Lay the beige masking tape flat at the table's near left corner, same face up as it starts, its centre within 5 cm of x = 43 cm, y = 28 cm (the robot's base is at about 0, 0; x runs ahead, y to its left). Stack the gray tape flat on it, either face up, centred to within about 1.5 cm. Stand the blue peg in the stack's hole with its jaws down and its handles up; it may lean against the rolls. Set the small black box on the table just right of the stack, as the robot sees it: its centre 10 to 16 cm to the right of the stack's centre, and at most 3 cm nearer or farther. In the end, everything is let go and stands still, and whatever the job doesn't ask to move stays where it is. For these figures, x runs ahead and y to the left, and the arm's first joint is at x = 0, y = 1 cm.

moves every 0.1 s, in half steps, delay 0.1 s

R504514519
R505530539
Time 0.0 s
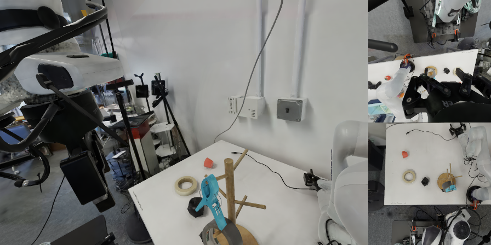C519 R459548300501600509452493588087e341481269

R512556578
R515578612497502501500
R519596636497502501493
R521606647496502502493
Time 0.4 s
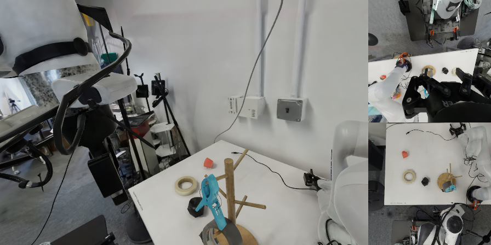C519 R460556310502600508451494587086e345479270

R524610649496504502491
R525612648
R527612649498504503494
R527612649
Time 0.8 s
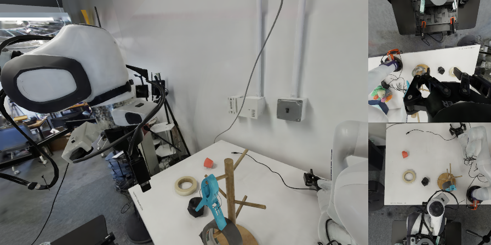C519 R462571331502600506451496587076e358473277

R528612650498504503494
R532608652
R534606656496504502493
R535608657
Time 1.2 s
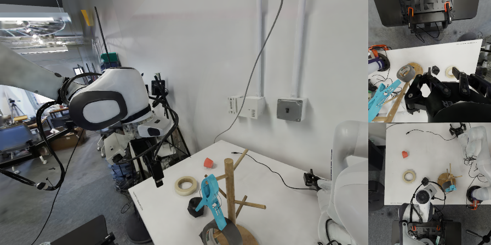C519 R464587352502600505451497587069e375469289

R536610660498504503494
R537612663
R537614663498504503494
R538614664
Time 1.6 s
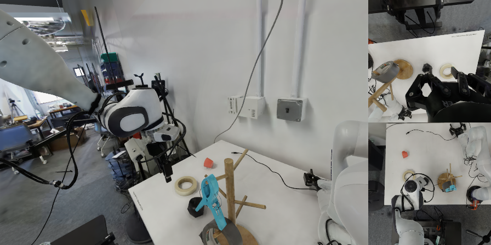C519 R466603373501600503451498587063e393471306

R539616662496504502494
R539616662
R540614658496504499495
R539610655
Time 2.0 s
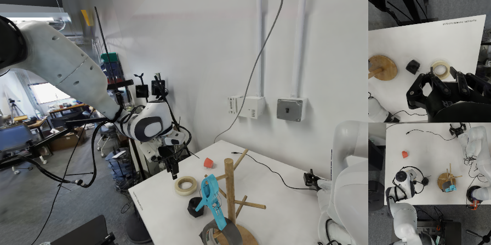C519 R469618395499600502451498587056e408481323

R537592634
R535576611
R531548572
R527524542
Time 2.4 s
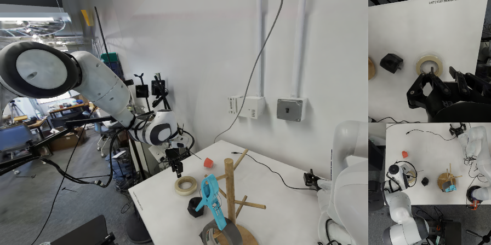C519 R471632413499600501451498587054e417493337

R523506520
R518496510
R514492505
R511494502
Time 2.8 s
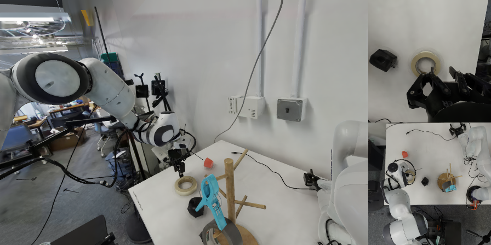C519 R473635416499600502451498587054e419497340

R507496500
hold
hold
hold
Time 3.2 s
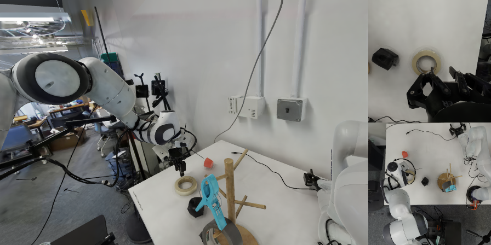C519 R474634416500600501452499588054e419497340

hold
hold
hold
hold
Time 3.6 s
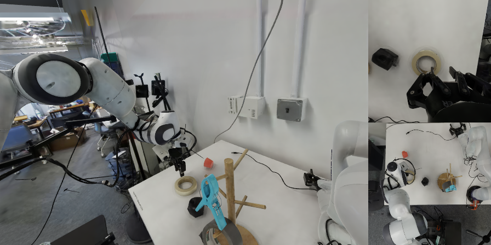C519 R474634417500600501452500588054e419498340

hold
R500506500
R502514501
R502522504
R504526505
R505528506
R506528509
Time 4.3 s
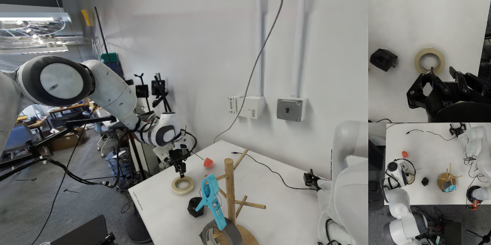C519 R474637416499600500452500588054e420499341

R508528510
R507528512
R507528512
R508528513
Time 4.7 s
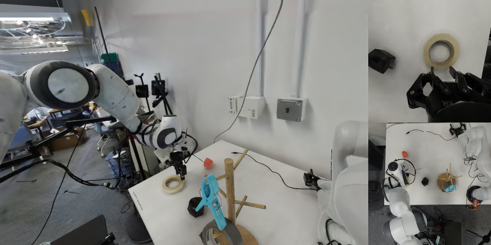C519 R474640416499600499452501588054e421501342

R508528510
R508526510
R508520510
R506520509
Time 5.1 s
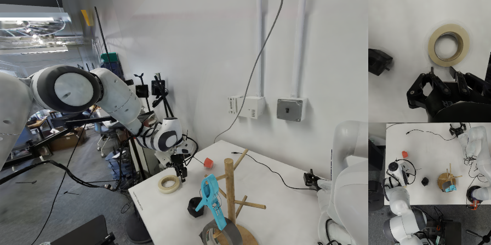C519 R474644416499600499452501588054e422504344

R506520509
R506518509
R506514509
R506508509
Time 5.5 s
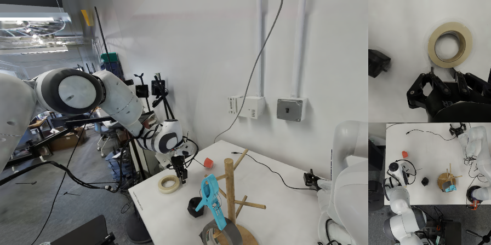C519 R474646416499600498452501588054e422505345

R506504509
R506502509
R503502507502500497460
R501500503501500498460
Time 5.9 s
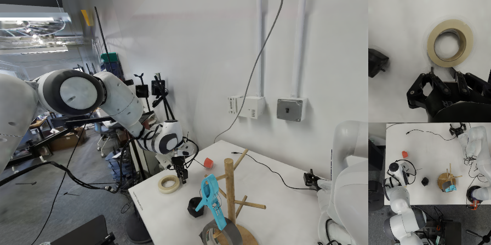C519 R475647417500600500452500588053e423506345

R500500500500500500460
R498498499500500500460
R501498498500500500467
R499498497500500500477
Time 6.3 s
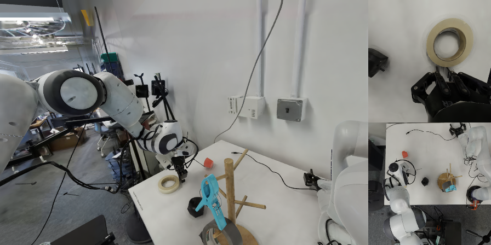C519 R475647418500600500452500588019e423506345

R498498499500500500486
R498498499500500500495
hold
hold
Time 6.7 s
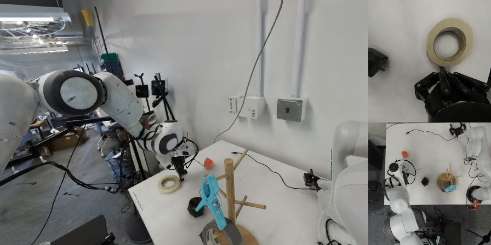C519 R475647418500600500452500588001e423506345

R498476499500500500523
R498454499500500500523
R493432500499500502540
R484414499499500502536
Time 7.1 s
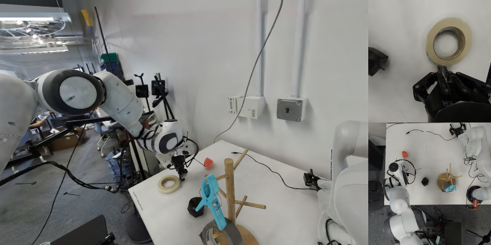C519 R476645419501600501452500588016e422505345

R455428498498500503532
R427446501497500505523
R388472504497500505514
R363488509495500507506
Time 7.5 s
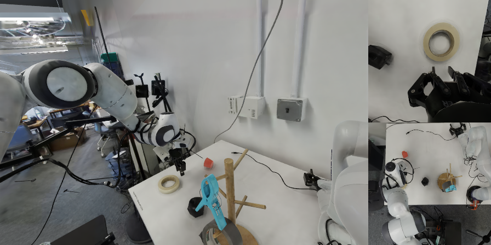C519 R473637422502600502452499588049e418500343

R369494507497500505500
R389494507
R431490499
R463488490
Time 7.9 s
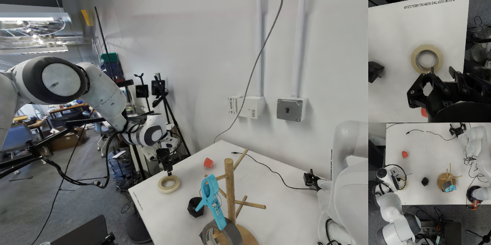C519 R455637425500600500452500588052e412498345

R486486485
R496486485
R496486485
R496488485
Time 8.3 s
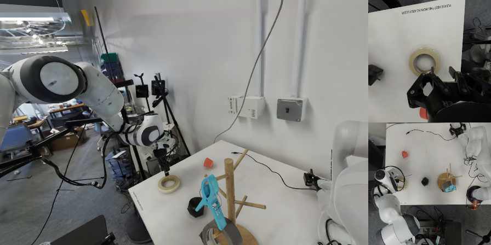C519 R452637425500600500452500588052e411497345

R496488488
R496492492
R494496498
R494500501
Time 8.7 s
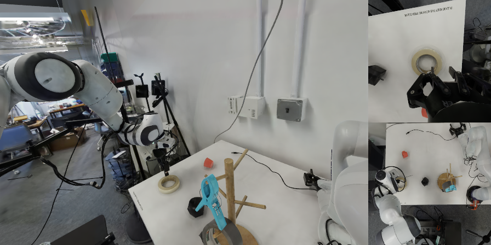C519 R453636423500600500453500588052e411495344

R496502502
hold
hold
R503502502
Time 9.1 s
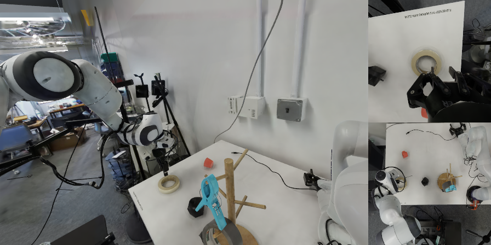C519 R452635423500600500452500588052e411495343

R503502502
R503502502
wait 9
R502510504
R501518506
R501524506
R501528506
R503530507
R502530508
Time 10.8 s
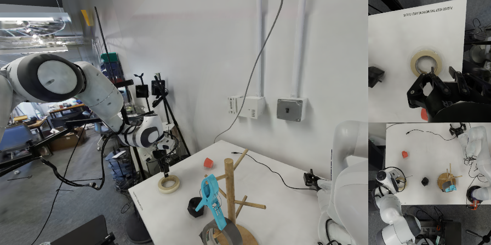C519 R452638423500600500452500588052e411496344

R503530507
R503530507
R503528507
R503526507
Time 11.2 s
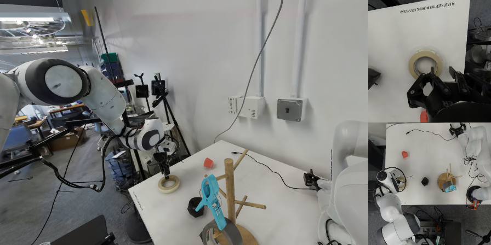C519 R452642424499600500452499588052e412499346

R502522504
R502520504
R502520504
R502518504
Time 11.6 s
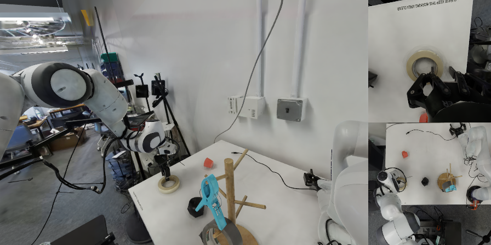C519 R452645424499600500452499588052e413500347

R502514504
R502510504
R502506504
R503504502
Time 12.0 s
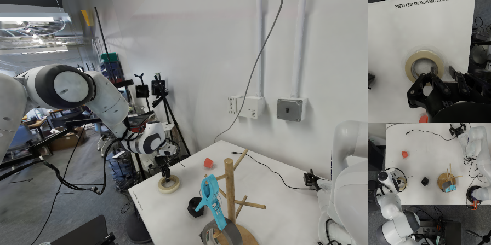C519 R452647424499600500452499588052e414502348

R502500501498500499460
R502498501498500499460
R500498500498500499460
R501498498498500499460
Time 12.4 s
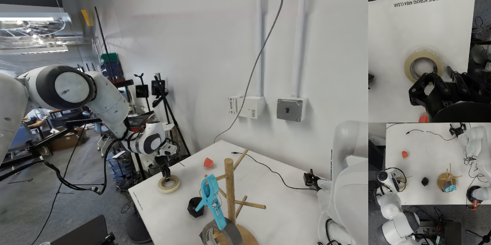C519 R452647425499600501452499588035e414502348

R501500496498500499470
R501500496498500499478
R501500496498500499479
R501500496498500499479
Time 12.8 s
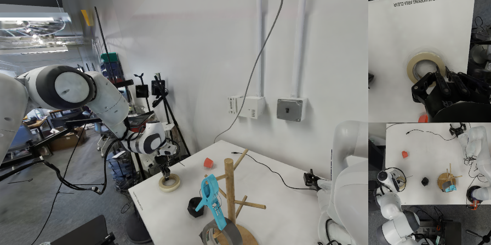C519 R452647425499600501452499588021e414502348

R501500496498500499479
R501500496
R501500496
R501500496
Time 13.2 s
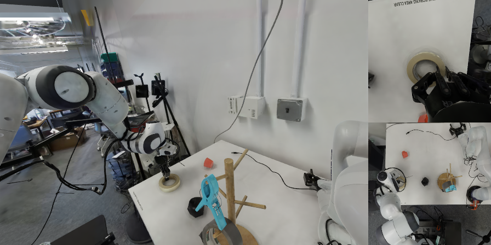C519 R452647425500600500451500587021e413502348

R501500496
R501476496
R501452496
R492414494500498500490
R482380490499496502490
R451372479497486501490
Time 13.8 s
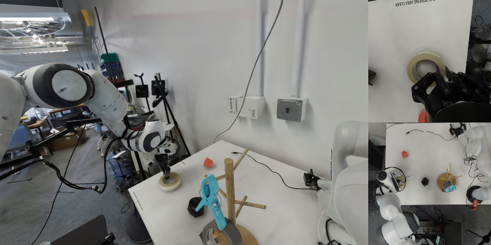C519 R453643426501600501452500587021e412500347

R422380466498478503490
R377414450498466503490
R348444435498456503490
R344478430497454501490
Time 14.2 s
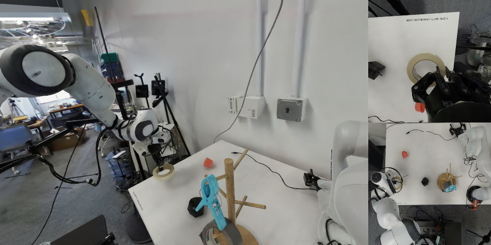C519 R444629425500600501443500582021e406491341

R356500434500456500490
R398528447503466499490
R435548460503476499490
R469564474503486499490
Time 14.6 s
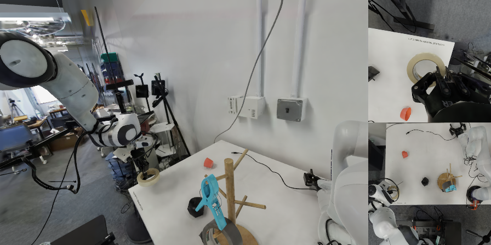C519 R424631418500600499428501569021e400486338

R489574488503492499490
R497566498
R499556502
R500542507
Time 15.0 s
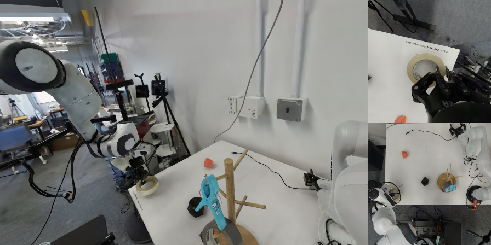C519 R421641414500600498425501566021e401489341

R499532512
R500518514
R500510514
R501502513
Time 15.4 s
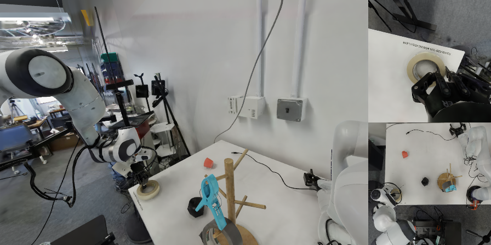C519 R421646413500600498425501566021e403492344

R501498513
R501498513
R499498512
R499500509
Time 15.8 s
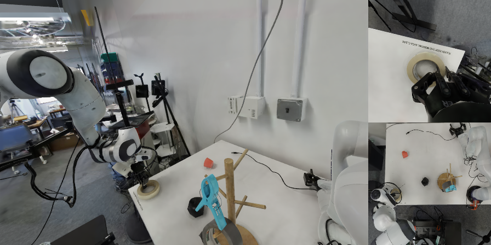C519 R421646414500600499425501566021e403492345

R498500506
hold
hold
hold
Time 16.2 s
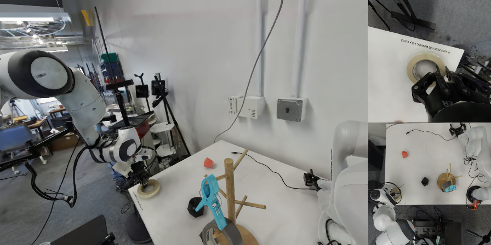C519 R421646415500600500425501566021e403492345

hold
hold
R498500499502500501523
R498500499502500501523
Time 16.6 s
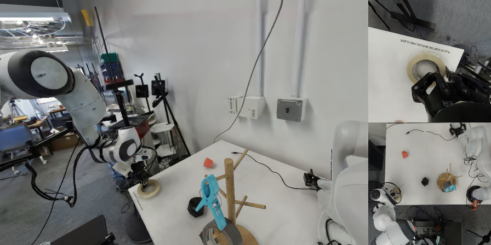C519 R421646415500600500425501566021e403492345

R498500499499500502524
R498500496499500502515
R498500496499500502507
hold
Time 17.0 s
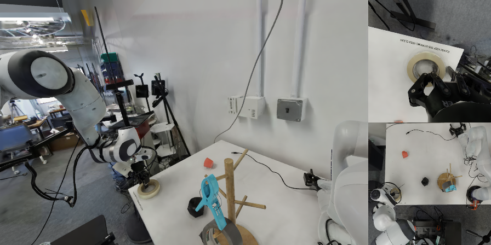C519 R421646415501600500425500566045e403492345

hold
hold
hold
hold
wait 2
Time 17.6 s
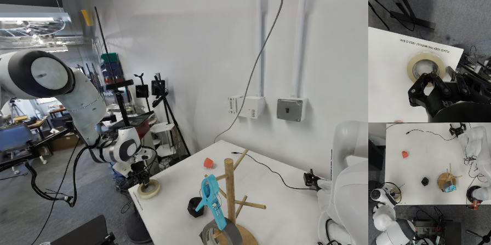C519 R421646416500600500425500566044e403492345

R499476497
R499452497
R507414490498498499500
R512382482496496495500
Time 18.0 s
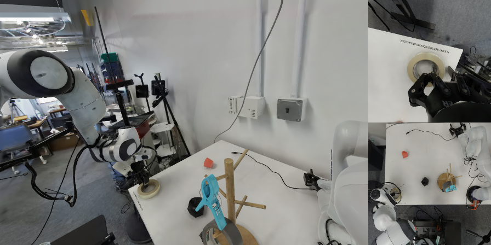C519 R421645415500600500425500566044e403491343

R530378453492490487500
R544386426488486482500
R564412389480480472500
R584434363476476464500
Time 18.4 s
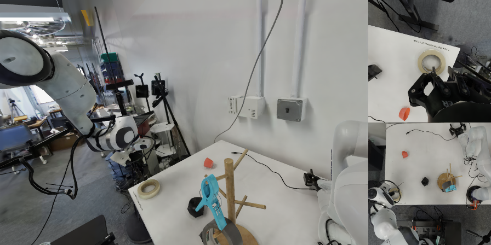C519 R426630411505600495423507564044e399484335

R594450348474474460500
R592456347474476460500
R588460350477478460500
R586460353479478459500
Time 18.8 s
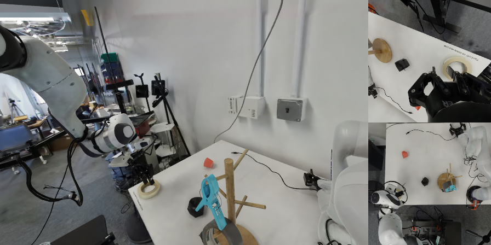C519 R441625390525595483419530550044e396478326

R584464356484476460500
R581468359485476461500
R579472363489476463500
R580476366490478464500
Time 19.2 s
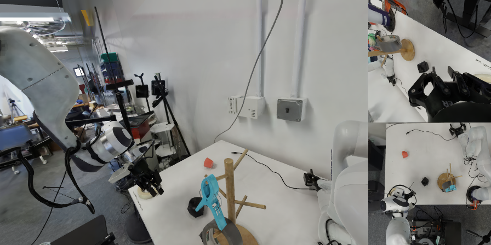C519 R456622369546586477422552534044e395474319

R581480367492478466500
R580484368494478467500
R579486370496476466495
R577490373498476467495
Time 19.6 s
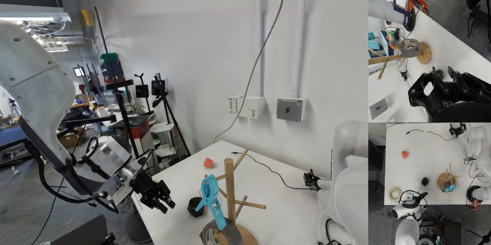C519 R471620348564574479429567521044e397473313

R575492379500476468495
R572496384499478470500
R558498404500482476500
R547504421501484481500
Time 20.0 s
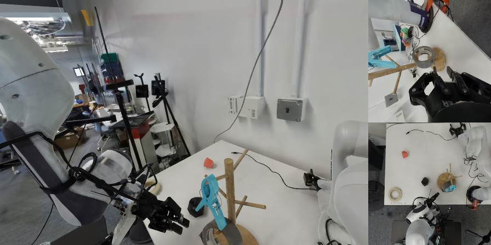C519 R483619331577563486439578512038e400473309

R526506455501490488500
R510508478502494494500
R499508494
R494506501
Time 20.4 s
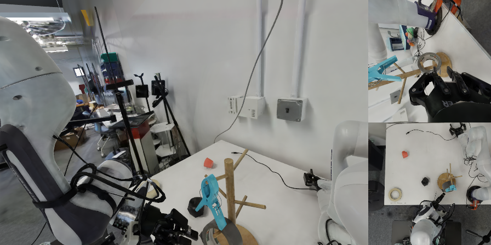C519 R489619321582556490445583507038e403473308

R494506501
R494504501
R494504501
R496504499
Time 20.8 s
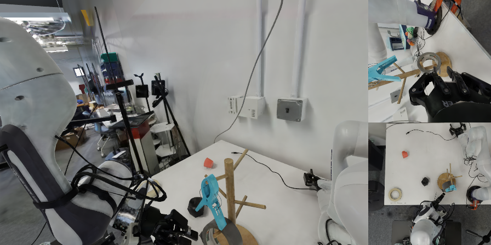C519 R489619321582556491445583508038e403474309

hold
hold
hold
hold
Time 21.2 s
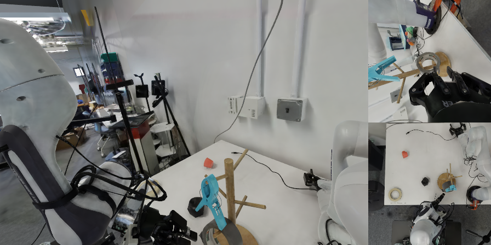C519 R489620321583556491445583508038e403474309

hold
R513508495499496502500
R527516489499492502500
R543526483499490502500
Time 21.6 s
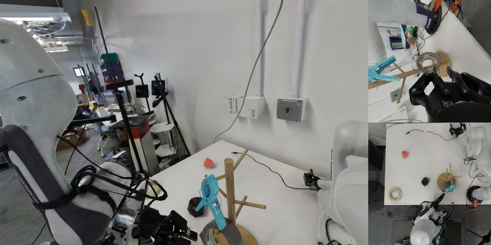C519 R489620321583556492445583507038e404474309

R555534480499490502500
R562540484498494503500
R559542487
R548536494
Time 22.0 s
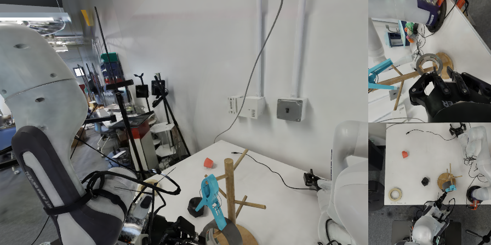C519 R495623319584555497445584504038e408476312

R540534498
R534532499
R532528500
R524524500
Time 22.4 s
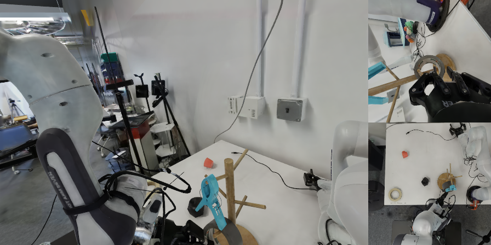C519 R500626318584555497446584503038e413480317

R522522500
R519520501
R518520502
R513516502
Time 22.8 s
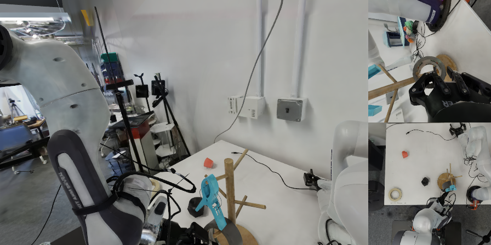C519 R503628317584554496446584502038e416482319

R509514504
R507512505
R504512505
R503504502501500506461
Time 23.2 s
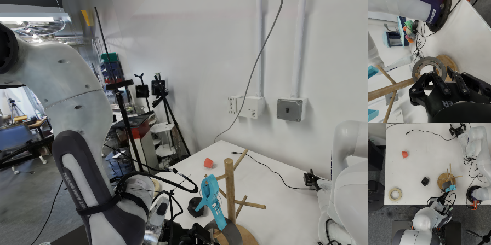C519 R504629317584554496446584502038e417483319

R502498501501500506461
R501496498501500506465
R500496500501500503474
R502494504501500503482
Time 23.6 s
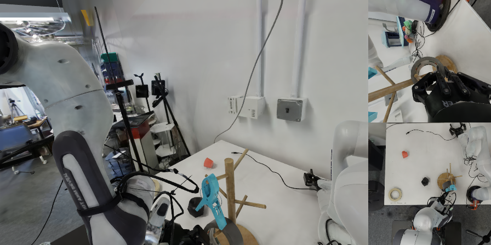C519 R504629317583555496445583502018e417483319

R502494504501500503482
R502494504501500503482
R502494504
R501494503
R501494503
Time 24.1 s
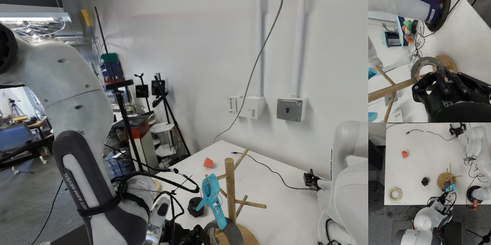C519 R504629317583556497444583503018e417483319

R502494501
R502494501
R502494501
R502494501
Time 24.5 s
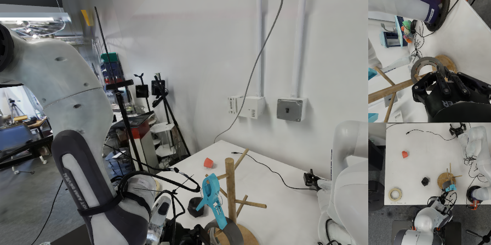C519 R504629318582557497443582503018e417482318

R500496500
hold
hold
hold
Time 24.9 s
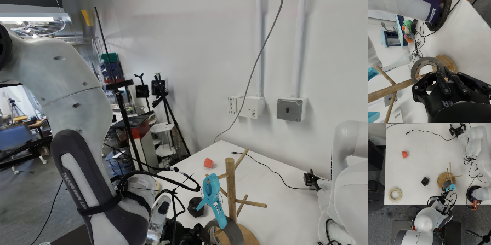C519 R504629318583556497444583502018e416482317

hold
R495484497
R492468494
R470456480
R448448462
R423440443
R405436430
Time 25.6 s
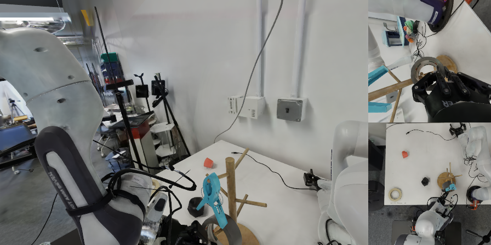C519 R502624316583556497444583502018e412478312

R403436436
R405438447503504499490
R416450484504508505490
R424462516503514509490
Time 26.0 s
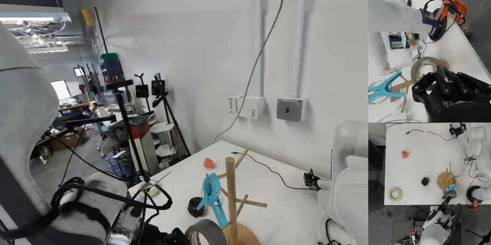C519 R490617308582557495443582502018e401472300

R426476556502524518490
R425486589502530526490
R422494614501532530490
R422500621500532532490
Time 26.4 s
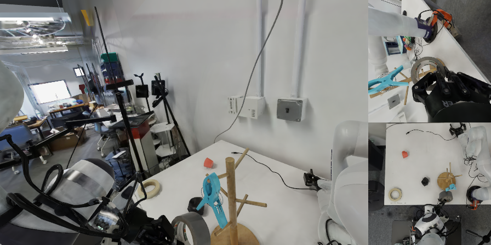C519 R479613315575565486436576510018e391469293

R424502622498534535490
R428504623500536536490
R429506626498540538490
R429508626495542540490
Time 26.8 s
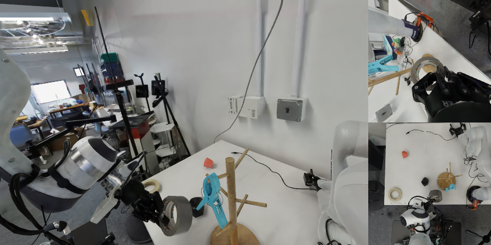C519 R467612333559577476426563523018e387469295

R426512629491544542490
R424520632490546544490
R425524638488548545490
R427530639487548547490
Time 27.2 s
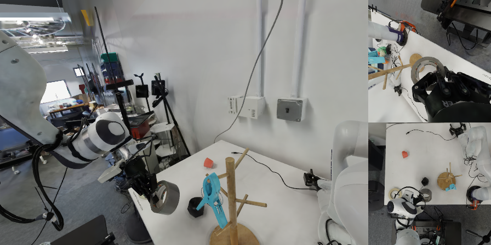C519 R456609353535588467421546541018e388470303

R426532643485552550490
R424534647484552552490
R421534654484554555490
R418536659485556558490
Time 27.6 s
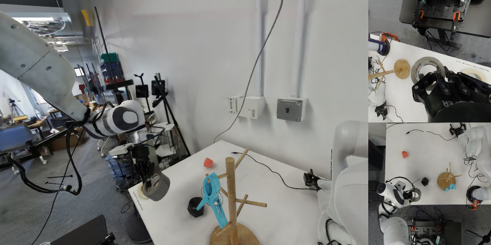C519 R444609374504593462425527560018e394474318

R414536664485558560490
R416536666484558562490
R422540657484554559490
R426546648484552555490
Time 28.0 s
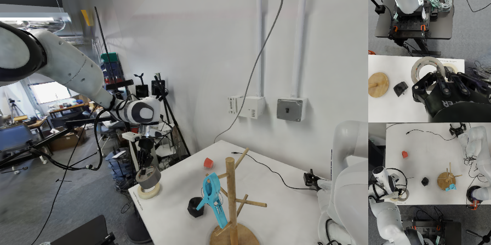C519 R432610397468588466438508578018e403484334

R441564612483542542490
R452580581483532532490
R465592544483522522490
R471598521483514515490
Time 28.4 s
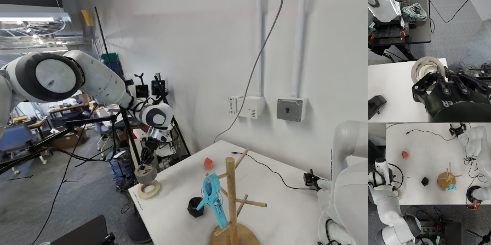C519 R426616414446580473452497587018e412497344

R476586508483510510490
R477572506486510507490
R478562507488510504490
R481556506489508502490
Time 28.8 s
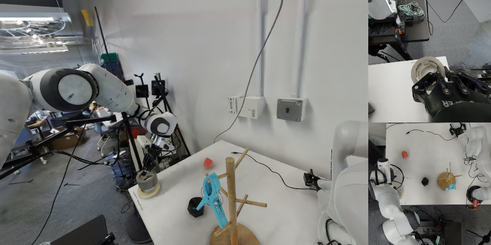C519 R425626415443577472453498588018e415504349

R479546505489508502490
R481538504489508502490
R479532503489508502490
R480528501489508502490
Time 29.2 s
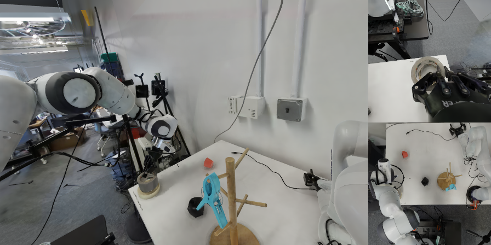C519 R425629415443577472453498588018e416506350

R478528500488508504490
R481526499491506503490
R486518500493504503490
R493508500
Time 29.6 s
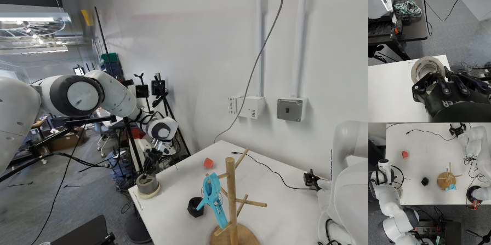C519 R423632415441576471456500590018e416508351

R497498501
R498492499
R499492497
R499494494
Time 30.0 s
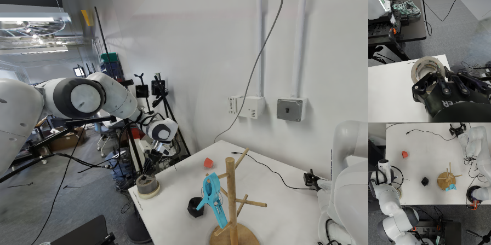C519 R422633416441575471457501590018e416510352

R499494494
R501496496
R501496496
R502496497
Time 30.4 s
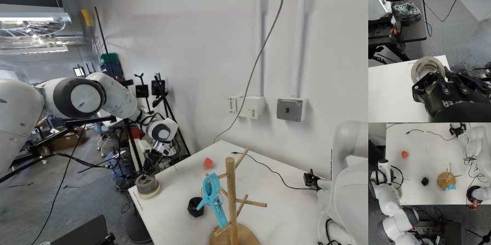C519 R422633416441575470456501590018e416510352

R502496497
R502496497500500500522
R501496498500500500522
R499496497500500500522
R500498500500500500513
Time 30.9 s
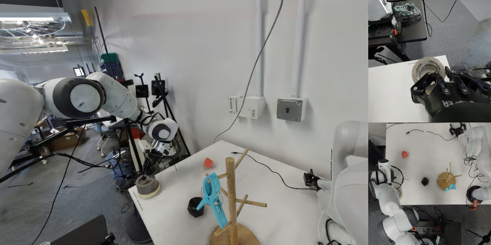C519 R423632416441575470457501590031e416509352

R498502499500500500505
R498504499
R498506499
R499504497
R499504497
R499504497
R498504499
R498504499
R509482504
R519462511
R537430510499500497500
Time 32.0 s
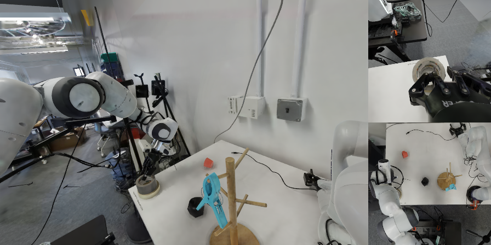C519 R423632415441575470457501590040e416509352

R552404509500502493500
R568402481496504481500
R577412451494506469500
R585428408488508453500
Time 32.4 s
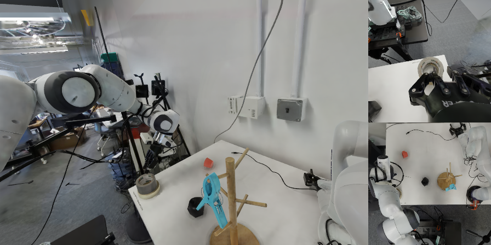C519 R430621416443577471458503591040e415504349

R587442373485508444500
R586450356486510432500
R585452347486510428500
R577452352487512423500
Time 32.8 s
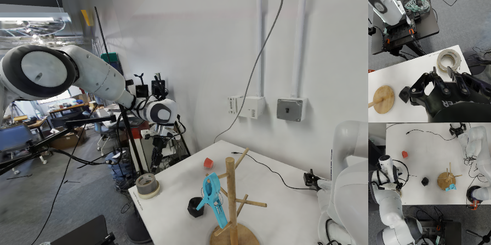C519 R445613400463587466466521592040e409492340

R573454358488512422500
R564456371489512420500
R558460382489510420500
R554464396491510421500
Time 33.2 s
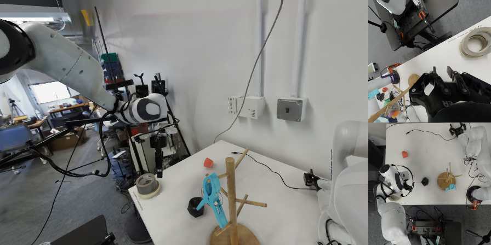C519 R459606379496591458485541590040e400480328

R553466405492508419500
R550468416492508419505
R550468423491508421505
R549470432493508422500
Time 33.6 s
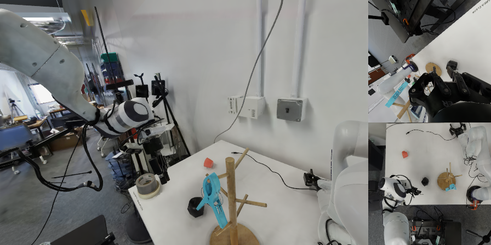C519 R468602363529581449509550586043e395474319

R550470435491508421500
R550468435488508422500
R547464438486508421500
R549466442485508422500
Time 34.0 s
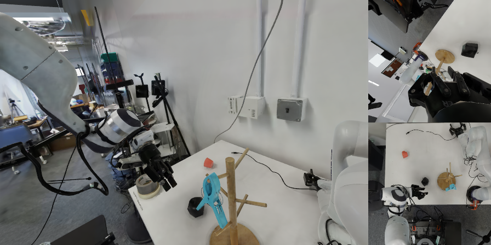C519 R475598351553561442535547581045e393474318

R552468446484508421500
R555472448484508421505
R557476449482506420505
R556480453483506423505
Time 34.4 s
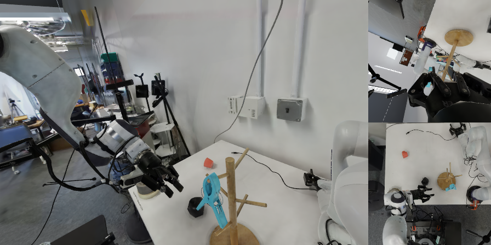C519 R481592339567532433557535574048e394476323

R555482458481506424500
R551484474483502435500
R548488489486500447500
R539494507489498466500
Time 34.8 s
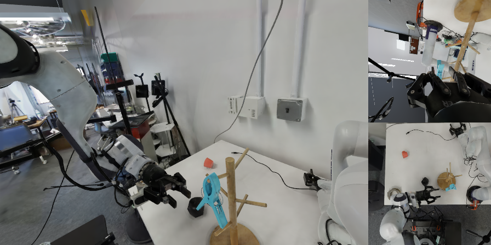C519 R487589328568502427572519567051e397483334

R528498519494496481500
R521498526497494491500
R515498527497492493500
R514498526498492496500
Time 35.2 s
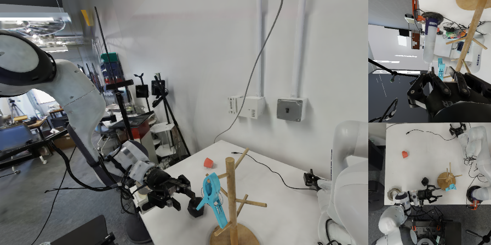C519 R489589327567494426574513566051e399487340

R513500523498492496500
R511502520497494498500
R508502513
R504502508
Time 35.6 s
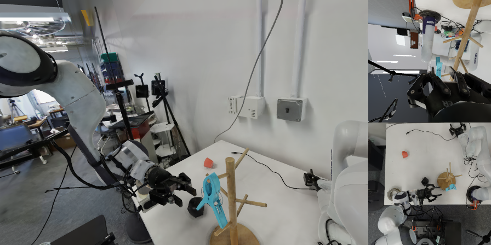C519 R491588329569492428573512568051e399488341

R501502503
hold
hold
hold
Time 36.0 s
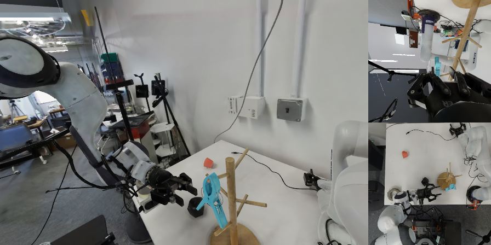C519 R491588330569491428572513568051e399489342

hold
R510500485502498501500
R522500471501496503500
R534498458
R536500447
R530504453504498505500
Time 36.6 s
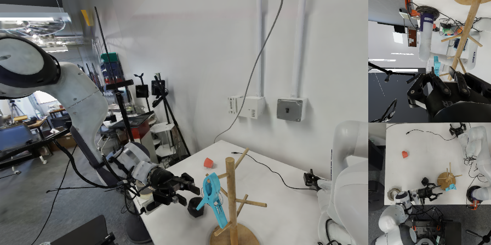C519 R494587328570489430571513569051e400489342

R525508459505498506500
R519508465505498506500
R516508470505500506500
R512508472507500507500
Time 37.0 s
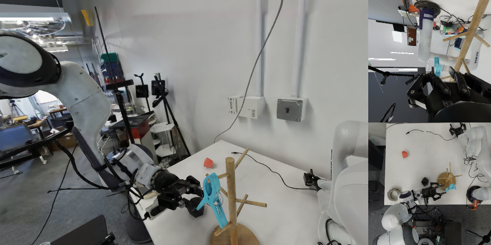C519 R498587324571488430571514569051e402489341

R512508472507500507500
R512508472507500507500
R512508472507500507500
R507508476507500507500
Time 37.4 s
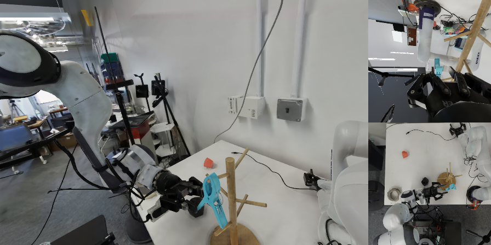C519 R500587322571488430571514569051e403489340

R504508481507500507500
R501508484507500507500
R499508484507500507500
R499506484507500507460
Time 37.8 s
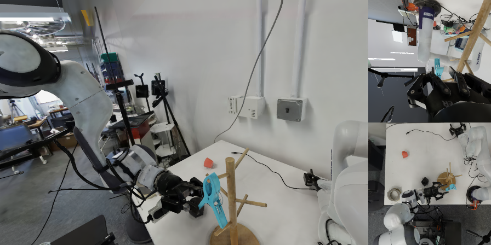C519 R501587321571488430571514569051e404488340

R497502486507500507460
R499500487505500506460
R497498491504500505461
R497500493502500504471
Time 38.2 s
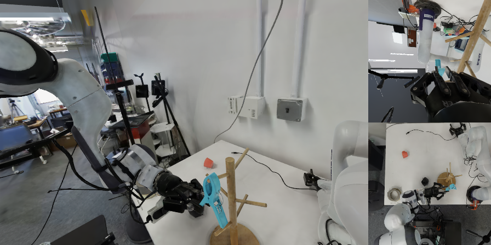C519 R501587320571490430571514569026e403488339

R499500494502500504477
R499502494501500503477
R501502496501500503477
R501502496
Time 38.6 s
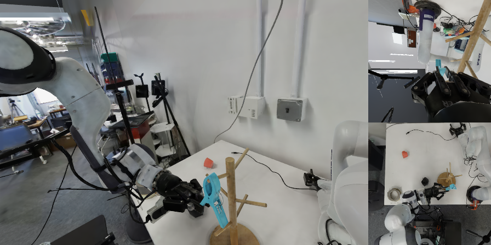C519 R501587320571491430570513570023e403487338

hold
hold
hold
hold
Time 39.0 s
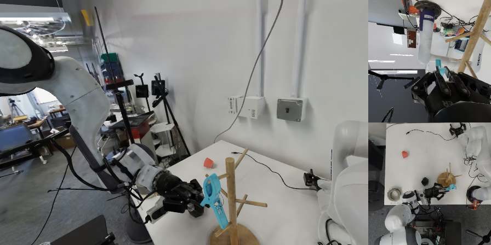C519 R501587319571492430570513570023e403486337

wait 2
R498492499
R495482497
R485476487
R475472480
R461472469
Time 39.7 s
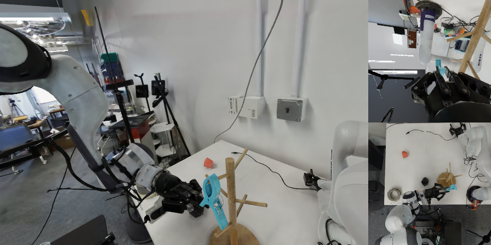C519 R500586318571492430570514570023e403485336

R449472461
R441472459500500500490
R435472460501500498490
R441474484508506506490
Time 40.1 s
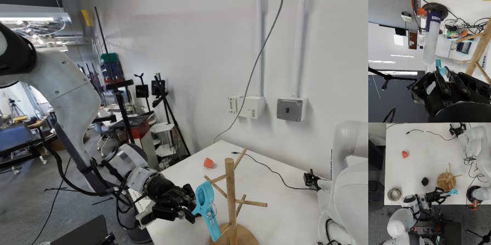C519 R494585312570495429571516569023e401481330

R447478507517510511490
R447484539529520525490
R448492562537526538490
R449496579545532548490
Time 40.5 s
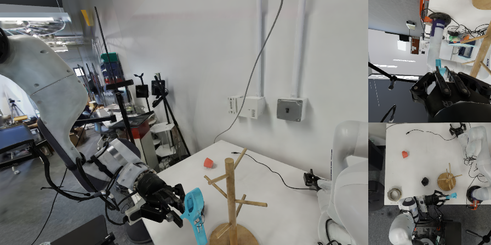C519 R487585312566508425573516567023e397476322

R450496587547534552490
R452500588549534555490
R452504588548534557490
R454508585548534557490
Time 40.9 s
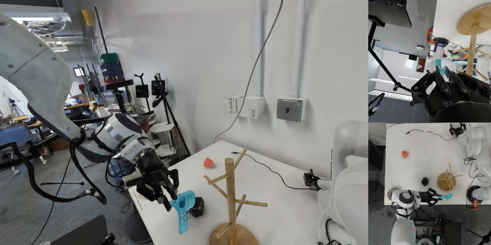C519 R479586323547542423578521559023e393472311

R456510586545536558490
R456512586545536558490
R456514589545536558490
R457516592545536558490
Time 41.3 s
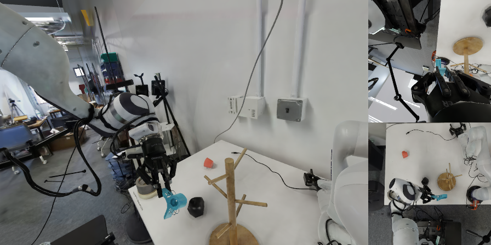C519 R472587335517571432580530552023e393471308

R457518592545534558490
R456520596549532555490
R454524599550532554490
R452524603554530549490
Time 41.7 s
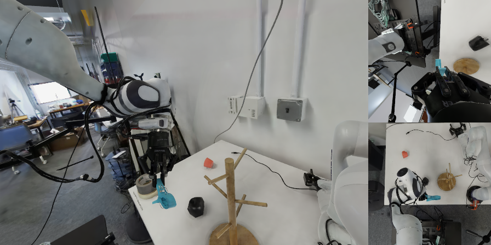C519 R465588347485588455579538548023e395471308

R449524606558530547490
R447524606562528540490
R442522606566526535490
R437522603568526527490
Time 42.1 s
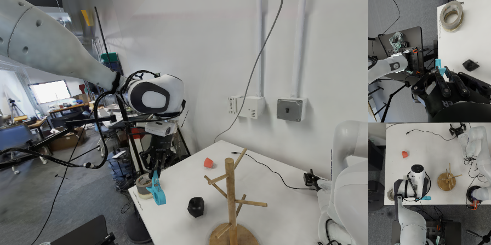C519 R459590360464592484578539549023e397472308

R430522600571526524490
R425518596573526521490
R421512594574526519490
R421510594575528517490
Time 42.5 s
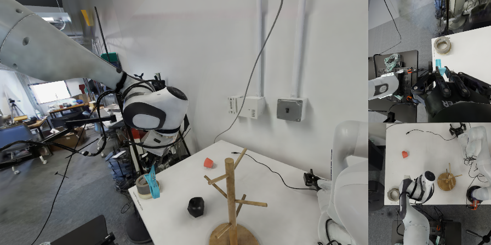C519 R451594377453584528580527553023e397471306

R422508592576528516490
R424508593575528515490
R426508595575526515490
R430510595572526515490
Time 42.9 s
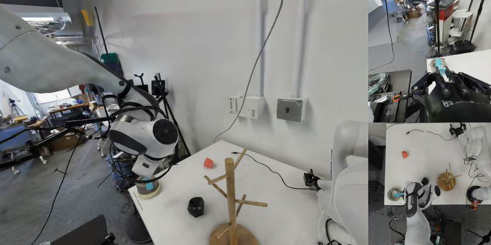C519 R442594390455562565586511549023e396471305

R432512596569522516490
R445514584560518515490
R458514573550514512490
R476510554532510510490
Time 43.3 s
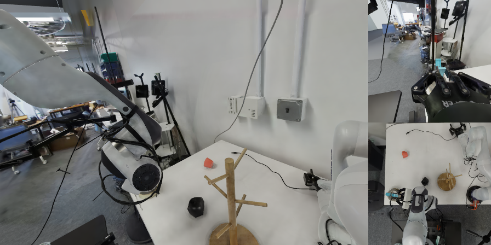C519 R432595401462535586591500541023e399473310

R488504538520506509490
R495498528513502509490
R498492525509502508490
R499492523509502508490
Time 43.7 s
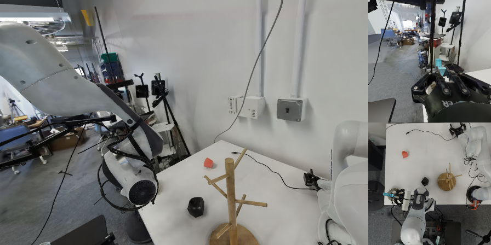C519 R430597403464528589592497538023e402475316

R499492523508502510490
R498496521506500509490
R500502514503500507490
R502506508
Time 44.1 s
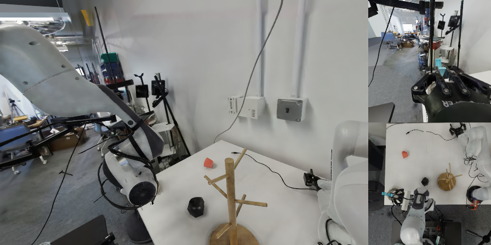C519 R430596405464524590593498537023e402476317

R502504504
hold
hold
R500496500
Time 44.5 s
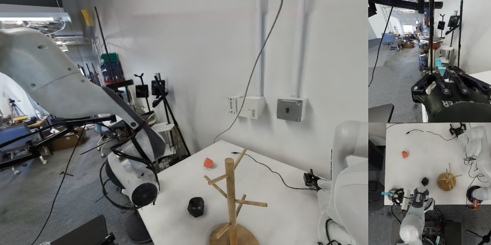C519 R430597406464523590593499537023e404477318

R498496499
R498496499
R498518499498500499490
R501538498496498495490
R501566498497498493490
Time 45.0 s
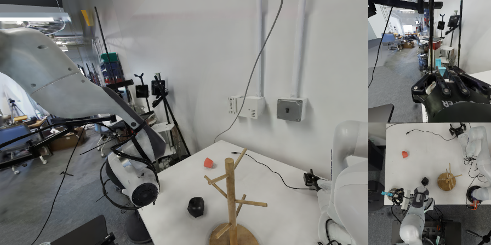C519 R430597406464523590593499537023e404477319

R504590498497498493490
R503604499498498492490
R503608499500498493490
R503592502502498494490
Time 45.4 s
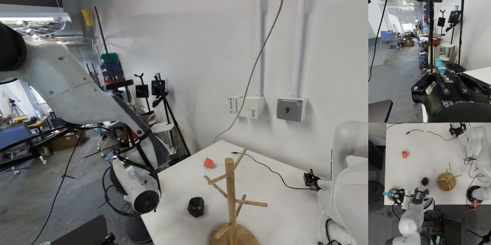C519 R430607406464525590593500537023e408481325

R503576502502498494490
R503558502502498494490
R503546502503498492490
R504530501503498492490
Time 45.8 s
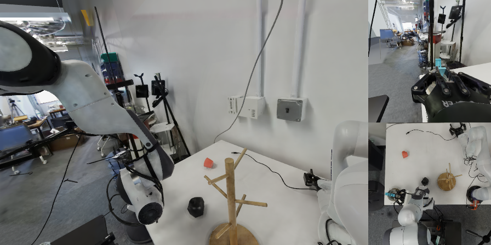C519 R430617406464526590593500537023e414488332

R503520499503498492490
R503512499502498494490
R501506498503498495490
R501504498503498495490
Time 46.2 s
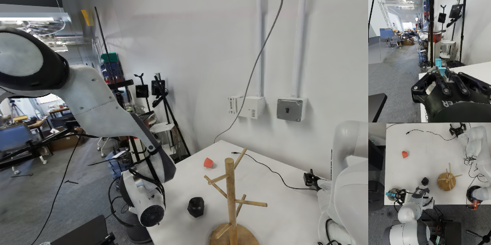C519 R431620406464526590593500538023e415490334

R499506497502498494490
R499506497
R499506497
hold
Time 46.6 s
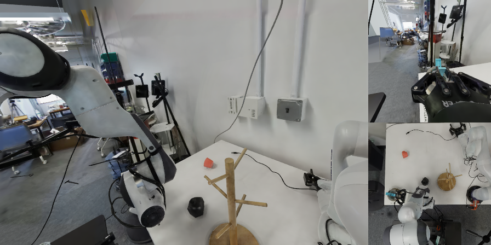C519 R431620406464526590592498538023e416491334

hold
hold
hold
hold
R498500499500500500531
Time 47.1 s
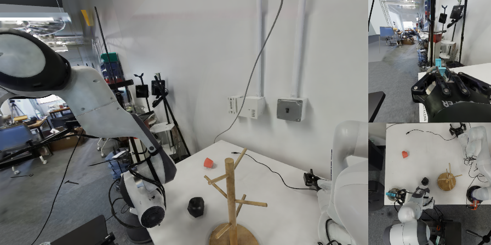C519 R431621406464526590592497538023e416491335

R498500499500500500531
R498500499500500500531
R498500499500500500523
R498500499500500500514
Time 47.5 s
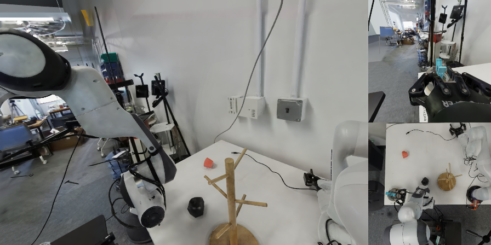C519 R431621406464526590592497538044e416491335

R498500499500500500505
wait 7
R506488480
R515478460
R527462432
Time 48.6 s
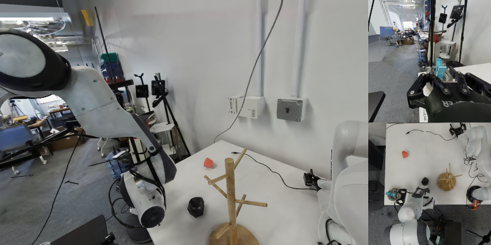C519 R431621405464526589592497538054e416491334

R539444408499500497500
R541442414495496489500
R538444429490490483500
R534456453479482471500
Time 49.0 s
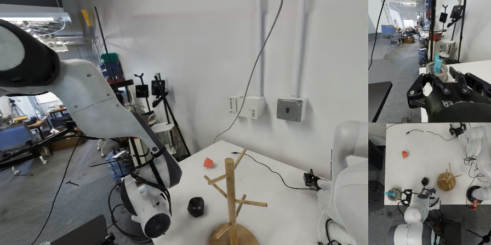C519 R437618394463528588591495540054e417488329

R536470469469474460500
R540478477461470451500
R548480482458466447500
R555482484455466445500
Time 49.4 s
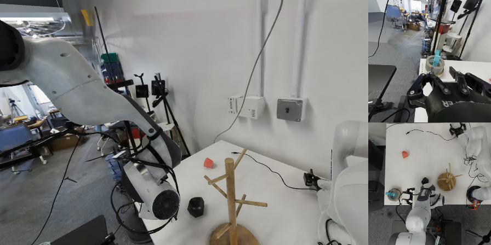C519 R442616388459547578583483554054e411481322

R559484485456466443500
R563486482456468443500
R567488480457470442500
R573494477457470442505
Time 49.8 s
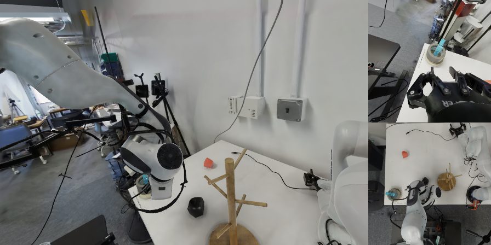C519 R450616384463573557563475574054e404477318

R578496478460470441505
R585502475460470441510
R590506474460470441506
R598512473460470441514
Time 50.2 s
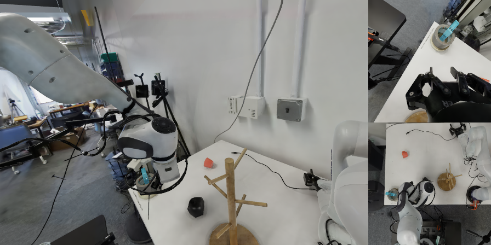C519 R460617379479592533540478589062e400475317

R604518472461470440509
R607526471463470441516
R606532473463470444508
R593538477471476451511
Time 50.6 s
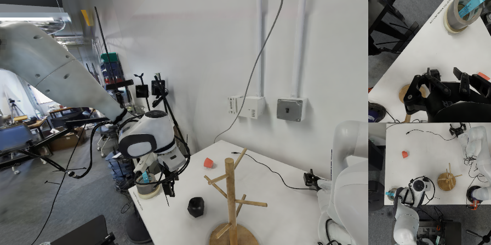C519 R474620373502599511517488598079e400477322

R583542484475480459500
R567552495484488470500
R557558502490494479500
R545540512496498485500
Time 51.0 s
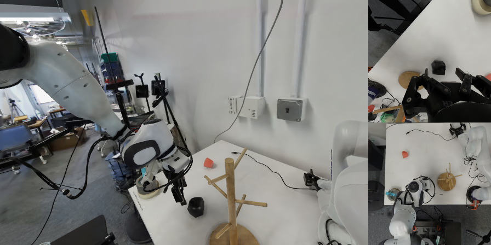C519 R482627369518598501505498600087e401481330

R535522519501500488500
R529502522504500491500
R523492523505502493500
R519486522506502495500
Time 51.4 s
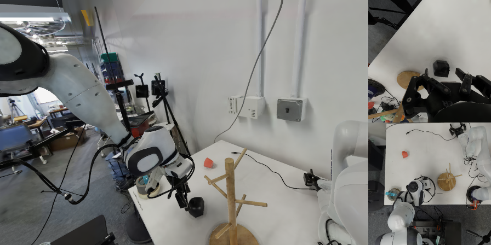C519 R485634367522598497503502600087e404486336

R517486521506502495500
R515490517505502496500
R508494510
R503498507
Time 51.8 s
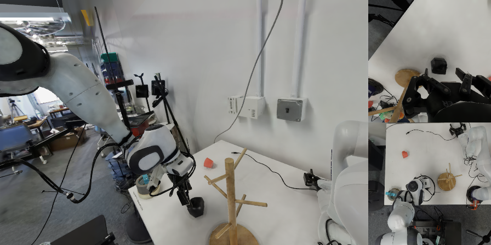C519 R488632370523597499503500600087e404486336

hold
hold
hold
hold
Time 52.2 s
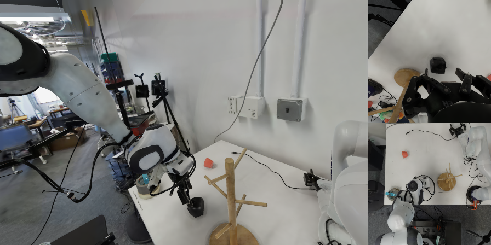C519 R488632370524597500503500600087e404486336

hold
R501508496498504499500
R502514494498506499500
R503520495498508499500
R503524495498508499500
R507526497498506499500
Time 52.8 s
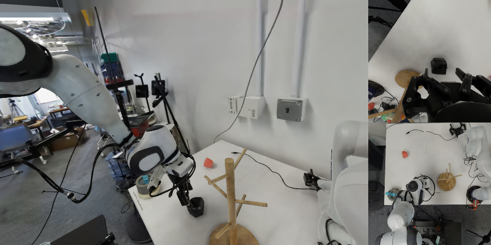C519 R488633370524597499507500600087e404487337

R508526498499506497500
R510524500
R510524500
R512524501
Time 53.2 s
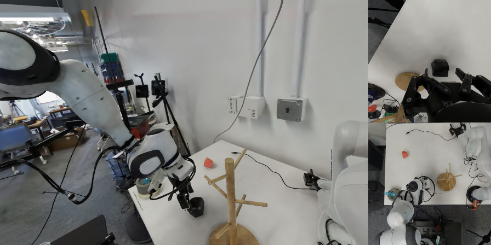C519 R488637369524597498509500600087e406489340

R512524501
R512524501
R511524502
R509518501
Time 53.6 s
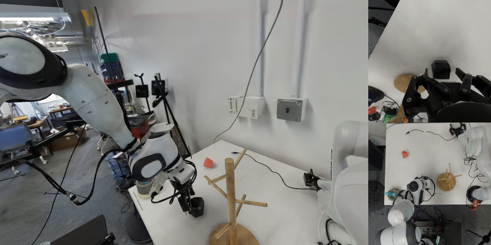C519 R489640369524597498511500599087e408492341

R509518501
R509516501
R509514501
R506510502
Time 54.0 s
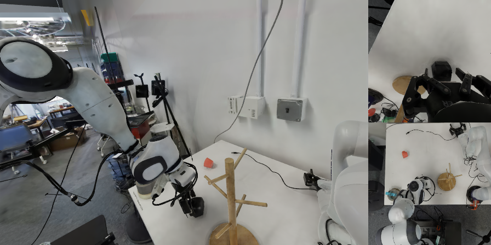C519 R490643369525597498511500599087e409493342

R506506502
R506502502
R504500501
R504496501500496500460
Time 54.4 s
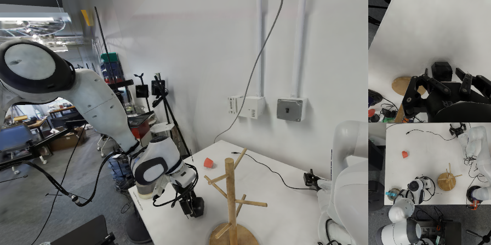C519 R490644369525597498511500599087e410494343

R504494501499496502460
R503494499499496502460
R503494499499496502460
R501496498499496502460
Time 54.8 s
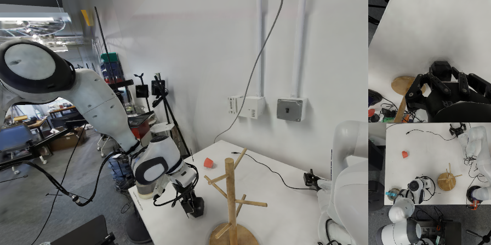C519 R490644369525597498511499599062e410494343

R499496497499496502460
R499496497499496502460
R498496499499496502460
R498496499
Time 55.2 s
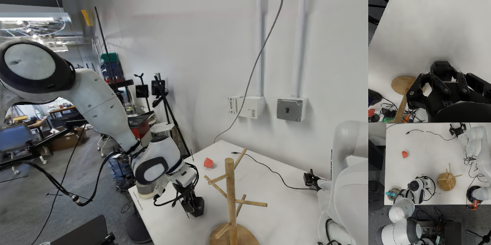C519 R491643369525597498511499599058e410494343

R498496499
R498496499
R498496499
R498496499
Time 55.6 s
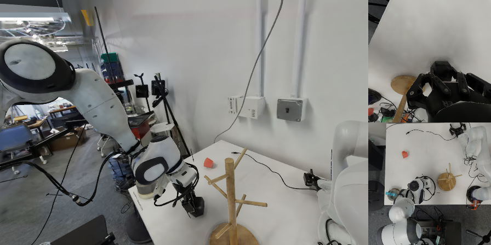C519 R491643369525597498510500600058e410494343

R498496499
R497496501
R497496501
hold
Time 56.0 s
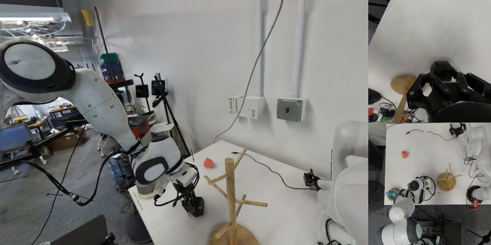C519 R491643369524597498509500600058e410494343

hold
hold
hold
hold
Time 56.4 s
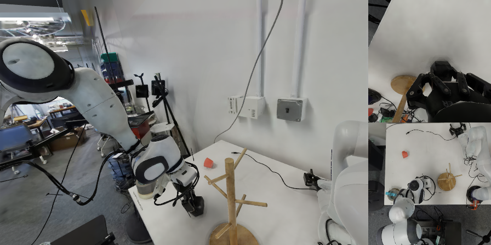C519 R490643369524597498510500600058e410493342

hold
R499478497
R498454496
R482428502500492500490
R461410507500484500490
R419422512500470500490
R385438516500458500490
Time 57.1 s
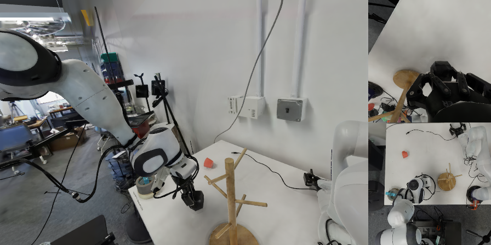C519 R490634371525597499506500600058e405489339

R349466518499444502490
R333482521500434500490
R333492524502432497490
R338498525505432496490
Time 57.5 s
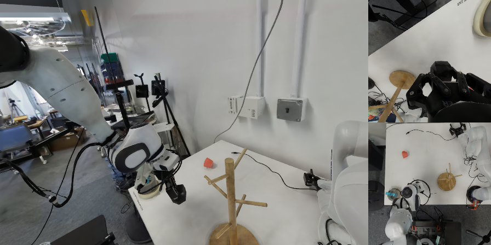C519 R470629375522597503479501598058e397481331

R369510522505444496490
R399522516505456496490
R444540510505472496490
R477556506505484496490
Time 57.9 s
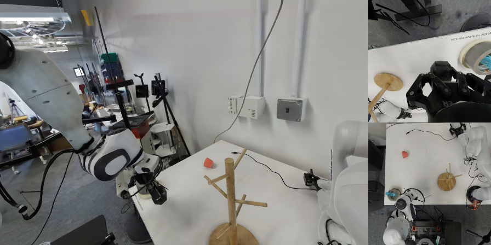C519 R450631378520598510454500589058e393478328

R499558502503492495490
R509560501501494496490
R508556506501496496490
R508552513502496497490
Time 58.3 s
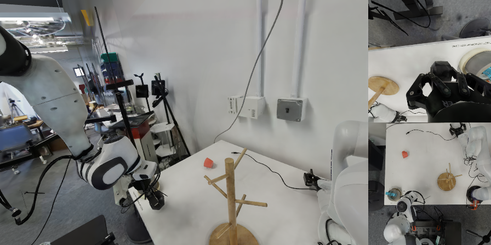C519 R447638376519598511451500587058e397480331

R509538516503496495490
R509528516505498496490
R509520516
R506514516
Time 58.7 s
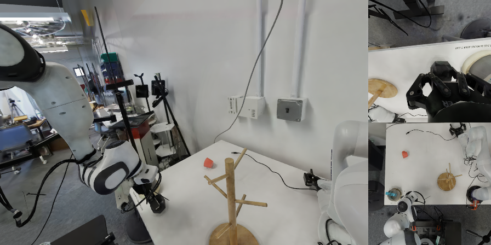C519 R448642376520597511450501587058e399483335

R506512516
R504510515
R502512511
R502510508
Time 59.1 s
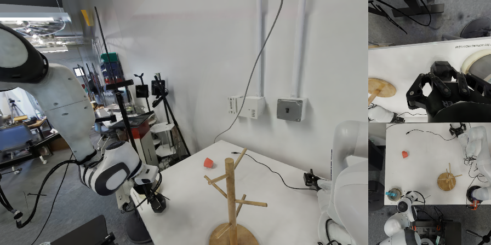C519 R448642377520597512449500586058e400484335

R499508504
R499502504
hold
hold
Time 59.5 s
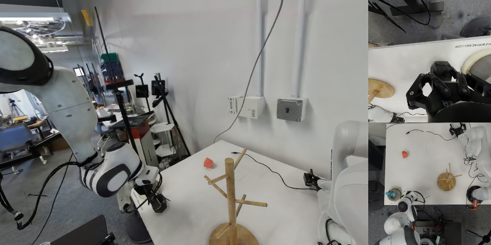C519 R449643378521597513449499586058e401485337

hold
hold
hold
R498500499497500501517
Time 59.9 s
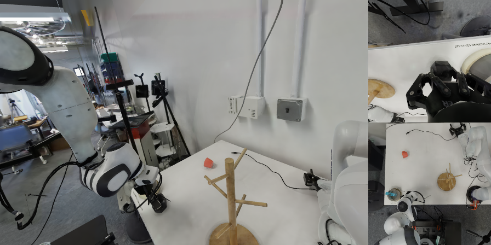C519 R449643378521597513450499586058e401485337

R498500499497500501517
R498500499497500501517
R498500499497500501510
hold
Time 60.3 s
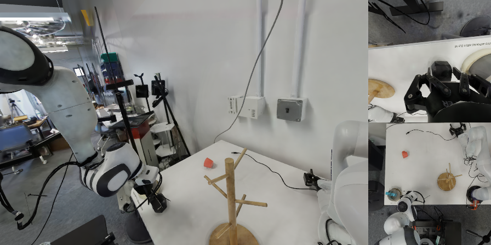C519 R448643378521597513449499586073e401485337

R501500496
R502498497
R502498497
hold
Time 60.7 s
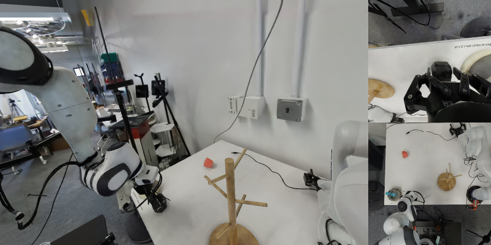C519 R448643378521597512449500586074e400485337

hold
hold
hold
R498478499
R498460499
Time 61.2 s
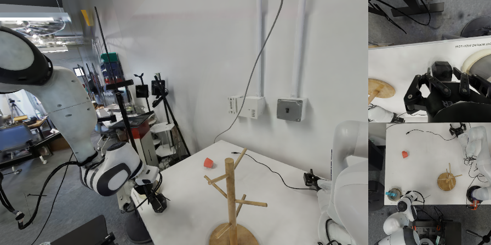C519 R449643378521597512450500586074e400485337

R496424495
R491394492501498503500
R477380467497496512505
R459376443493496522505
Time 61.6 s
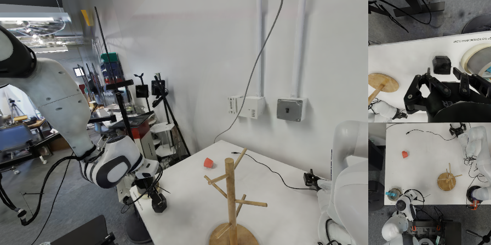C519 R451635378522597510451502587075e395480331

R444384418490494529510
R436392406488498535506
R438412414492498533507
R446424434498498528500
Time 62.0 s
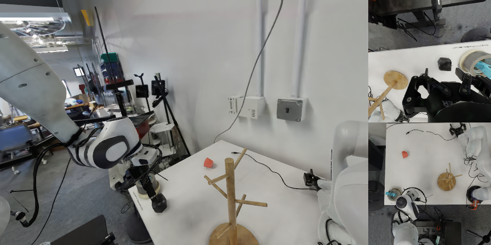C519 R447620368510600500450505587085e392471307

R462450460501498516500
R477472477503498507500
R489488488
R497498491
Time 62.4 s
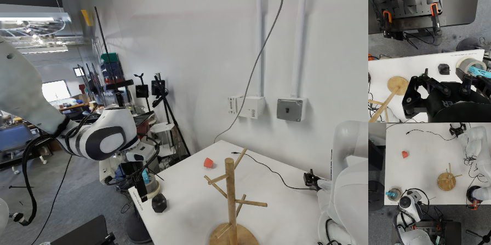C519 R441612362499600500450500587087e393469289

R501500491
R503500492
R502498494
R502498497
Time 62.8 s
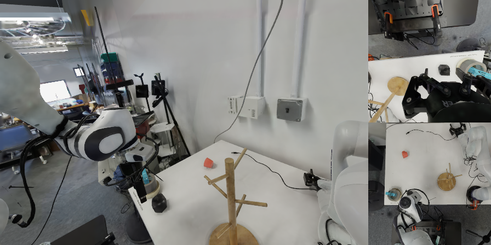C519 R441612361500600499450501586087e393470288

hold
hold
hold
hold
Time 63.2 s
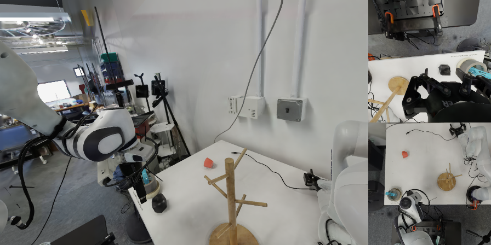C519 R441612361500600499449501586087e393470287

hold
hold
hold
hold
hold
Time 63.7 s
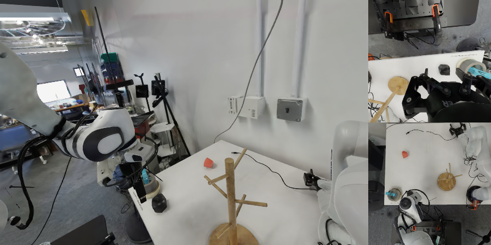C519 R441612361500600500449500586087e393470287

hold
hold
hold
hold
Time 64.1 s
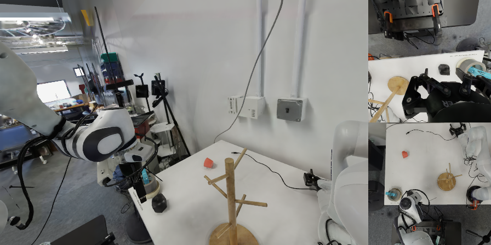C519 R441612361500600500449500586087e393470287

hold
hold
hold
hold
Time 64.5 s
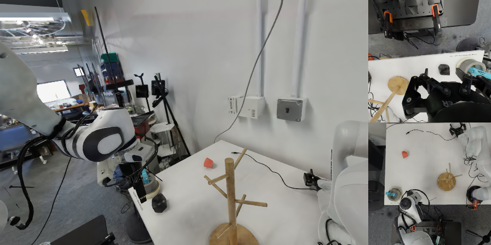C519 R441612361500600500449500586087e393470287

done
